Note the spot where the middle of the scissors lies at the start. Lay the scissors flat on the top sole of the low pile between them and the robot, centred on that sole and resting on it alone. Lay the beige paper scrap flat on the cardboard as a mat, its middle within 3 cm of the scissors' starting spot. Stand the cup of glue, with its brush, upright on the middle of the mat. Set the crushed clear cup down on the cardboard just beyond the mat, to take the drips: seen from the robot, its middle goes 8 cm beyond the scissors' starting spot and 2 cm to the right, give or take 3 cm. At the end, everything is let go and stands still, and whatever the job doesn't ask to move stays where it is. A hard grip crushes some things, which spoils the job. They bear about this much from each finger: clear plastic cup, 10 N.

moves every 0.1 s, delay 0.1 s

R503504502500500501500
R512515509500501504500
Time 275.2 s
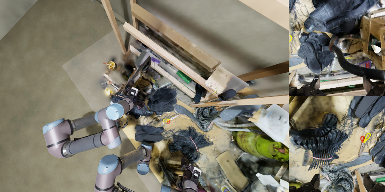C585 R586690146535589530440497580087 L495687263537588531437500578087

R524533521499501508500
R536556539498502512500
R543581560496503516500
R542607583494505518500
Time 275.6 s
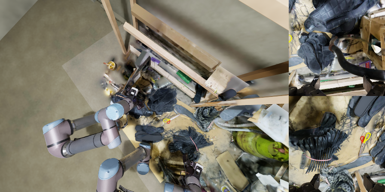C585 R589694149532590530441494580087 L495687263537588531437500578087

R531590571494504515500
R520607587492505514500
R510580566494503510500
R499600581491504510500
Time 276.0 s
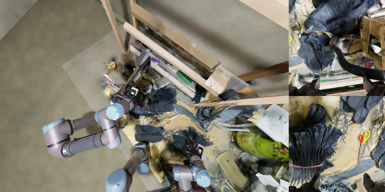C585 R599719169519595524445490583087 L495687263537588531437500578087

R484617592489504509500
R483597576491503507500
R470608581490504506500
R474579558492503504500
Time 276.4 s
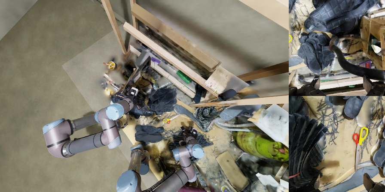C585 R598744188512598516448492585087 L495687263537588531437500578087

R466584558492503503500
R463580553492502502500
R465569544493502501500
R473550531495501501500
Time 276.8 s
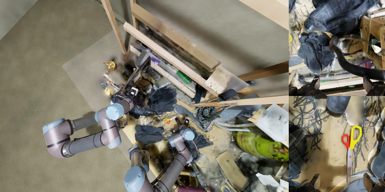C585 R590764202509599509451497587087 L495687263537588531437500578087

R482531519497501500500
R490517510
R495508505
R498504502
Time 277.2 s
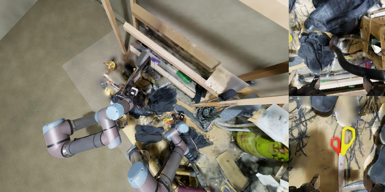C585 R585773208509599506452500587087 L495687263537588531437500578087

R499502501
hold
hold
hold
R501505501500500500460
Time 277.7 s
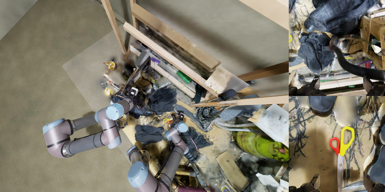C585 R585774209509599505452500588087 L495687263537588531437500578087

R502509502500500500460
R503512502500500500460
R504514503
R505515503500501500462
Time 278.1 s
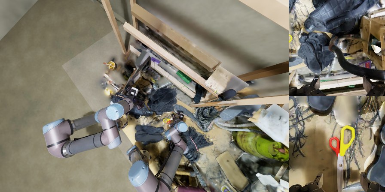C585 R585776209509599505452500588070 L495687263537588531437500578087

R505516503500501500477
R504518502500501500491
R504520502500500500493
R503522501
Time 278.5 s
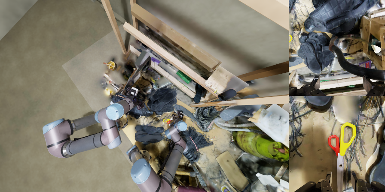C585 R586779210509599505452500588042 L495687263537588531437500578087

R502524501
R502524500
R501520500
R501517500
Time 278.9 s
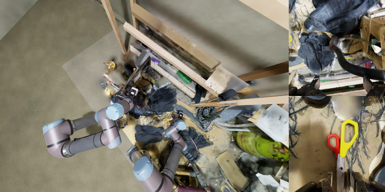C585 R587785210509599505452500588040 L495687263537588531437500578087

R501514500
R501510500500500500494
R501506500500500500494
R501503500500500500494
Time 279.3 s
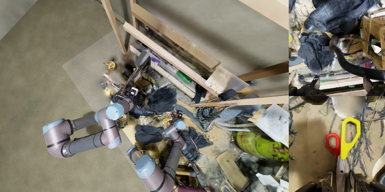C585 R587789210509599505452500588040 L495687263537588531437500578087

hold
hold
hold
hold
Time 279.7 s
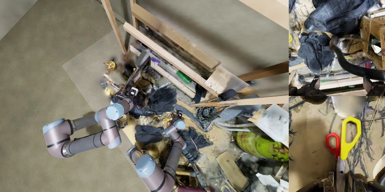C585 R587789210509599505452500588033 L495687263537588531437500578087

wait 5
R500500500500500500492
R500500500500500500492
R500500500500500500492
hold
hold
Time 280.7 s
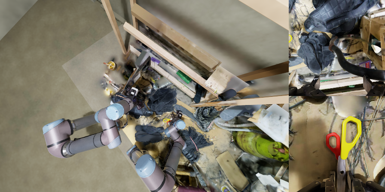C585 R587789210509599505452500588027 L495687263537588531437500578087

hold
hold
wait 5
R500500500500500500474
R500500500500500500474
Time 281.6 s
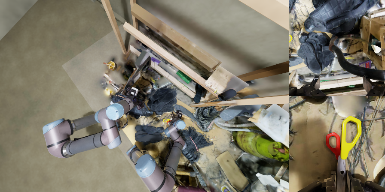C585 R587789210509599505452500588025 L495687263537588531437500578087

R500500500500500500474
hold
R500500500500500500483
R500500500500500500483
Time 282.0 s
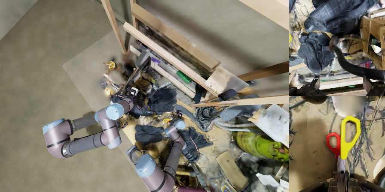C585 R587789210509599505452500588016 L495687263537588531437500578087

R500500500500500500483
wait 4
R498494499
R497488498
R493474496
R489461494
R487457494
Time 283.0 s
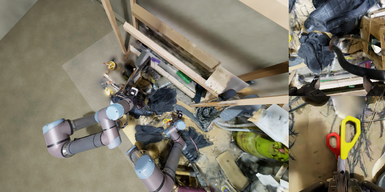C585 R586787210509599505452500588016 L495687263537588531437500578087

R487456493
R489467495
R493477497
R496486499
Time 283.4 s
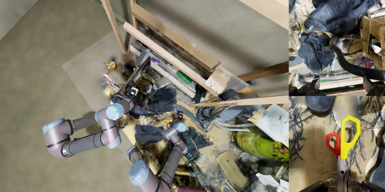C585 R584777208509599505452500588016 L495687263537588531437500578087

R498493500
R499496500
R499498500
hold
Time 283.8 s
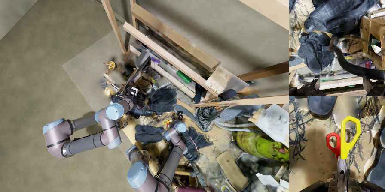C585 R583775208509599505452500588016 L495687263537588531437500578087

hold
R496496498500501500490
R485490492500503500490
R469481483499506499490
R449472471498510499490
R430465458498513498490
R413463445497516497490
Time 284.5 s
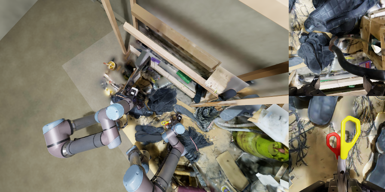C585 R577771204510599504456501590016 L495687263537588531437500578087

R401466433497519497490
R394473423498521496490
R418483438498516497490
R419492434499517496490
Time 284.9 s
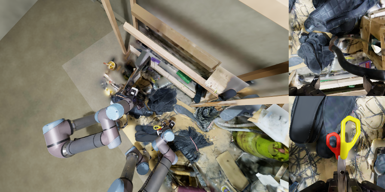C585 R558762192512599501468503595016 L495687263537588531437500578087

R421501431499517496490
R420509427499518495490
R423516426499518495490
R432521431499517495490
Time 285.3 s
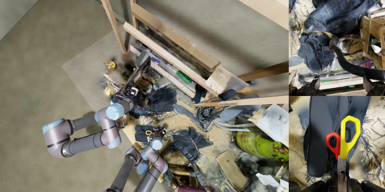C585 R535760173516599497484505599016 L495687263537588531437500578087

R445522442499514496490
R461519456500511497490
R475514472500507498490
R486509484500504499490
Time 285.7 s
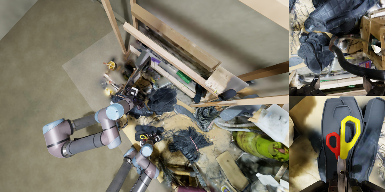C585 R522765158519598495496506600016 L495687263537588531437500578087

R493505491
R496503496
R498502498
R499501499
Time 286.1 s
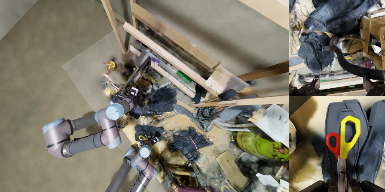C585 R519766156520598494499506600016 L495687263537588531437500578087

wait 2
R499507499
R499513498
R498518498
R498522498
R498523498
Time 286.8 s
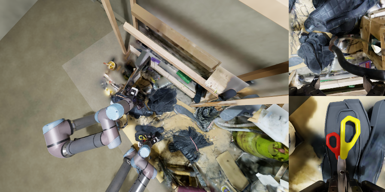C585 R519768155520598494499506600016 L495687263537588531437500578087

R499521498
R499519498
R499514499500500500523 L500500500500500500478
R499509499500500500523 L500500500500500500478
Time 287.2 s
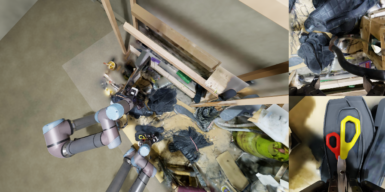C585 R519773155520598494499506600016 L495687263537588531437500578087

R499506499500500500523 L500500500500500500478
R500503499500500500523
R500502500500500500521 L500500500500500500490
R500501500500500500505
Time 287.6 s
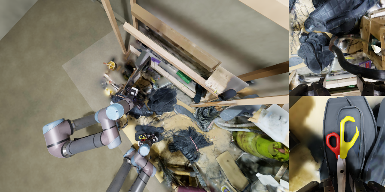C585 R518775155520598494499506600034 L495687263537588531437500578065

hold
hold
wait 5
R499494500 L500500500500500500479
R499489500 L500500500500500500479
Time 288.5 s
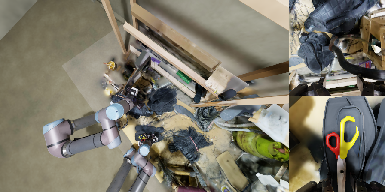C585 R518776155520598494499506600039 L495687263537588531437500578065

R499488500 L500500500500500500479
R500484501
R500483501 L500500500500500500469
R500482501 L500500500500500500478
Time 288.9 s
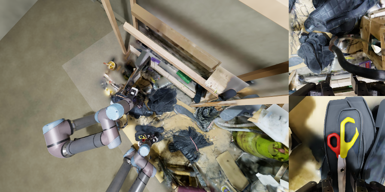C585 R518773155520598494499506600039 L495687263537588531437500578044

R499482501 L500500500500500500478
R499483501 L500500500500500500478
R499484501 L500500500500500500490
R500485501
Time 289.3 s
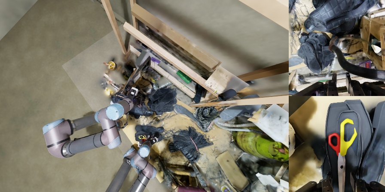C585 R518769155520598494499506600039 L495687263537588531437500578021

R500486501
R500488501
R500489500500500500540 L500500500500500500478
R500490500500500500540 L500500500500500500478
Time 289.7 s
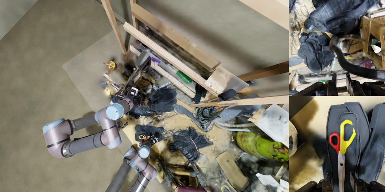C585 R518766155520598494499506600039 L495687263537588531437500578022

R500491500500500500540 L500500500500500500478
R500492501500500499540
R500492501500500499538 L500500500500500500490
R500493501500500499524
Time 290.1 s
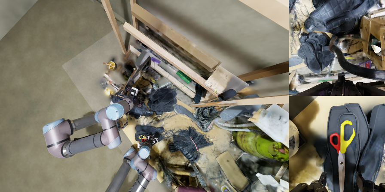C585 R518765155520598494499506600071 L495687263537588531437500578000

R500493501500500500509
R500493500500500500508
R500494500
R500494500
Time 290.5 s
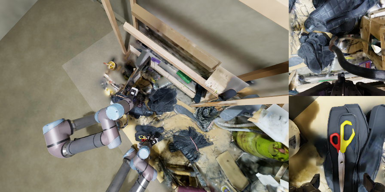C585 R518763155520598494499507600087 L495687263537588531437500578000

R500494501
R500494501
R500494501
R500494501
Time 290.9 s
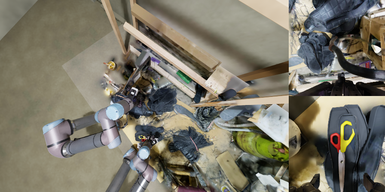C585 R518762155520598494499507600087 L495687263537588531437500578000

R500494501
R500494501
R500495501
R500496501
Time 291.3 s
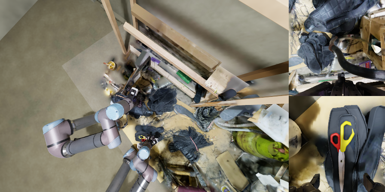C585 R517761155520598494499507600087 L495687263537588531437500578000

R500497500
R500498500
hold
hold
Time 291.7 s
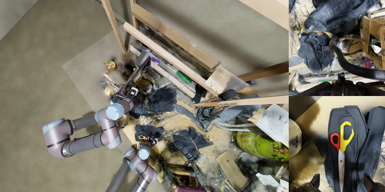C585 R517761155520598494499507600087 L495687263537588531437500578000

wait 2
R502496502
R508489506500498501500
R517477511499496502500
R528463517498493503500
R541449523498490504500
R554436528497488505500
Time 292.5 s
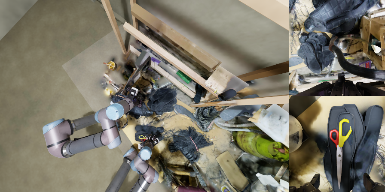C585 R521755157519598494496507600087 L495687263537588531437500578000

R568425531497486506500
R581417532497484507500
R593411530497482508500
R575431521498486507500
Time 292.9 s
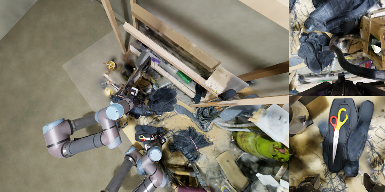C585 R536738165515599493485509598087 L495687263537588531437500578000

R583430517499485507500
R591429512500484507500
R604424507500482507500
R584441503500486506500
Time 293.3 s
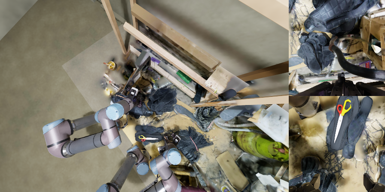C585 R556720170510599494471509595087 L495687263537588531437500578000

R590441497501485506500
R594443491501485506500
R601442484502484506500
R604443477503483506500
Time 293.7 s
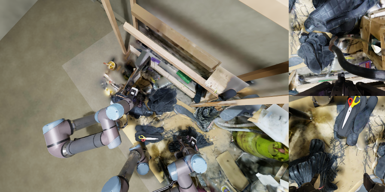C585 R579705170506600495459507591087 L495687263537588531437500578000

R600448472503484505500
R592456469503485504500
R579464469503487503500
R564473472503489503500
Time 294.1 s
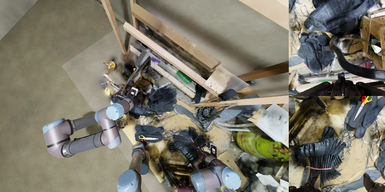C585 R603691164502600498447503585087 L495687263537588531437500578000

R546481479502492502500
R529489486501495501500
R517494492501497501500
R509498496
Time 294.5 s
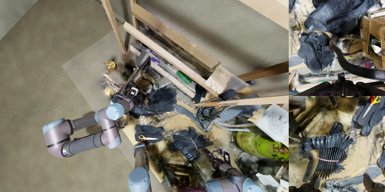C585 R615686159500600500440500580087 L495687263537588531437500578000

R504499498
R502500499
hold
hold
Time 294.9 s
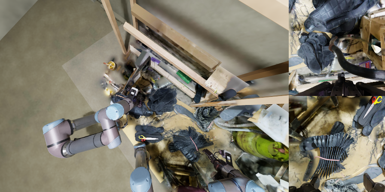C585 R617685158500600500440500580087 L495687263537588531437500578000

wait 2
L500497503
L501491511497498502500
L502481525494496503500
L503471543490494505500
L503464564486491505500
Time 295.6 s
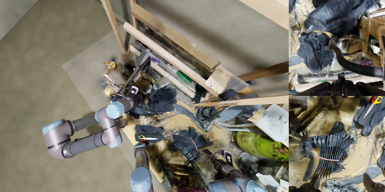C585 R617686158500600500440500580087 L495685266536589529436500577000

L499461586483489504500
L492463608480488502500
L480468626479486499500
L480478603483489498500
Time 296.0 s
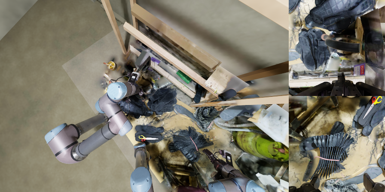C585 R617686158500600500440499580087 L495676284530593520430508571000

L468485610484489495500
L457491611485488493500
L448496612486488491500
L444500603488489491500
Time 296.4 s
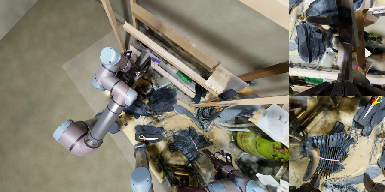C585 R617686158500600500440499580087 L488672311532594509423520561000

L451502582491491492500
L464503555494494494500
L478502532497496496500
L488501517498498498500
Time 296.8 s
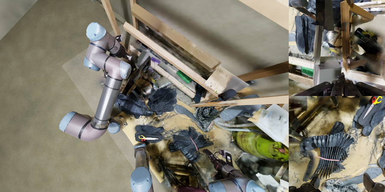C585 R617686158500600500440499580087 L476672331537593504421530553000

L494501508
L497500504
L499500502
hold
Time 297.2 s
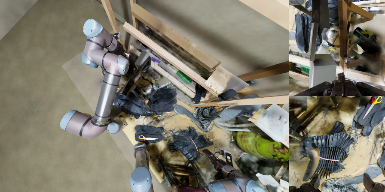C585 R617686158500600500440500580087 L474672334538592504420531552000

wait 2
L501508505498498500500
L502531516493493499500
L504564532484484497500
L504604548474475496500
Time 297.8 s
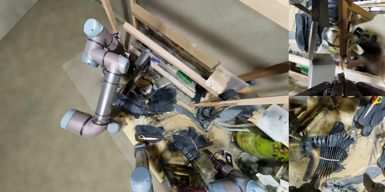C585 R617685158500600500440500580087 L474674336539592502419533549000

L502594541477477497500
L499623547470471496500
L498595534477477498500
L493625537470470497500
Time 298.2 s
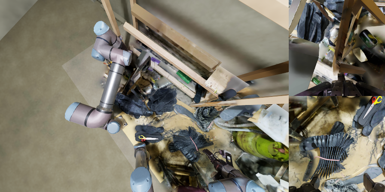C585 R617685158500600500440500580087 L475698347542590492413543525000

L493597526476477498500
L488628527468470498500
L489600519475477499500
L484627517468470499500
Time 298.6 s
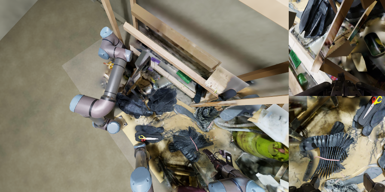C585 R617685158500600500440500580087 L473724354547586482412547495000

L479643511464467499500
L482618507470472499500
L480622501469471500500
L480610495472474500500
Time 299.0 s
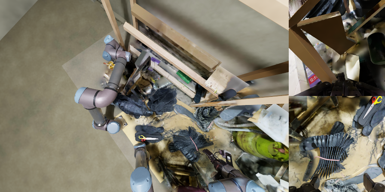C585 R617685158500600500440500580087 L469754358554579472418542462000

L483591493476479500500
L487565494483485500500
L492540495489491500500
L496522497494495500500
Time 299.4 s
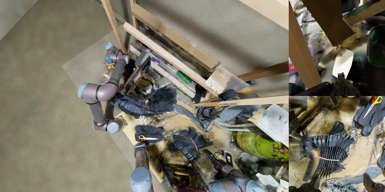C585 R617685158500600500440500580087 L465776357560573467427533440000

L498511498497498500500
L499506498
L499503498
L500502499
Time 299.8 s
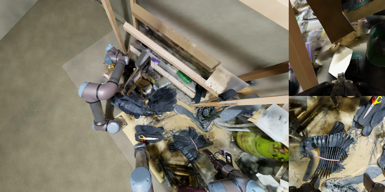C585 R617685158500600500440500580087 L465780357561572467429531437000

L500502499
L500501499
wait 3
L501501499
L502502498
L502502498
L503502498
L504502498
L505502498
L505502498
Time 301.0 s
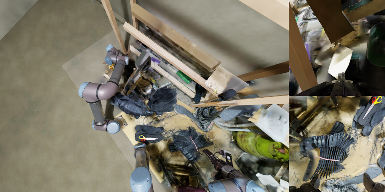C585 R617685158500600500440500580087 L465781356561572466429530437000

L505502498
L504502498
L504501498
L504501498
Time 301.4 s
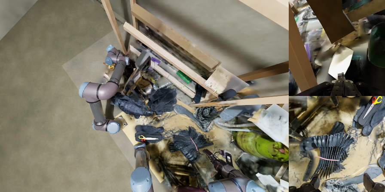C585 R617685158500600500440500580087 L466781356561572466429530437000

L505501498
L505501498
L505501498
L505501498
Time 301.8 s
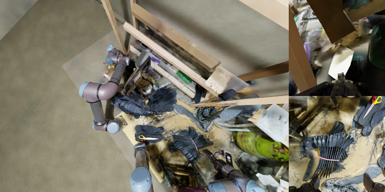C585 R617685158500600500440500580087 L467782355561572466429530436000

L505501498
L504500499
L504500499
L504500499
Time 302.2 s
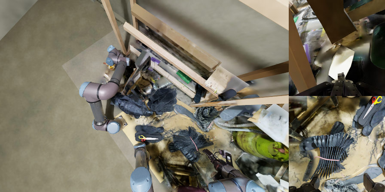C585 R617685158500600500440500580087 L468782355561572466429530436000

L505500498
L505500498
L505500498
L505500498
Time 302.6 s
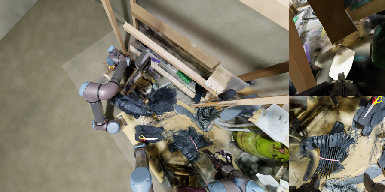C585 R617685158500600500440500580087 L468783355561572466429530436000

L505500499
L504500499
L504500499
L504500498
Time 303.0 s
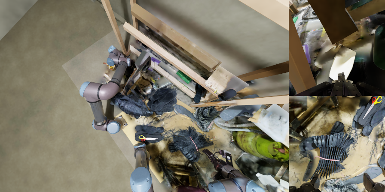C585 R617685158500600500440500580087 L469783355561572466429530436000

L504500498
L504500498
L504499499
L504499499
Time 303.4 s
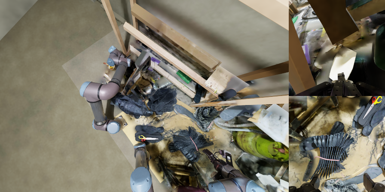C585 R617685158500600500440500580087 L470784354561572466429530436000

L504499499
L505499499
L505499498
L505499498
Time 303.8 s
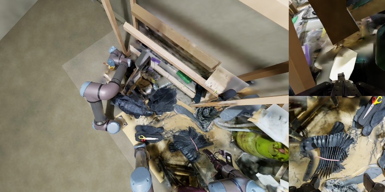C585 R617685158500600500440500580087 L471784354561572466429530436000

L505499498
L505500499
L504500499
L504500499
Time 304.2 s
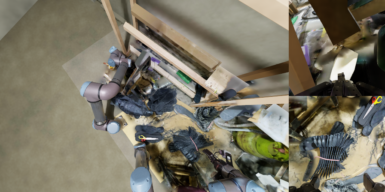C585 R617685158500600500440500580087 L472784354561572466429530436000

L504500498
L505500498
L505500498
L505500498
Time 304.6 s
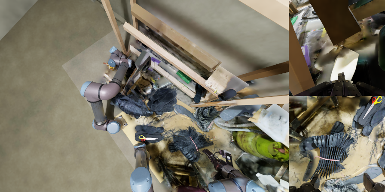C585 R617685158500600500440500580087 L472785353561572466429530436000

L505500499
L505500499
L504499499
L504500498
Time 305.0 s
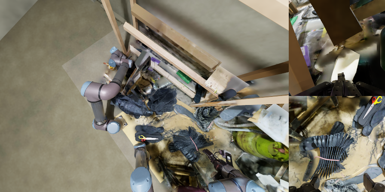C585 R617685158500600500440500580087 L473785353561572466429530436000

L504500498
L505500498
L505500498
L505500499
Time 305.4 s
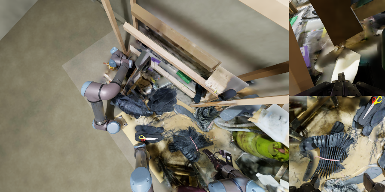C585 R617685158500600500440500580087 L474785353561572466429530436000

L505500499
L505499499
L504500498
L504500498
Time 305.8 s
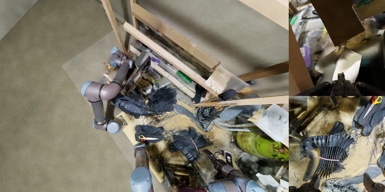C585 R617685158500600500440500580087 L475786353561572466429530436000

L504500498
L503500499
L502500499
L502500500
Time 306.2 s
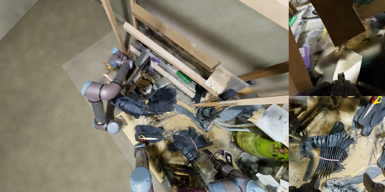C585 R617685158500600500440500580087 L476786352561572466429530436000

L501501500
hold
L501502500
L501502499
L501503499
L501503499
L501504499
L501504499
L501504499
L500500500
hold
L500499500
L500498500
hold
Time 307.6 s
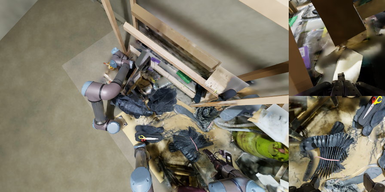C585 R617685158500600500440500580087 L476787352561572466429531436000

L500499500
L500500500
hold
hold
hold
hold
hold
hold
L500501500
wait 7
L500501500
L500502500
hold
hold
hold
hold
hold
hold
L494501503
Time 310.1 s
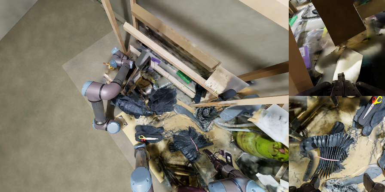C585 R617685158500600500440500580087 L476787353561572466429531437000

L489501506
L484501508
L479501511
L480501510
L479501511
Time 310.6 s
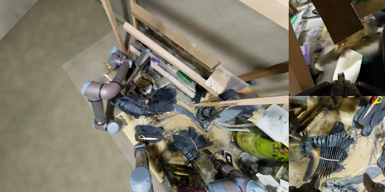C585 R617685158500600500440500580087 L474787354561572466429531437000

L479502511
L478501512
L476502512
L479502511
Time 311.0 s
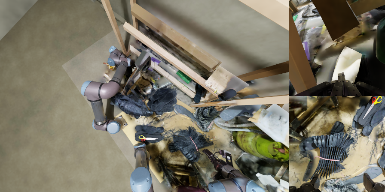C585 R617685158500600500440500580087 L469787357561572466429531437000

L478501511
L478501511
L477501511
L476501512
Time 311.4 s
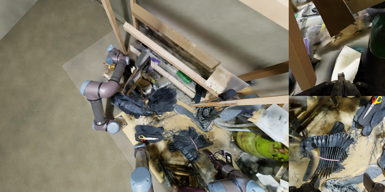C585 R617685158500600500440500580087 L465787359561572466429531437000

L479502510
L479502511
L478502511
L477501512
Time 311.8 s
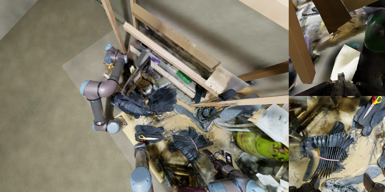C585 R617685158500600500440500580087 L460787362561572466429531437000

L476501512
L479501510
L479502510
L478502511
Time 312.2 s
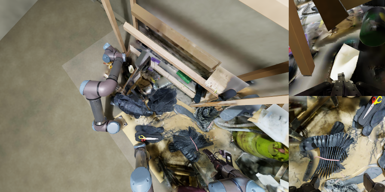C585 R617685158500600500440500580087 L455787364561572466429531437000

L477501511
L477502512
L479502510
L483492508
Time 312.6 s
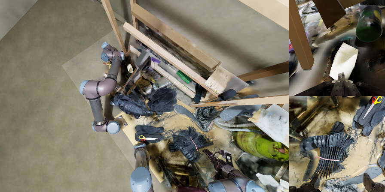C585 R617685158500600500440500580087 L451787366561572466429531437000

L486483506
L490481502502498508540
L495480500503497514540
L497481498505495521540
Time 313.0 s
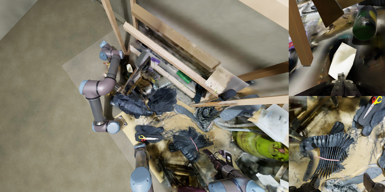C585 R617685158500600500440500580087 L447785368560573466429529436000

L499484496506495525540
L499486495506494527540
L499486494506494528540
L499487494506494529540
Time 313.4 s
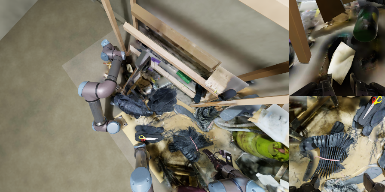C585 R617685158500600500440500580087 L447782367546584471426517435040

L499487494506494529540
L500489496505495522538
L500491498504496515524
L500493499503498508510
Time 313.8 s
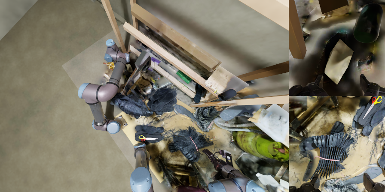C585 R617685158500600500440500580087 L447780365526593476427503432078

L500494500502499504508
L500495500
L500496501
L500496501
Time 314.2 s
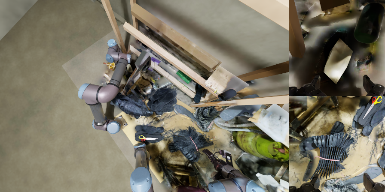C585 R617685158500600500440500580087 L447779365522595477428500431087

L500496501
L500496501
L500496501
L500496501
L500497501
hold
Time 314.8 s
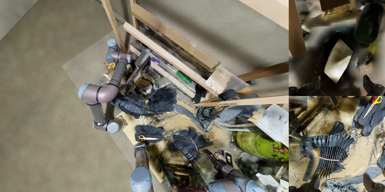C585 R617685158500600500440500580087 L447779365521595478428500431087

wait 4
L504503496497498497500
L508506492494497494500
L512509489491495492500
L514512487489495490500
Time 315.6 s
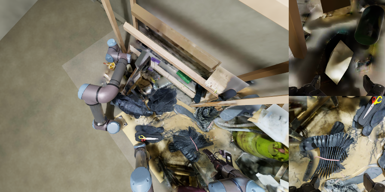C585 R617685158500600500440500580087 L448778364524594477428501430087

L516514486488494489500
L516513485488494489500
L514516486491495491500
L512519488494497494500
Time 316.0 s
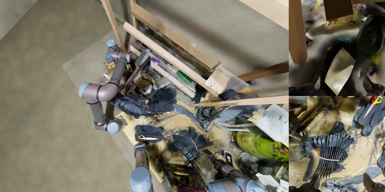C585 R617685158500600500440500580087 L451780361533590470432500427087

L511521489496498496500
L510524489498499498500
L509525490
L510525490
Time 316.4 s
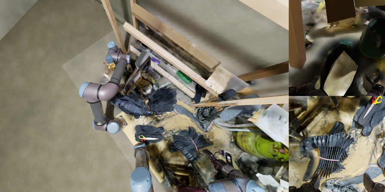C585 R617685158500600500440500580087 L454784359537587468433501425087

L508521492
L506518493
L505515493
L503512495499500500492
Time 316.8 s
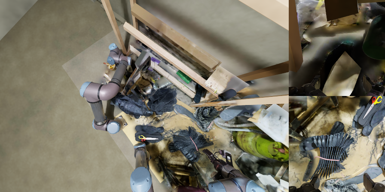C585 R617685158500600500440500580087 L456788357537587468433501425087

L502509496499500500492
L502507497499500500492
L501505497
L501505497
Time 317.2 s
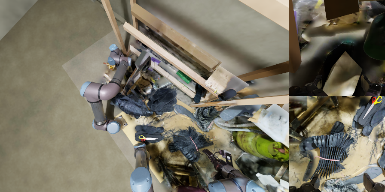C585 R617685158500600500440500580087 L457790357537587468433501425080

L500504498
L500504498
L500504498
L500504498
L500504498
L500504498
L500503499
L500502499500500500460
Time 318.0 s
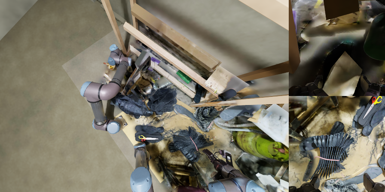C585 R617685158500600500440500580087 L457791356537587467433500425079

L500500500500500500460
L500500500500500500460
hold
L500500500
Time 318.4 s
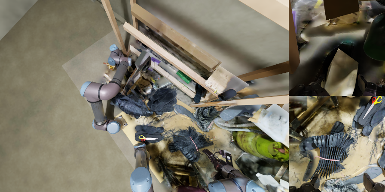C585 R617685158500600500440500580087 L457790356538587467434501425065

L500500500500500500511
L499497500500500500511
L499497500500500500511
L499497500500500500511
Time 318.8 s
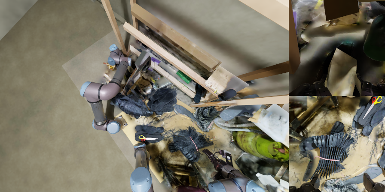C585 R617685158500600500440500580087 L457790356538587467434501425061

L499497500500500500508
L500497501
L500497501
L500497501
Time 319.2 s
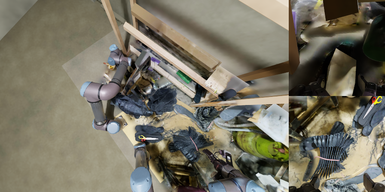C585 R617685158500600500440500580087 L457790356538586467434500425071

L500497502
L500497502
L500497502
L500497502
L500498502
L500498502
L500498501
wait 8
L500501500500500500460
L500501500500500500460
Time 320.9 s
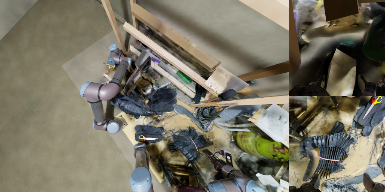C585 R617685158500600500440500580087 L457789356538587467434501425070

L500500500500500500460
hold
L500500500500500500460
L500500500500500500460
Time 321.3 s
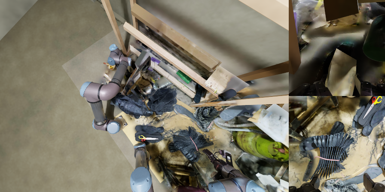C585 R617685158500600500440500580087 L457789356538587467434501425059

L500500500500500500460
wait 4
L499495501
L497489502
L494475504
L492461507
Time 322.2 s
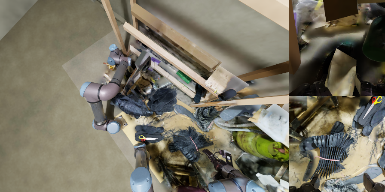C585 R617685158500600500440500580087 L457789356538587467434501425059

L493442507
L495427505
L497416503
L498409501
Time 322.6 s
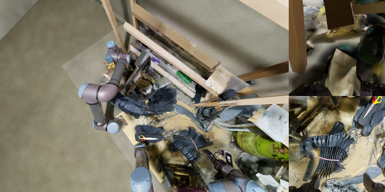C585 R617685158500600500440500580087 L455776358538586467434501425059

L499429501
L499428500
L500425500
L500418500
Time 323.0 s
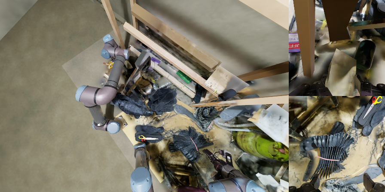C585 R617685158500600500440500580087 L455758358538586467434501425059

L500411500
L500430499
L503432491501501499490
L506433483502502499490
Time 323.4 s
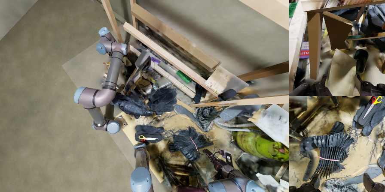C585 R617685158500600500440500580087 L455738358538586467434501425059

L509429475504503498490
L512425470504504497490
L512423465505505497490
L511423462505505497490
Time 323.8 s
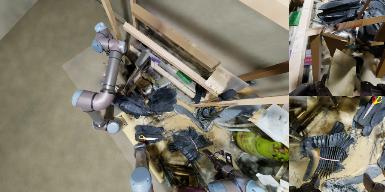C585 R617685158500600500440500580087 L456722353538587468432503426059

L511424459505505497490
L510425457505505497490
L509426454505505497490
L508427452505505497490
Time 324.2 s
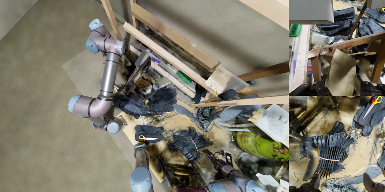C585 R617685158500600500440500580087 L459704343539587470430508429059

L507429450505505496490
L506431448505504496490
L505433446505504496490
L504434444505504497490
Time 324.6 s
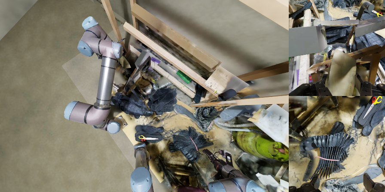C585 R617685158500600500440500580087 L460687332541587473427513433059

L503437442505505497490
L502439441505505497490
L502454455503504497490
L501468469502503498490
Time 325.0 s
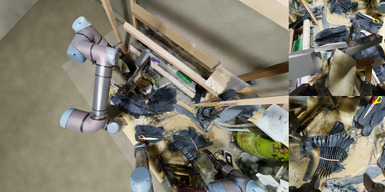C585 R617685158500600500440500580087 L461671318542587475425517436059

L501481482
L501490491
L501495496
L501497498
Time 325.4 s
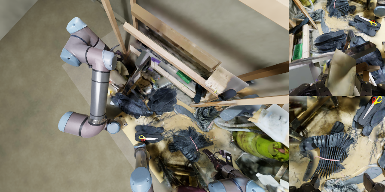C585 R617685158500600500440500580087 L461666313543587475425519437059

hold
hold
hold
hold
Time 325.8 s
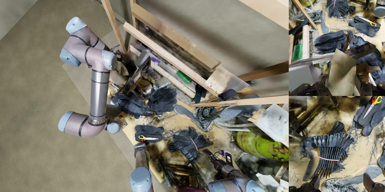C585 R617685158500600500440500580087 L462665312543587475424519438059

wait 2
L504503500
L514506497501503502490
L531511491501506505490
L550517483502511508490
L570523474503515511490
L588528463504519513490
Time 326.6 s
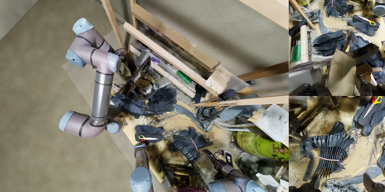C585 R617685158500600500440500580087 L468667310539588474421518441059

L602533452506522514490
L612536440509525515490
L588528450507520512490
L591530440509521512490
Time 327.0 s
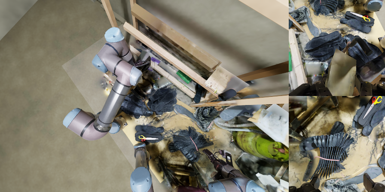C585 R617685158500600500440500580087 L492674300524593472410510457059

L593531430511522511490
L600534415514524511490
L579527430512519508490
L578527421513520507490
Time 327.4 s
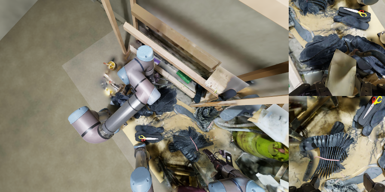C585 R617685158500600500440500580087 L515681285510597477403504475059

L574527414514520505490
L574528404515522504490
L570528398516522503490
L562525400515520501490
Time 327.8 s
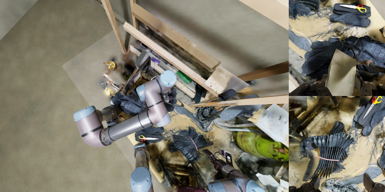C585 R617685158500600500440500580087 L534688265502599488400501492059

L551522409514518500490
L539518423511515499490
L527513443508511499490
L516509463505507499490
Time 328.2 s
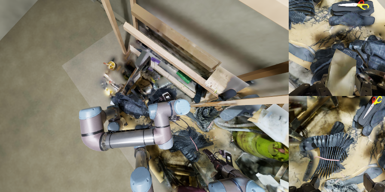C585 R617685158500600500440500580087 L547693243500600499400500508059

L509505479503504500490
L504503489
L501502495
L500501498
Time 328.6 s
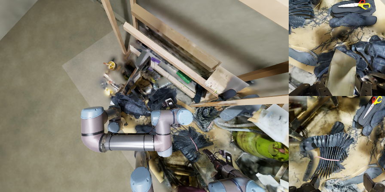C585 R617685158500600500440500580087 L550694236501600502401500513059

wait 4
L507512497498500501490
L528543487493502502490
L553588474485504505490
L575638459476506507490
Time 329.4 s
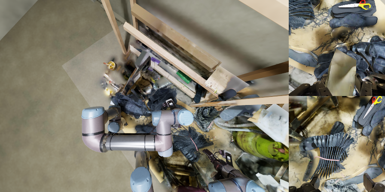C585 R617685158500600500440500580087 L551696235500600502401500513059

L564621465478505506490
L546592473483504504490
L545614468479504505490
L544642460474505505490
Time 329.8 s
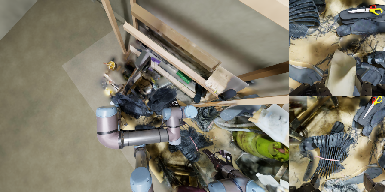C585 R617685158500600500440500580087 L568725226495599484402498518059

L536624466478504504490
L525594474483503503490
L519602472482502503490
L514606471481502503490
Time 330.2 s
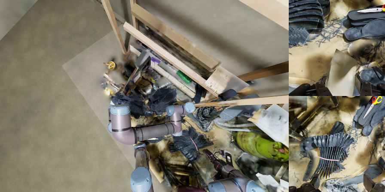C585 R617685158500600500440500580087 L577753218491594467402498522059

L510599473482501502490
L505575480486501501490
L502548487491500501490
L500527493495500500490
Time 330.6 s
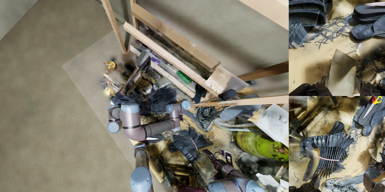C585 R617685158500600500440500580087 L580775212489588454403500523059

L500514497
L500507499
L500504500
L500503500
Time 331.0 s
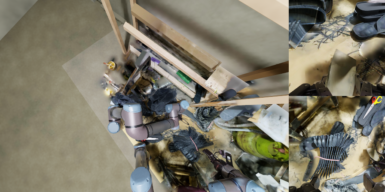C585 R617685158500600500440500580087 L581779211489587452403500523059

L500503501
L500502501
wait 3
L500507500
L500513500
L500518500
L499522500
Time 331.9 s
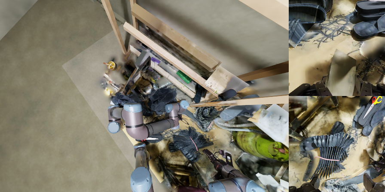C585 R617685158500600500440500580087 L581781211489587451403501523058

L499524500
L499520500
L500517500
L500515500
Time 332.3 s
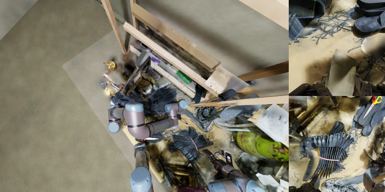C585 R617685158500600500440500580087 L580786211489587451403501523058

L500511500500500501516
L500508500500500501516
L500505500500500500516
L500502500500500500516
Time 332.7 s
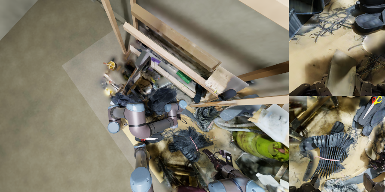C585 R617685158500600500440500580087 L580789211489587451403500523059

L501501500500500500515
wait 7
L500494501
L500488502
L500473504
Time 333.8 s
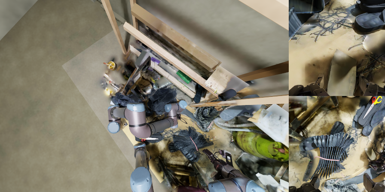C585 R617685158500600500440500580087 L581790211488586451403500523074

L501459506
L503441509
L503427511
L503417513500500499493
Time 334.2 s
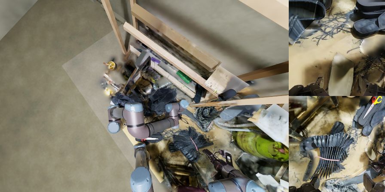C585 R617685158500600500440500580087 L581781212488586451403500523074

L503411514500500499493
L502430511500500499493
L496437521504499496490
L491443530508497493500
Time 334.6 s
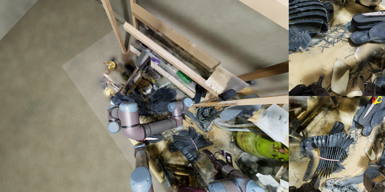C585 R617685158500600500440500580087 L582763215488586451403500523068

L485444540512495490500
L482443546514494488500
L477443550515493487500
L475442551516492486500
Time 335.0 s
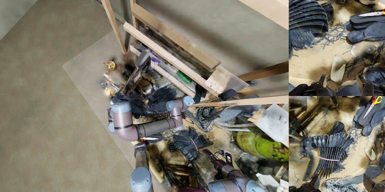C585 R617685158500600500440500580087 L579749223496591458402505520064

L472442551516491486500
L470442551516491485500
L468442551516490485500
L466442550516490485500
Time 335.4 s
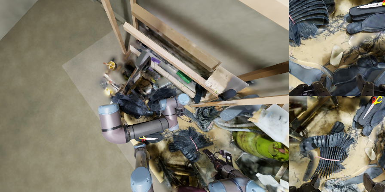C585 R617685158500600500440500580087 L574737234508595469402513515064

L473456538512492489500
L481470526509494493500
L488483515505497496500
L494491508503498498500
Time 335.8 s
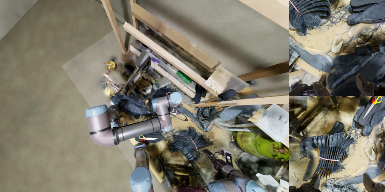C585 R617685158500600500440500580087 L566724245520596482403522510064

L496495504
L498497502
L498499501
hold
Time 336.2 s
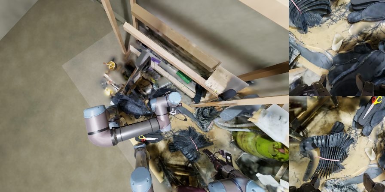C585 R617685158500600500440500580087 L565723246521596484403523509064

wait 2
L497515519502500501500
L487556567507499505500
L465608625511499511500
L466603616510499511500
L470581591508500509500
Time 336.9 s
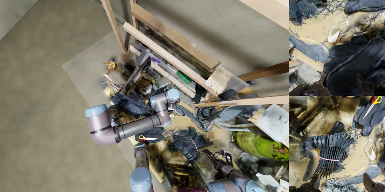C585 R617685158500600500440500580087 L563734260518598489402519510064

L445603609509500512500
L454579582506501509500
L429603602507501513500
L442580577505501510500
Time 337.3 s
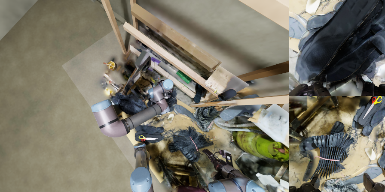C585 R617685158500600500440500580087 L554753282511599495401511510064

L441575569504501510500
L458552546502501507500
L472534529501500505500
L484519516
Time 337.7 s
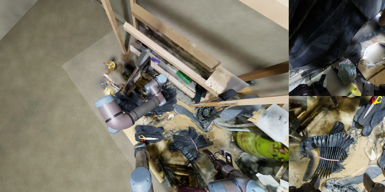C585 R617685158500600500440500580087 L539774302502600499401502512064

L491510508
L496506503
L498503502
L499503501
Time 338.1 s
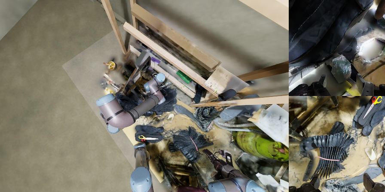C585 R617685158500600500440500580087 L536777304500600500401500511064

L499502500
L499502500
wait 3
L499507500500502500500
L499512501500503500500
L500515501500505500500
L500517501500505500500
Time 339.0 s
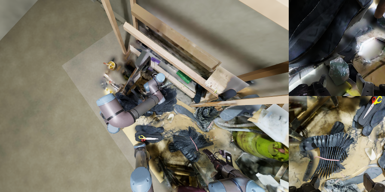C585 R617685158500600500440500580087 L535778304500600500401500512064

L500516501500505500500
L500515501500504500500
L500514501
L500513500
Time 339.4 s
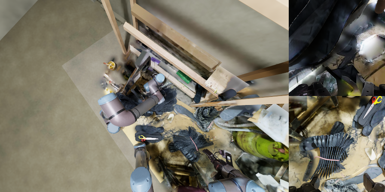C585 R617685158500600500440500580087 L535782305500600500401500516064

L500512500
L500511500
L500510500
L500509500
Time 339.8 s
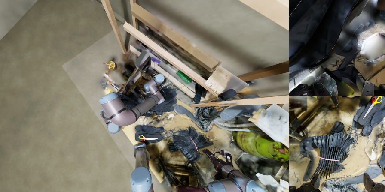C585 R617685158500600500440500580087 L535785305500600500402500517064

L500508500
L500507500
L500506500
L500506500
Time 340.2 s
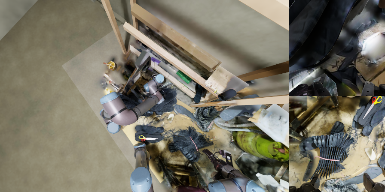C585 R617685158500600500440500580087 L535787305500600500402500518064

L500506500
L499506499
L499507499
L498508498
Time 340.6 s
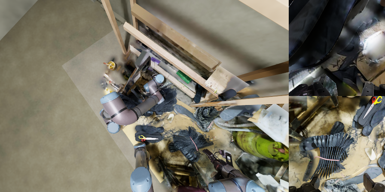C585 R617685158500600500440500580087 L536787305501600500402501518065

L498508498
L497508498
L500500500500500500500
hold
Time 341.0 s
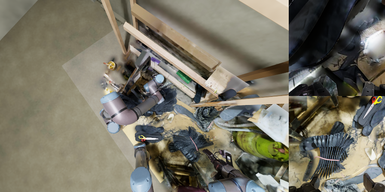C585 R617685158500600500440500580087 L536788305501600501402501518065

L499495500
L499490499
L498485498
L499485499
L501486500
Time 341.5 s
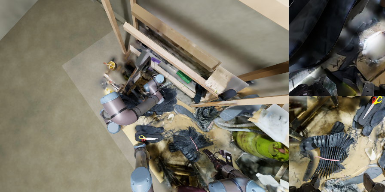C585 R617685158500600500440500580087 L536787305501600500402501518065

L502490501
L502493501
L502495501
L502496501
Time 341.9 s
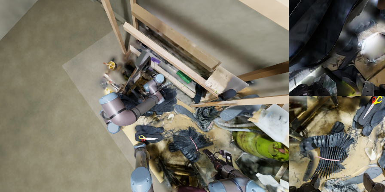C585 R617685158500600500440500580087 L536785305501600500402501518065

L502496500
L502497500
L501498500
hold
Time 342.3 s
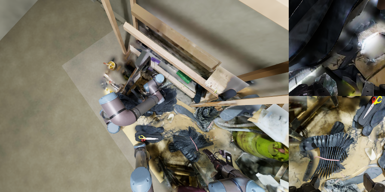C585 R617685158500600500440500580087 L536784305501600500402501518065

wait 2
L507497506507500499500
L522489517521501498500
L536477526534500495500
L539472526537499494500
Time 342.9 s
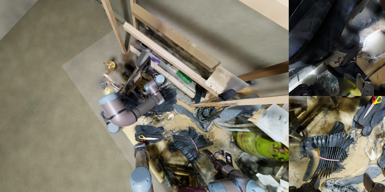C585 R617685158500600500440500580087 L537783306501600504402501518065

L531475520529499495500
L521482512519499496500
L511490506511500498500
L505495502505500499500
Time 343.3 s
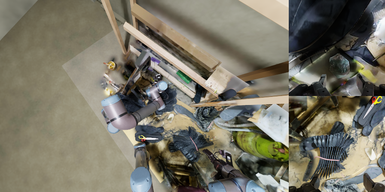C585 R617685158500600500440500580087 L546777313505595532402500517065

L502498501
hold
hold
hold
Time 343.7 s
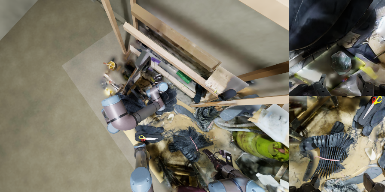C585 R617685158500600500440500580087 L547776313506593535402500517065

hold
L500502500
L500503500
L500504500
L499505500
L499506500
L499507500
L499507500
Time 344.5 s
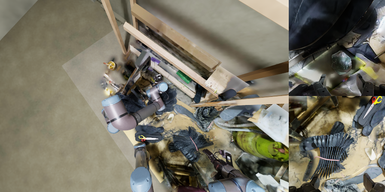C585 R617685158500600500440500580087 L547776313506593535402500517065

L499507501
L499507501
L498507501
L498507501
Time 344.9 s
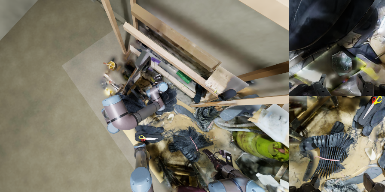C585 R617685158500600500440500580087 L547777313506593535402500517065

L498507501
L498507501
L498507501
L498507501
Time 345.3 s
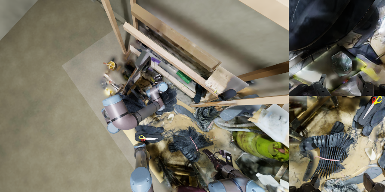C585 R617685158500600500440500580087 L547778313506593535402500517065

L498507501
L498507501
L498507501500499500500
L498507501
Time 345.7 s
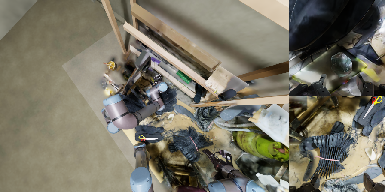C585 R617685158500600500440500580087 L547779314506593535402500517065

L498507501
L498507501
L498507501
L499507501
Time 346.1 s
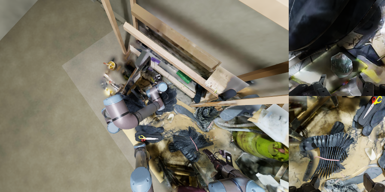C585 R617685158500600500440500580087 L547780314506593536401500517065

L499507501
L499507501
L499507501
L498507501
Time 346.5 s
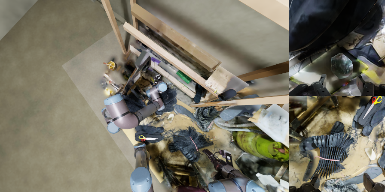C585 R617685158500600500440500580087 L547781314506593536401500517065

L498507501
L498507501
L498507501
L499507501
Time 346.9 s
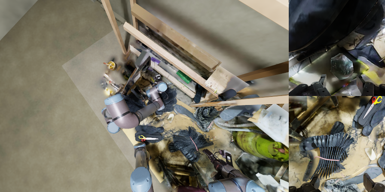C585 R617685158500600500440500580087 L547782314506593536401500517065

L499507501
L499507501
L499507501
L498507501
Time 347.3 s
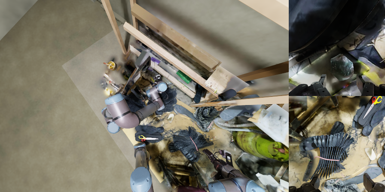C585 R617685158500600500440500580087 L547783314506593536401500517065

L498507501
L498507501
L498507501
L499507501
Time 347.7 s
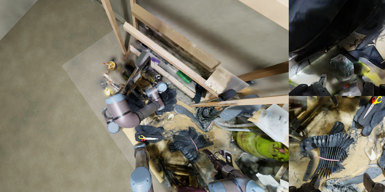C585 R617685158500600500440500580087 L547784314506593536401500517065

L499507501
L499507501
L499507501
L499507501
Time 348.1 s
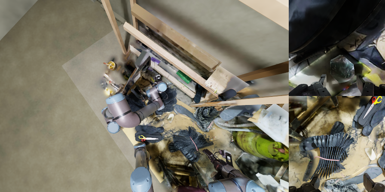C585 R617685158500600500440500580087 L547785315506593536401500517065

L499507501
L499507501
L499507501
L498507501
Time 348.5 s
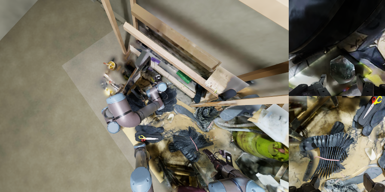C585 R617685158500600500440500580087 L547786315506593536401500517065

L498507501
L498507501
L498507501
L499507501
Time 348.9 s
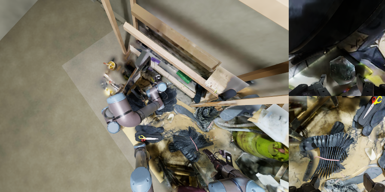C585 R617685158500600500440500580087 L547787315506593536401500517065

L499507501
L499507501
L499506501
L499506501
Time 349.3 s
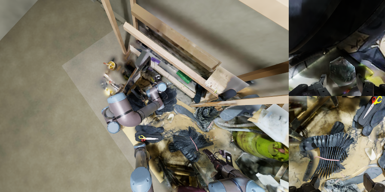C585 R617685158500600500440500580087 L547788315506593536401500517065

L499505501500500501495
L499504501500500501495
L499504501500500501495
L499503501
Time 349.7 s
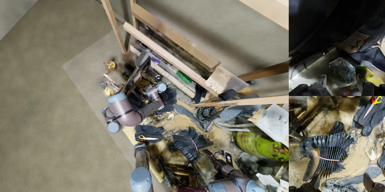C585 R617685158500600500440500580087 L547789315506593536401500517063

L500503500
L500502500
L500502500
hold
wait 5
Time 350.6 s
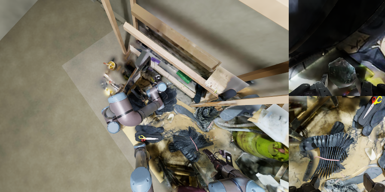C585 R617685158500600500440500580087 L547790315506593536401499517059

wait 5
L500500500500500499505
L500500500500500499505
L500499500500500499505
L499500500499500500505
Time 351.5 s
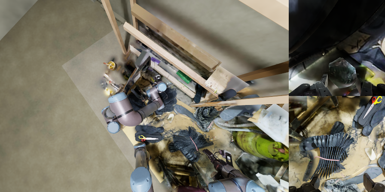C585 R617685158500600500440500580087 L547790315506593536401500517061

hold
hold
hold
hold
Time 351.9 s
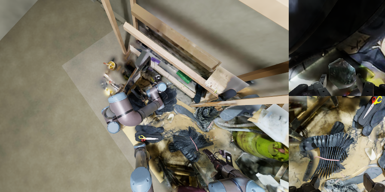C585 R617685158500600500440500580087 L547790315506593535401500517064

hold
hold
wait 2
L500499500501500500492
L500500500501500500492
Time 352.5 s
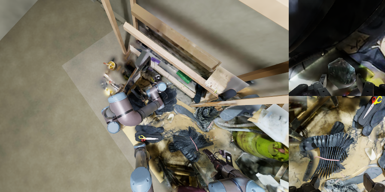C585 R617685158500600500440500580087 L546790315505594535401500517064

L500499500501500500492
hold
hold
hold
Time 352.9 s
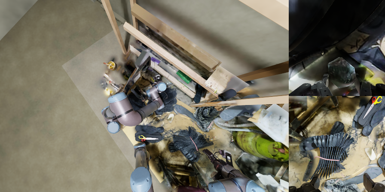C585 R617685158500600500440500580087 L546790316506593535401500517056

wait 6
L500500500500500500506
L500500500500500500506
L500500500500500500506
L500500500500500500506
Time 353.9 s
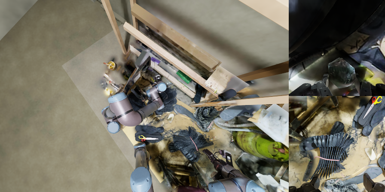C585 R617685158500600500440500580087 L546790315505593536401499517059

hold
hold
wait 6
L500501500500500500493
L500501500500500500493
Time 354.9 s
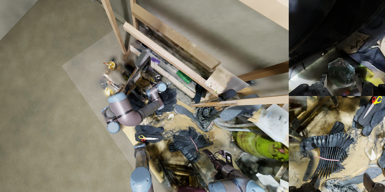C585 R617685158500600500440500580087 L546790315505593536401499517062

L500501500500500500493
L500500500
hold
hold
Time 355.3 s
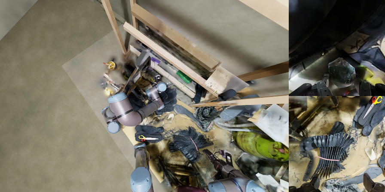C585 R617685158500600500440500580087 L546790315506593536401500517055

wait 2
L500501500499500500508
L500501500499500500508
L500500500499500500508
L501500501500500500508
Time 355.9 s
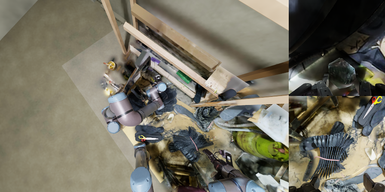C585 R617685158500600500440500580087 L546790315505593535401499517058

hold
hold
hold
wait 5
L499501499500500500491
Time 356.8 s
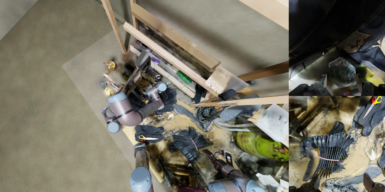C585 R617685158500600500440500580087 L547790316505593536401499517063

L499500499500500500491
L499500499500500500491
hold
hold
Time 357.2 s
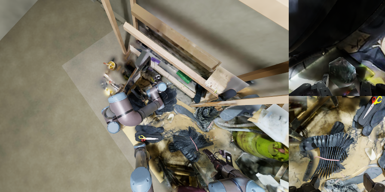C585 R617685158500600500440500580087 L547790316506593536401500517055

hold
hold
hold
hold
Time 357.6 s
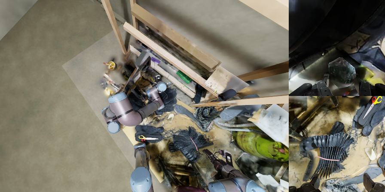C585 R617685158500600500440500580087 L546790315505593536401499517054

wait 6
L501500500500500499508
L501499500500500499508
hold
hold
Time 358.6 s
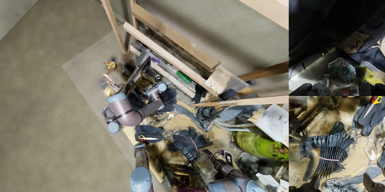C585 R617685158500600500440500580087 L546790315506593536401500517058

L500500500500500500494
L500500500500500500492
L499500501500500500492
L499500501500500500492
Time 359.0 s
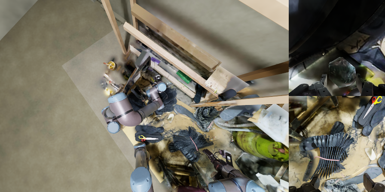C585 R617685158500600500440500580087 L547789315506593536401500517059

L499500500
L499500500
L499501500
L500501501500500500507
L500501501500500500507
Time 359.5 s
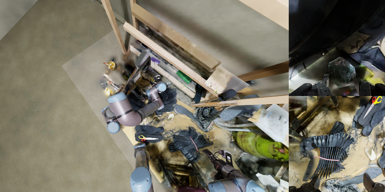C585 R617685158500600500440500580087 L547789315506593536401500517055

L500501501500500500507
L500501501500500500507
hold
hold
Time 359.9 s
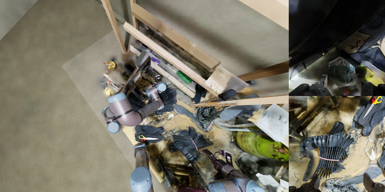C585 R617685158500600500440500580087 L547789315506593536401500517061

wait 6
L500499499500500500492
L500499499500500500492
L500499499500500500492
hold
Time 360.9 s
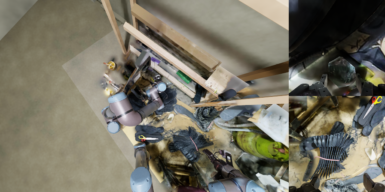C585 R617685158500600500440500580087 L547790316506593536401500517061

hold
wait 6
L499495499
L499489498
L499475496
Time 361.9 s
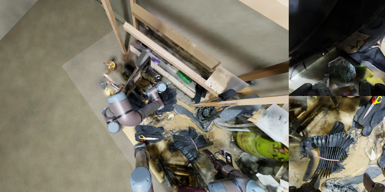C585 R617685158500600500440500580087 L546789315506593536401500517054

L499462494
L499456493
L499454492
L509451485500503500500
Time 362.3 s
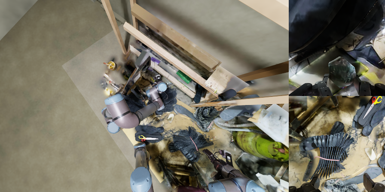C585 R617685158500600500440500580087 L546782314506593535401500517054

L518450477499507500500
L526448469499510500500
L531446463499513499500
L532445459499514499500
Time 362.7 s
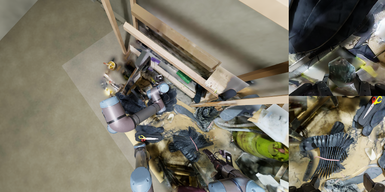C585 R617685158500600500440500580087 L549770309507594535402500521054

L531445456499515499500
L529444454499515499500
L528444453499515499500
L525444452499515499500
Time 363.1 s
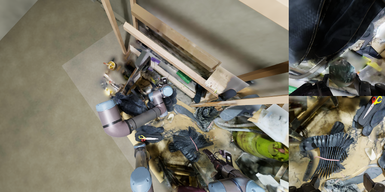C585 R617685158500600500440500580087 L557757299512594533406501533054

L523444452499515499500
L520444451499515499500
L517444450499515499500
L513458462499511499500
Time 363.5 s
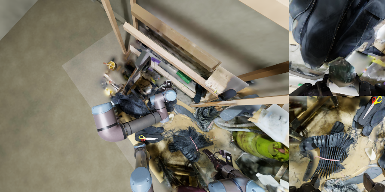C585 R617685158500600500440500580087 L562745289516594530410502543054

L508471474500508500500
L505483486500504500500
L503491493
L502495497
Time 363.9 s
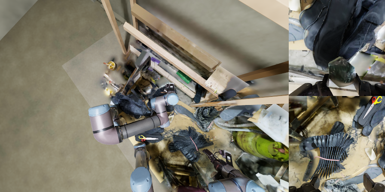C585 R617685158500600500440500580087 L565736280519594528414502551054

L502497499
L501498500
hold
hold
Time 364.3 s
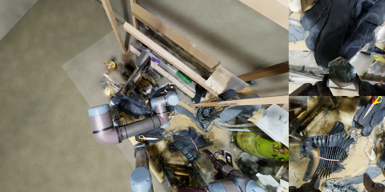C585 R617685158500600500440500580087 L565735279519594528414502551054

hold
L513509489500503500500
L544534459501509500500
L580569414501517500500
L573566419501516500500
L556555434501513500500
L564574404501517501500
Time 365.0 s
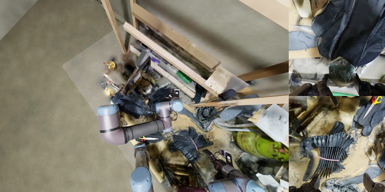C585 R617685158500600500440500580087 L579745265522594527420502560054

L548559424501513501500
L559584385502519501500
L544567408501515501500
L543579390502518500500
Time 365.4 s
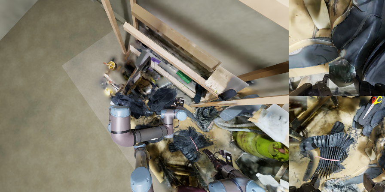C585 R617685158500600500440500580087 L593760245525594525428501569054

L528560417501513500500
L522554425501512500500
L512537449501508500500
L507525468500505501500
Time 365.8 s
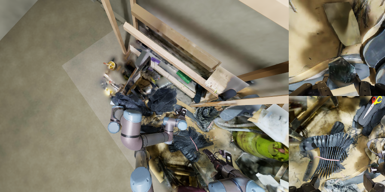C585 R617685158500600500440500580087 L602775223529593522437501578054

L503515482
L501510492
L500506496
L500504498
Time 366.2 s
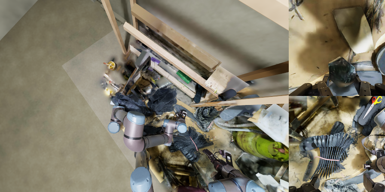C585 R617685158500600500440500580087 L603780217529593522440500580054

L500503499
L500503499
L500503499
L500502500
hold
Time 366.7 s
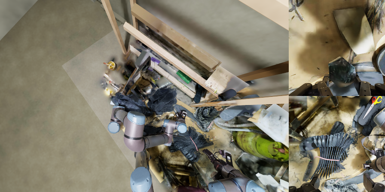C585 R617685158500600500440500580087 L603780217529593521440500580054

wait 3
L500506500
L500512500500501500500
L500518500
L500522500501502500500
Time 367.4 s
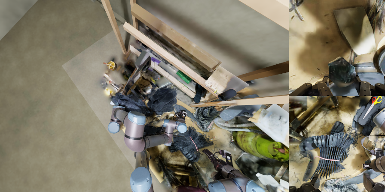C585 R617685158500600500440500580087 L604781217529593521440500580054

L499525500
L499520500
L499518500
L499515500
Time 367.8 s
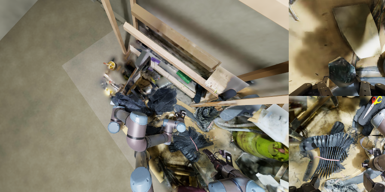C585 R617685158500600500440500580087 L604786217529593521441500581054

L499511500500501500516
L499508500500501500516
L499505500500501500516
L499503500500501500516
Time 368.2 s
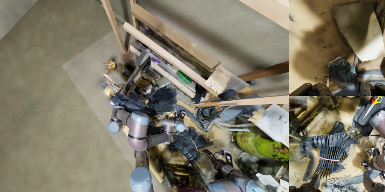C585 R617685158500600500440500580087 L604789216529593521441500581059

L499502500
L498502500
L498502501
L498502501
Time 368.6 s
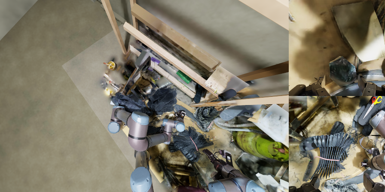C585 R617685158500600500440500580087 L604789216530593521442500581070

L498501501
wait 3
L498495500
L498489500
L497474499
L496459498
L489442499500500500518
L482428500500500500518
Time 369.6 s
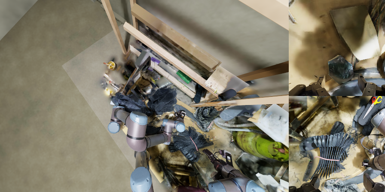C585 R617685158500600500440500580087 L603785216529593521442500582070

L476418501500500500518
L471413503500500500518
L475433502500500500505
L474432503
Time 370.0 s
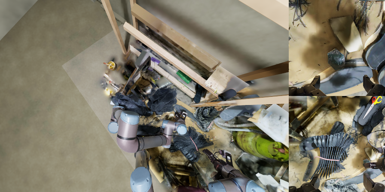C585 R617685158500600500440500580087 L598767217529593521442500582087

L473430503
L470423504
L468416504
L476433503
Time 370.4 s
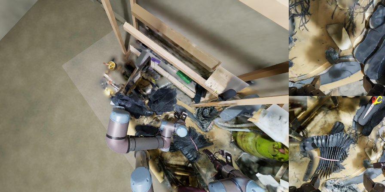C585 R617685158500600500440500580087 L591751218529593521442499582087

L476437509500497500500
L475441514500494502500
L471440520500491503500
L467437525500489504500
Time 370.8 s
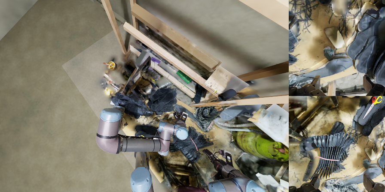C585 R617685158500600500440500580087 L585735219528594521441499580087

L462435527500488504500
L459434528500488504500
L454433528500488504500
L451433528500488504500
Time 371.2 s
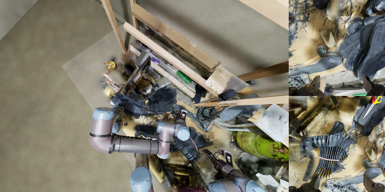C585 R617685158500600500440500580087 L577720225522595524433497574087

L447433527500488504500
L444434527500488504500
L440435526500488504500
L453450520500491503500
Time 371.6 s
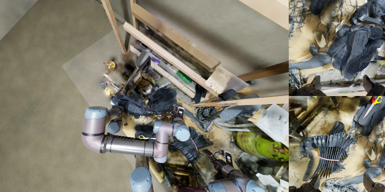C585 R617685158500600500440500580087 L564705231516595525426494568087

L451451519500491503500
L446450519500490503500
L439446521501489504500
L450457516501491503500
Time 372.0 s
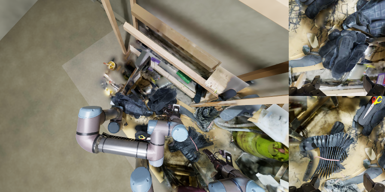C585 R617685158500600500440500580087 L552692236511596526421492561087

L464469512501494502500
L479482507500497501500
L489490504
L495494502
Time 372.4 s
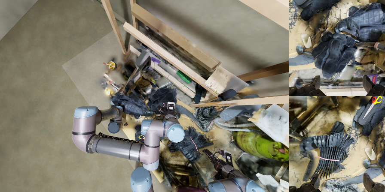C585 R617685158500600500440500580087 L542684239507596527418490557087

L497496501
L499497500
L499498500
L499498500
L499498500
L499498500
L499498500
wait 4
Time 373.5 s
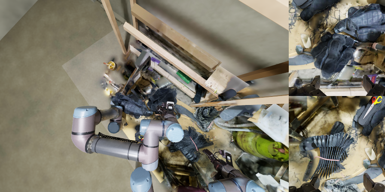C585 R617685158500600500440500580087 L541683240507596527418490556087

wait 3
L500500503
L497501510498498500500
L492500521495496501500
L486500534492494501500
L479500548488492501500
L471499560485490500500
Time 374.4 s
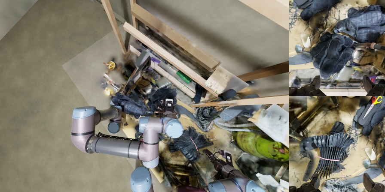C585 R617685158500600500440500580087 L539683244506597524417492554087

L464497572482488498500
L456494581480487496500
L449490588479486492500
L441486594479485489500
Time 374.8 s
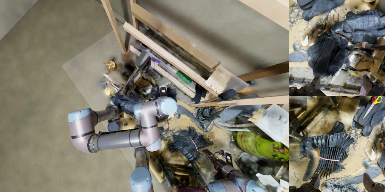C585 R617685158500600500440500580087 L531682260506599511412500547087

L433482597480485485500
L425478599482484481500
L418475598484484479500
L435480574489488483500
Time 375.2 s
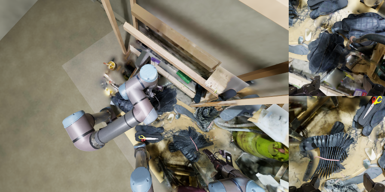C585 R617685158500600500440500580087 L518679280515599496408515536087

L431478571492488482500
L427476568495488481500
L419473569497487479500
L414471568499487478500
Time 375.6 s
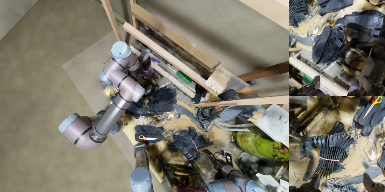C585 R617685158500600500440500580087 L498672301533594490409534522087

L415471561501487479500
L421474552502488482500
L433478542503490485500
L450484530502493489500
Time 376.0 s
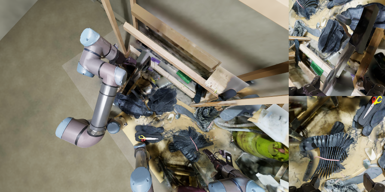C585 R617685158500600500440500580087 L478665315550587494414550512087

L467490519502496493500
L481495511501498496500
L490498506
L495500503
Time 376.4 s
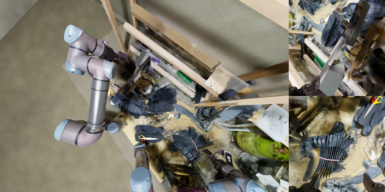C585 R617685158500600500440500580087 L469662321556583498417556509087

L498501502
L499501501
hold
hold
L500502501
L500502501
L500502501
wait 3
L498505506499499501500
L492517519497498503500
L482536539493496507500
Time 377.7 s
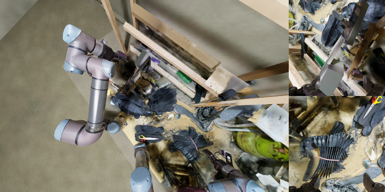C585 R617685158500600500440500580087 L467662322556583498418556509087

L469559561489493512500
L454585580485491516500
L460573567487493514500
L448593575485492516500
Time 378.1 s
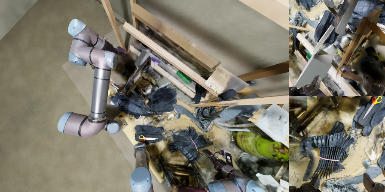C585 R617685158500600500440500580087 L461675335550587494413550501087

L435613579482491518500
L445594563485493515500
L431615565482492517500
L447586546486495512500
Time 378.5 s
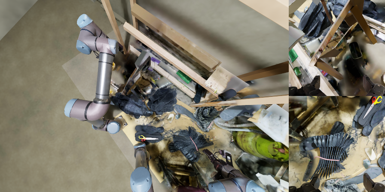C585 R617685158500600500440500580087 L448698352538591485408537489087

L433608547483494515500
L448582533487496511500
L434605534484495513500
L423621530482495515500
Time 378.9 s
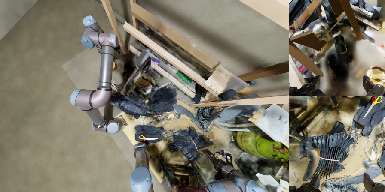C585 R617685158500600500440500580087 L433722363529592474405525480087

L436600523485496512500
L431608518483497512500
L433605511484497511500
L436598506485498510500
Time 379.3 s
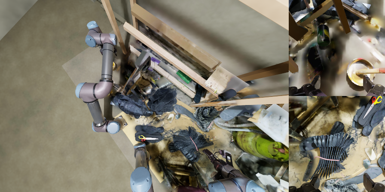C585 R617685158500600500440500580087 L417748369521590463404511475087

L448580502488498508500
L464554500491499506500
L479532499495499504500
L489516499497500502500
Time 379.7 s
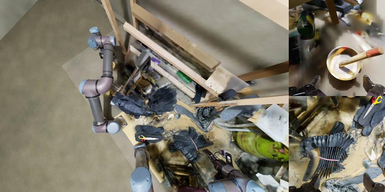C585 R617685158500600500440500580087 L405767370516587454404503472087

L495508500
L497503500
hold
hold
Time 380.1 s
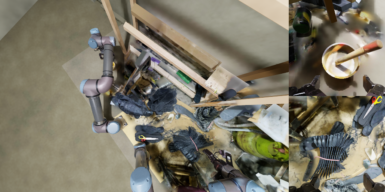C585 R617685158500600500440500580087 L402771370514586452404500472087

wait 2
L500505497500497500500
L500510493500494500500
L501515490500491500500
L501515488501489500500
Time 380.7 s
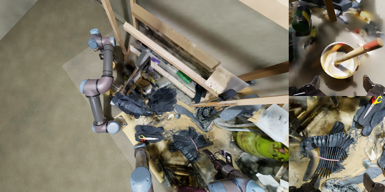C585 R617685158500600500440500580087 L402772370514586451404500471087

L501514488501489500500
L502516488501491500500
L503516488500494500500
L504517488500497500500
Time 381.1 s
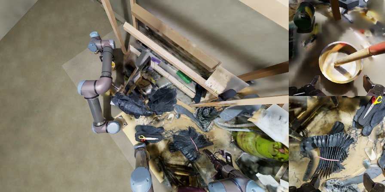C585 R617685158500600500440500580087 L402777367519586453407500463087

L505518488
L506518487
L507518487
L507515489
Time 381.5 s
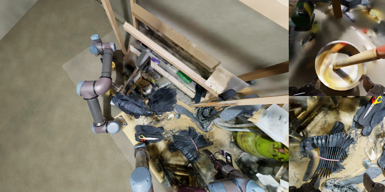C585 R617685158500600500440500580087 L403782364520586453408500461087

L506512491
L505507494
L504504497
L503501498501500500460
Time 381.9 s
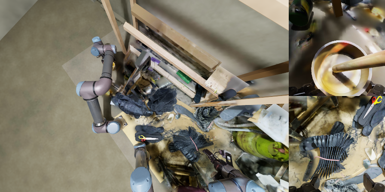C585 R617685158500600500440500580087 L404785361520586453408500461087

L502499499501500500460
L502498500501499500460
L502498500
L502498500500500500460
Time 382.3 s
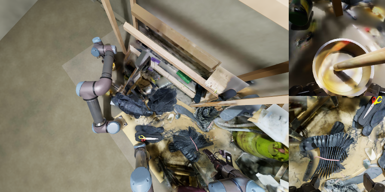C585 R617685158500600500440500580087 L404786361520586454408500461077

L502498500500500500460
L502498500500500500460
L502498500
L502498500
L502498500
L501498500
L501492502
L500487503
L499472507
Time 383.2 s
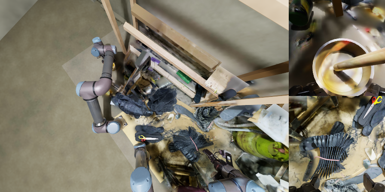C585 R617685158500600500440500580087 L404785361520586453408500461077

L497460510
L502442502
L508429493
L513419484
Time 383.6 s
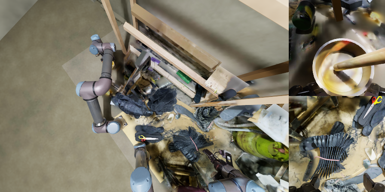C585 R617685158500600500440500580087 L404777362520586453408500461077

L518412479
L516431482
L516430480
L517428479
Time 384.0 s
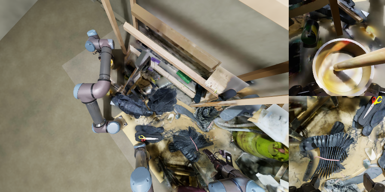C585 R617685158500600500440500580087 L406760359519586453408500461077

L514443483
L511458488
L507474493
L505486496
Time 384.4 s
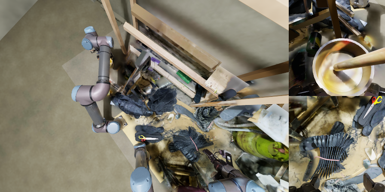C585 R617685158500600500440500580087 L410745354519586453408500461077

L503492498
L502495499
L502496500
L502497500
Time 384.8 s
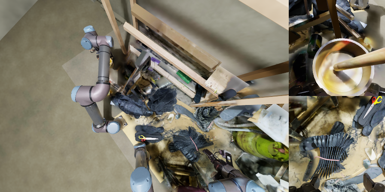C585 R617685158500600500440500580087 L410743354519586454408500461077

L502498500
L501498500
L501498500
L501498500
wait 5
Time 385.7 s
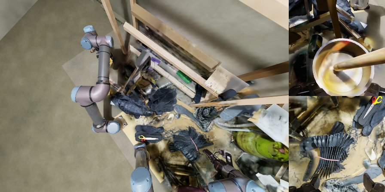C585 R617685158500600500440500580087 L411742354520587454408500461077

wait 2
L510489497
L537456486499500501490
L574410466498499501490
L569415468
L595379443497499502490
L573406452498499502490
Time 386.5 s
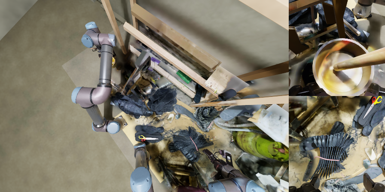C585 R617685158500600500440500580087 L424727349519586453408499460077

L591376422497499503490
L569404436497499502490
L550428450
L558408425497499502490
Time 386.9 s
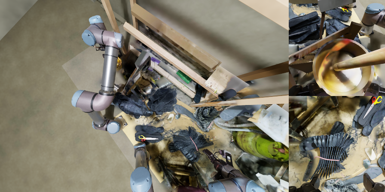C585 R617685158500600500440500580087 L444701334518585451409496460077

L543430440498500502490
L553406411497500503490
L540427429498500502490
L539421417497500503490
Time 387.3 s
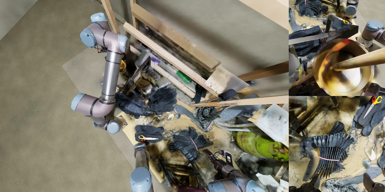C585 R617685158500600500440500580087 L455685321517585449409494459077

L530434426497499502490
L521451444
L512468463
L506483480
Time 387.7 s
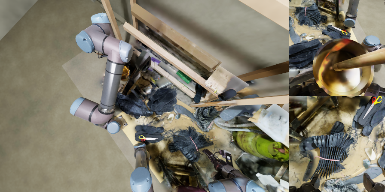C585 R617685158500600500440500580087 L464666301515584447409491459077

L503491490
L501496495
L500498498
hold
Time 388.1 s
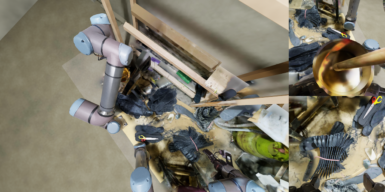C585 R617685158500600500440500580087 L465663298515583447409490459077

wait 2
L507502500501501500490
L525510500501504500490
L553522499503508501490
L586537494504512501490
L619551482505517500490
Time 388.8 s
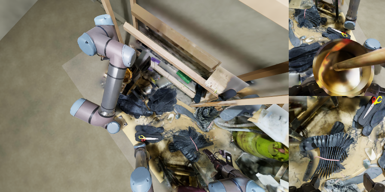C585 R617685158500600500440500580087 L471665298514584447408491461077

L601544482504514500490
L620554466505517499490
L589541471503513499490
L610552451504516499490
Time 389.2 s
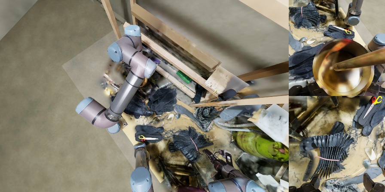C585 R617685158500600500440500580087 L497676294507586449404492473077

L584540459503512499490
L605553434504516498490
L579542446503512498490
L596555419503516497490
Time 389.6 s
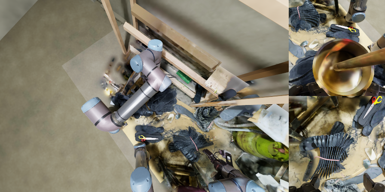C585 R617685158500600500440500580087 L521687283502587452401493484077

L572543435502513498490
L583553409503516497490
L561541428502512498490
L567550406502515497490
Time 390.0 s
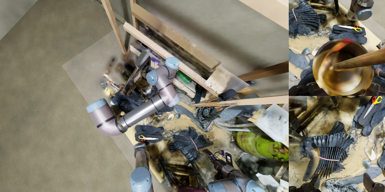C585 R617685158500600500440500580087 L539697269498588453400495495077

L565555391502516497490
L550544409501513497490
L544545404501514497490
L534540412501512498490
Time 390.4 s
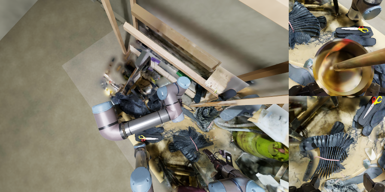C585 R617685158500600500440500580087 L556710244495589456400498508077

L525533427501510498490
L517523448500507499490
L509514468500504499490
L505508483
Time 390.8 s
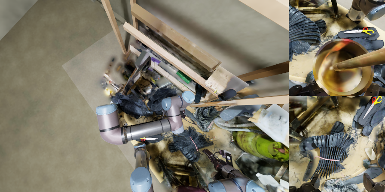C585 R617685158500600500440500580087 L563718227492590457401500517077

L502504492
L501502496
L500501498
hold
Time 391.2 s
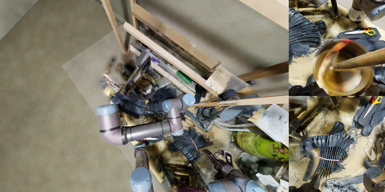C585 R617685158500600500440500580087 L564719223492590457402500518077

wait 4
L506511499500503500490
L521541494498511501490
L538582486496522502490
L551625477493532503490
L543608479494528502490
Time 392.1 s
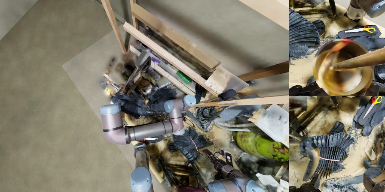C585 R617685158500600500440500580087 L568728221488589456403500526077

L541627474493531503490
L527594481494523502490
L523601479494524502490
L517587482494520502490
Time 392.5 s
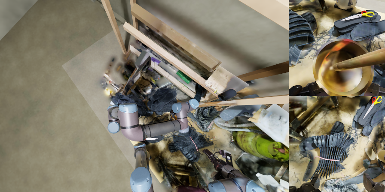C585 R617685158500600500440500580087 L578756216476586456413500549077

L511566486496515501490
L507544491497510501490
L504525495498505501490
L502513498
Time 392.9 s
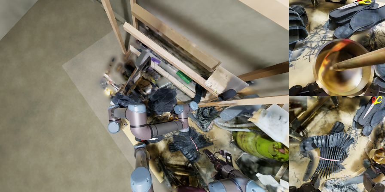C585 R617685158500600500440500580087 L581772212469584456420501560077

L501507500
L501504500
L501502500
hold
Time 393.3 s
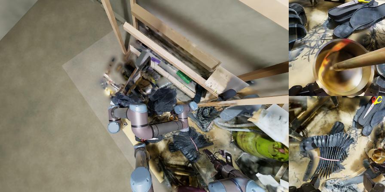C585 R617685158500600500440500580087 L582774212468584456421502561077

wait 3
L500507500
L500513500
L500518500
L499522500
L499523500
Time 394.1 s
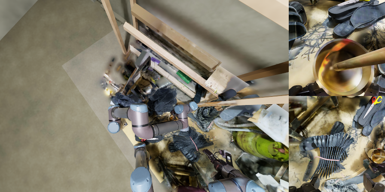C585 R617685158500600500440500580087 L582777212468584456421502561077

L499522500
L499520500
L499515500500500500514
L499510500500500500510
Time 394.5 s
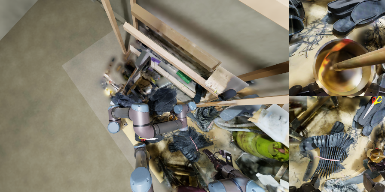C585 R617685158500600500440500580087 L582782212468584456421502561077

L499506500500500500510
L499503500500500500510
L499502500500500500510
hold
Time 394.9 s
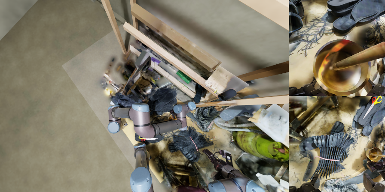C585 R617685158500600500440500580087 L582783212468584456421502561087

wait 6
L502494503
L504490506
L512471517
L520454527
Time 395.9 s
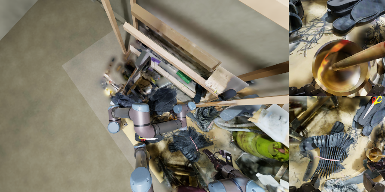C585 R617685158500600500440500580087 L582783212467584456421502561087

L520452535
L517456540
L513462543
L510467544
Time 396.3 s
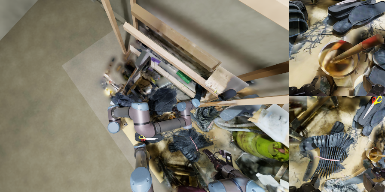C585 R617685158500600500440500580087 L586774218468584456421502561087

L507477534
L504485524
L503491514
L501495507
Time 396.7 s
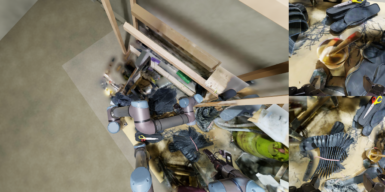C585 R617685158500600500440500580087 L588766228468584456421502561087

L501498504
L501499502
hold
hold
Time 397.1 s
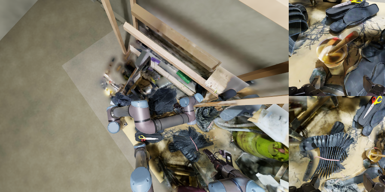C585 R617685158500600500440500580087 L588766229468584456421502561087

hold
hold
hold
hold
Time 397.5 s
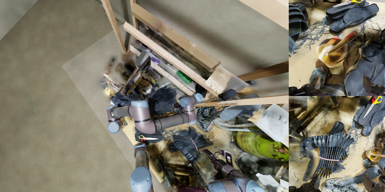C585 R617685158500600500440500580087 L588766229468584456421502561087

hold
hold
hold
hold
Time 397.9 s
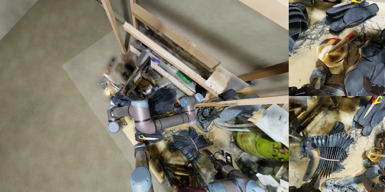C585 R617685158500600500440500580087 L588766229468584456421502561087

hold
hold
hold
hold
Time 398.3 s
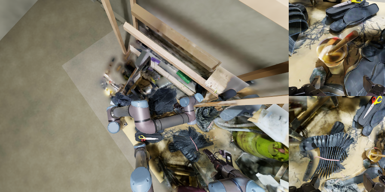C585 R617685158500600500440500580087 L588766229468584456421502561087

done
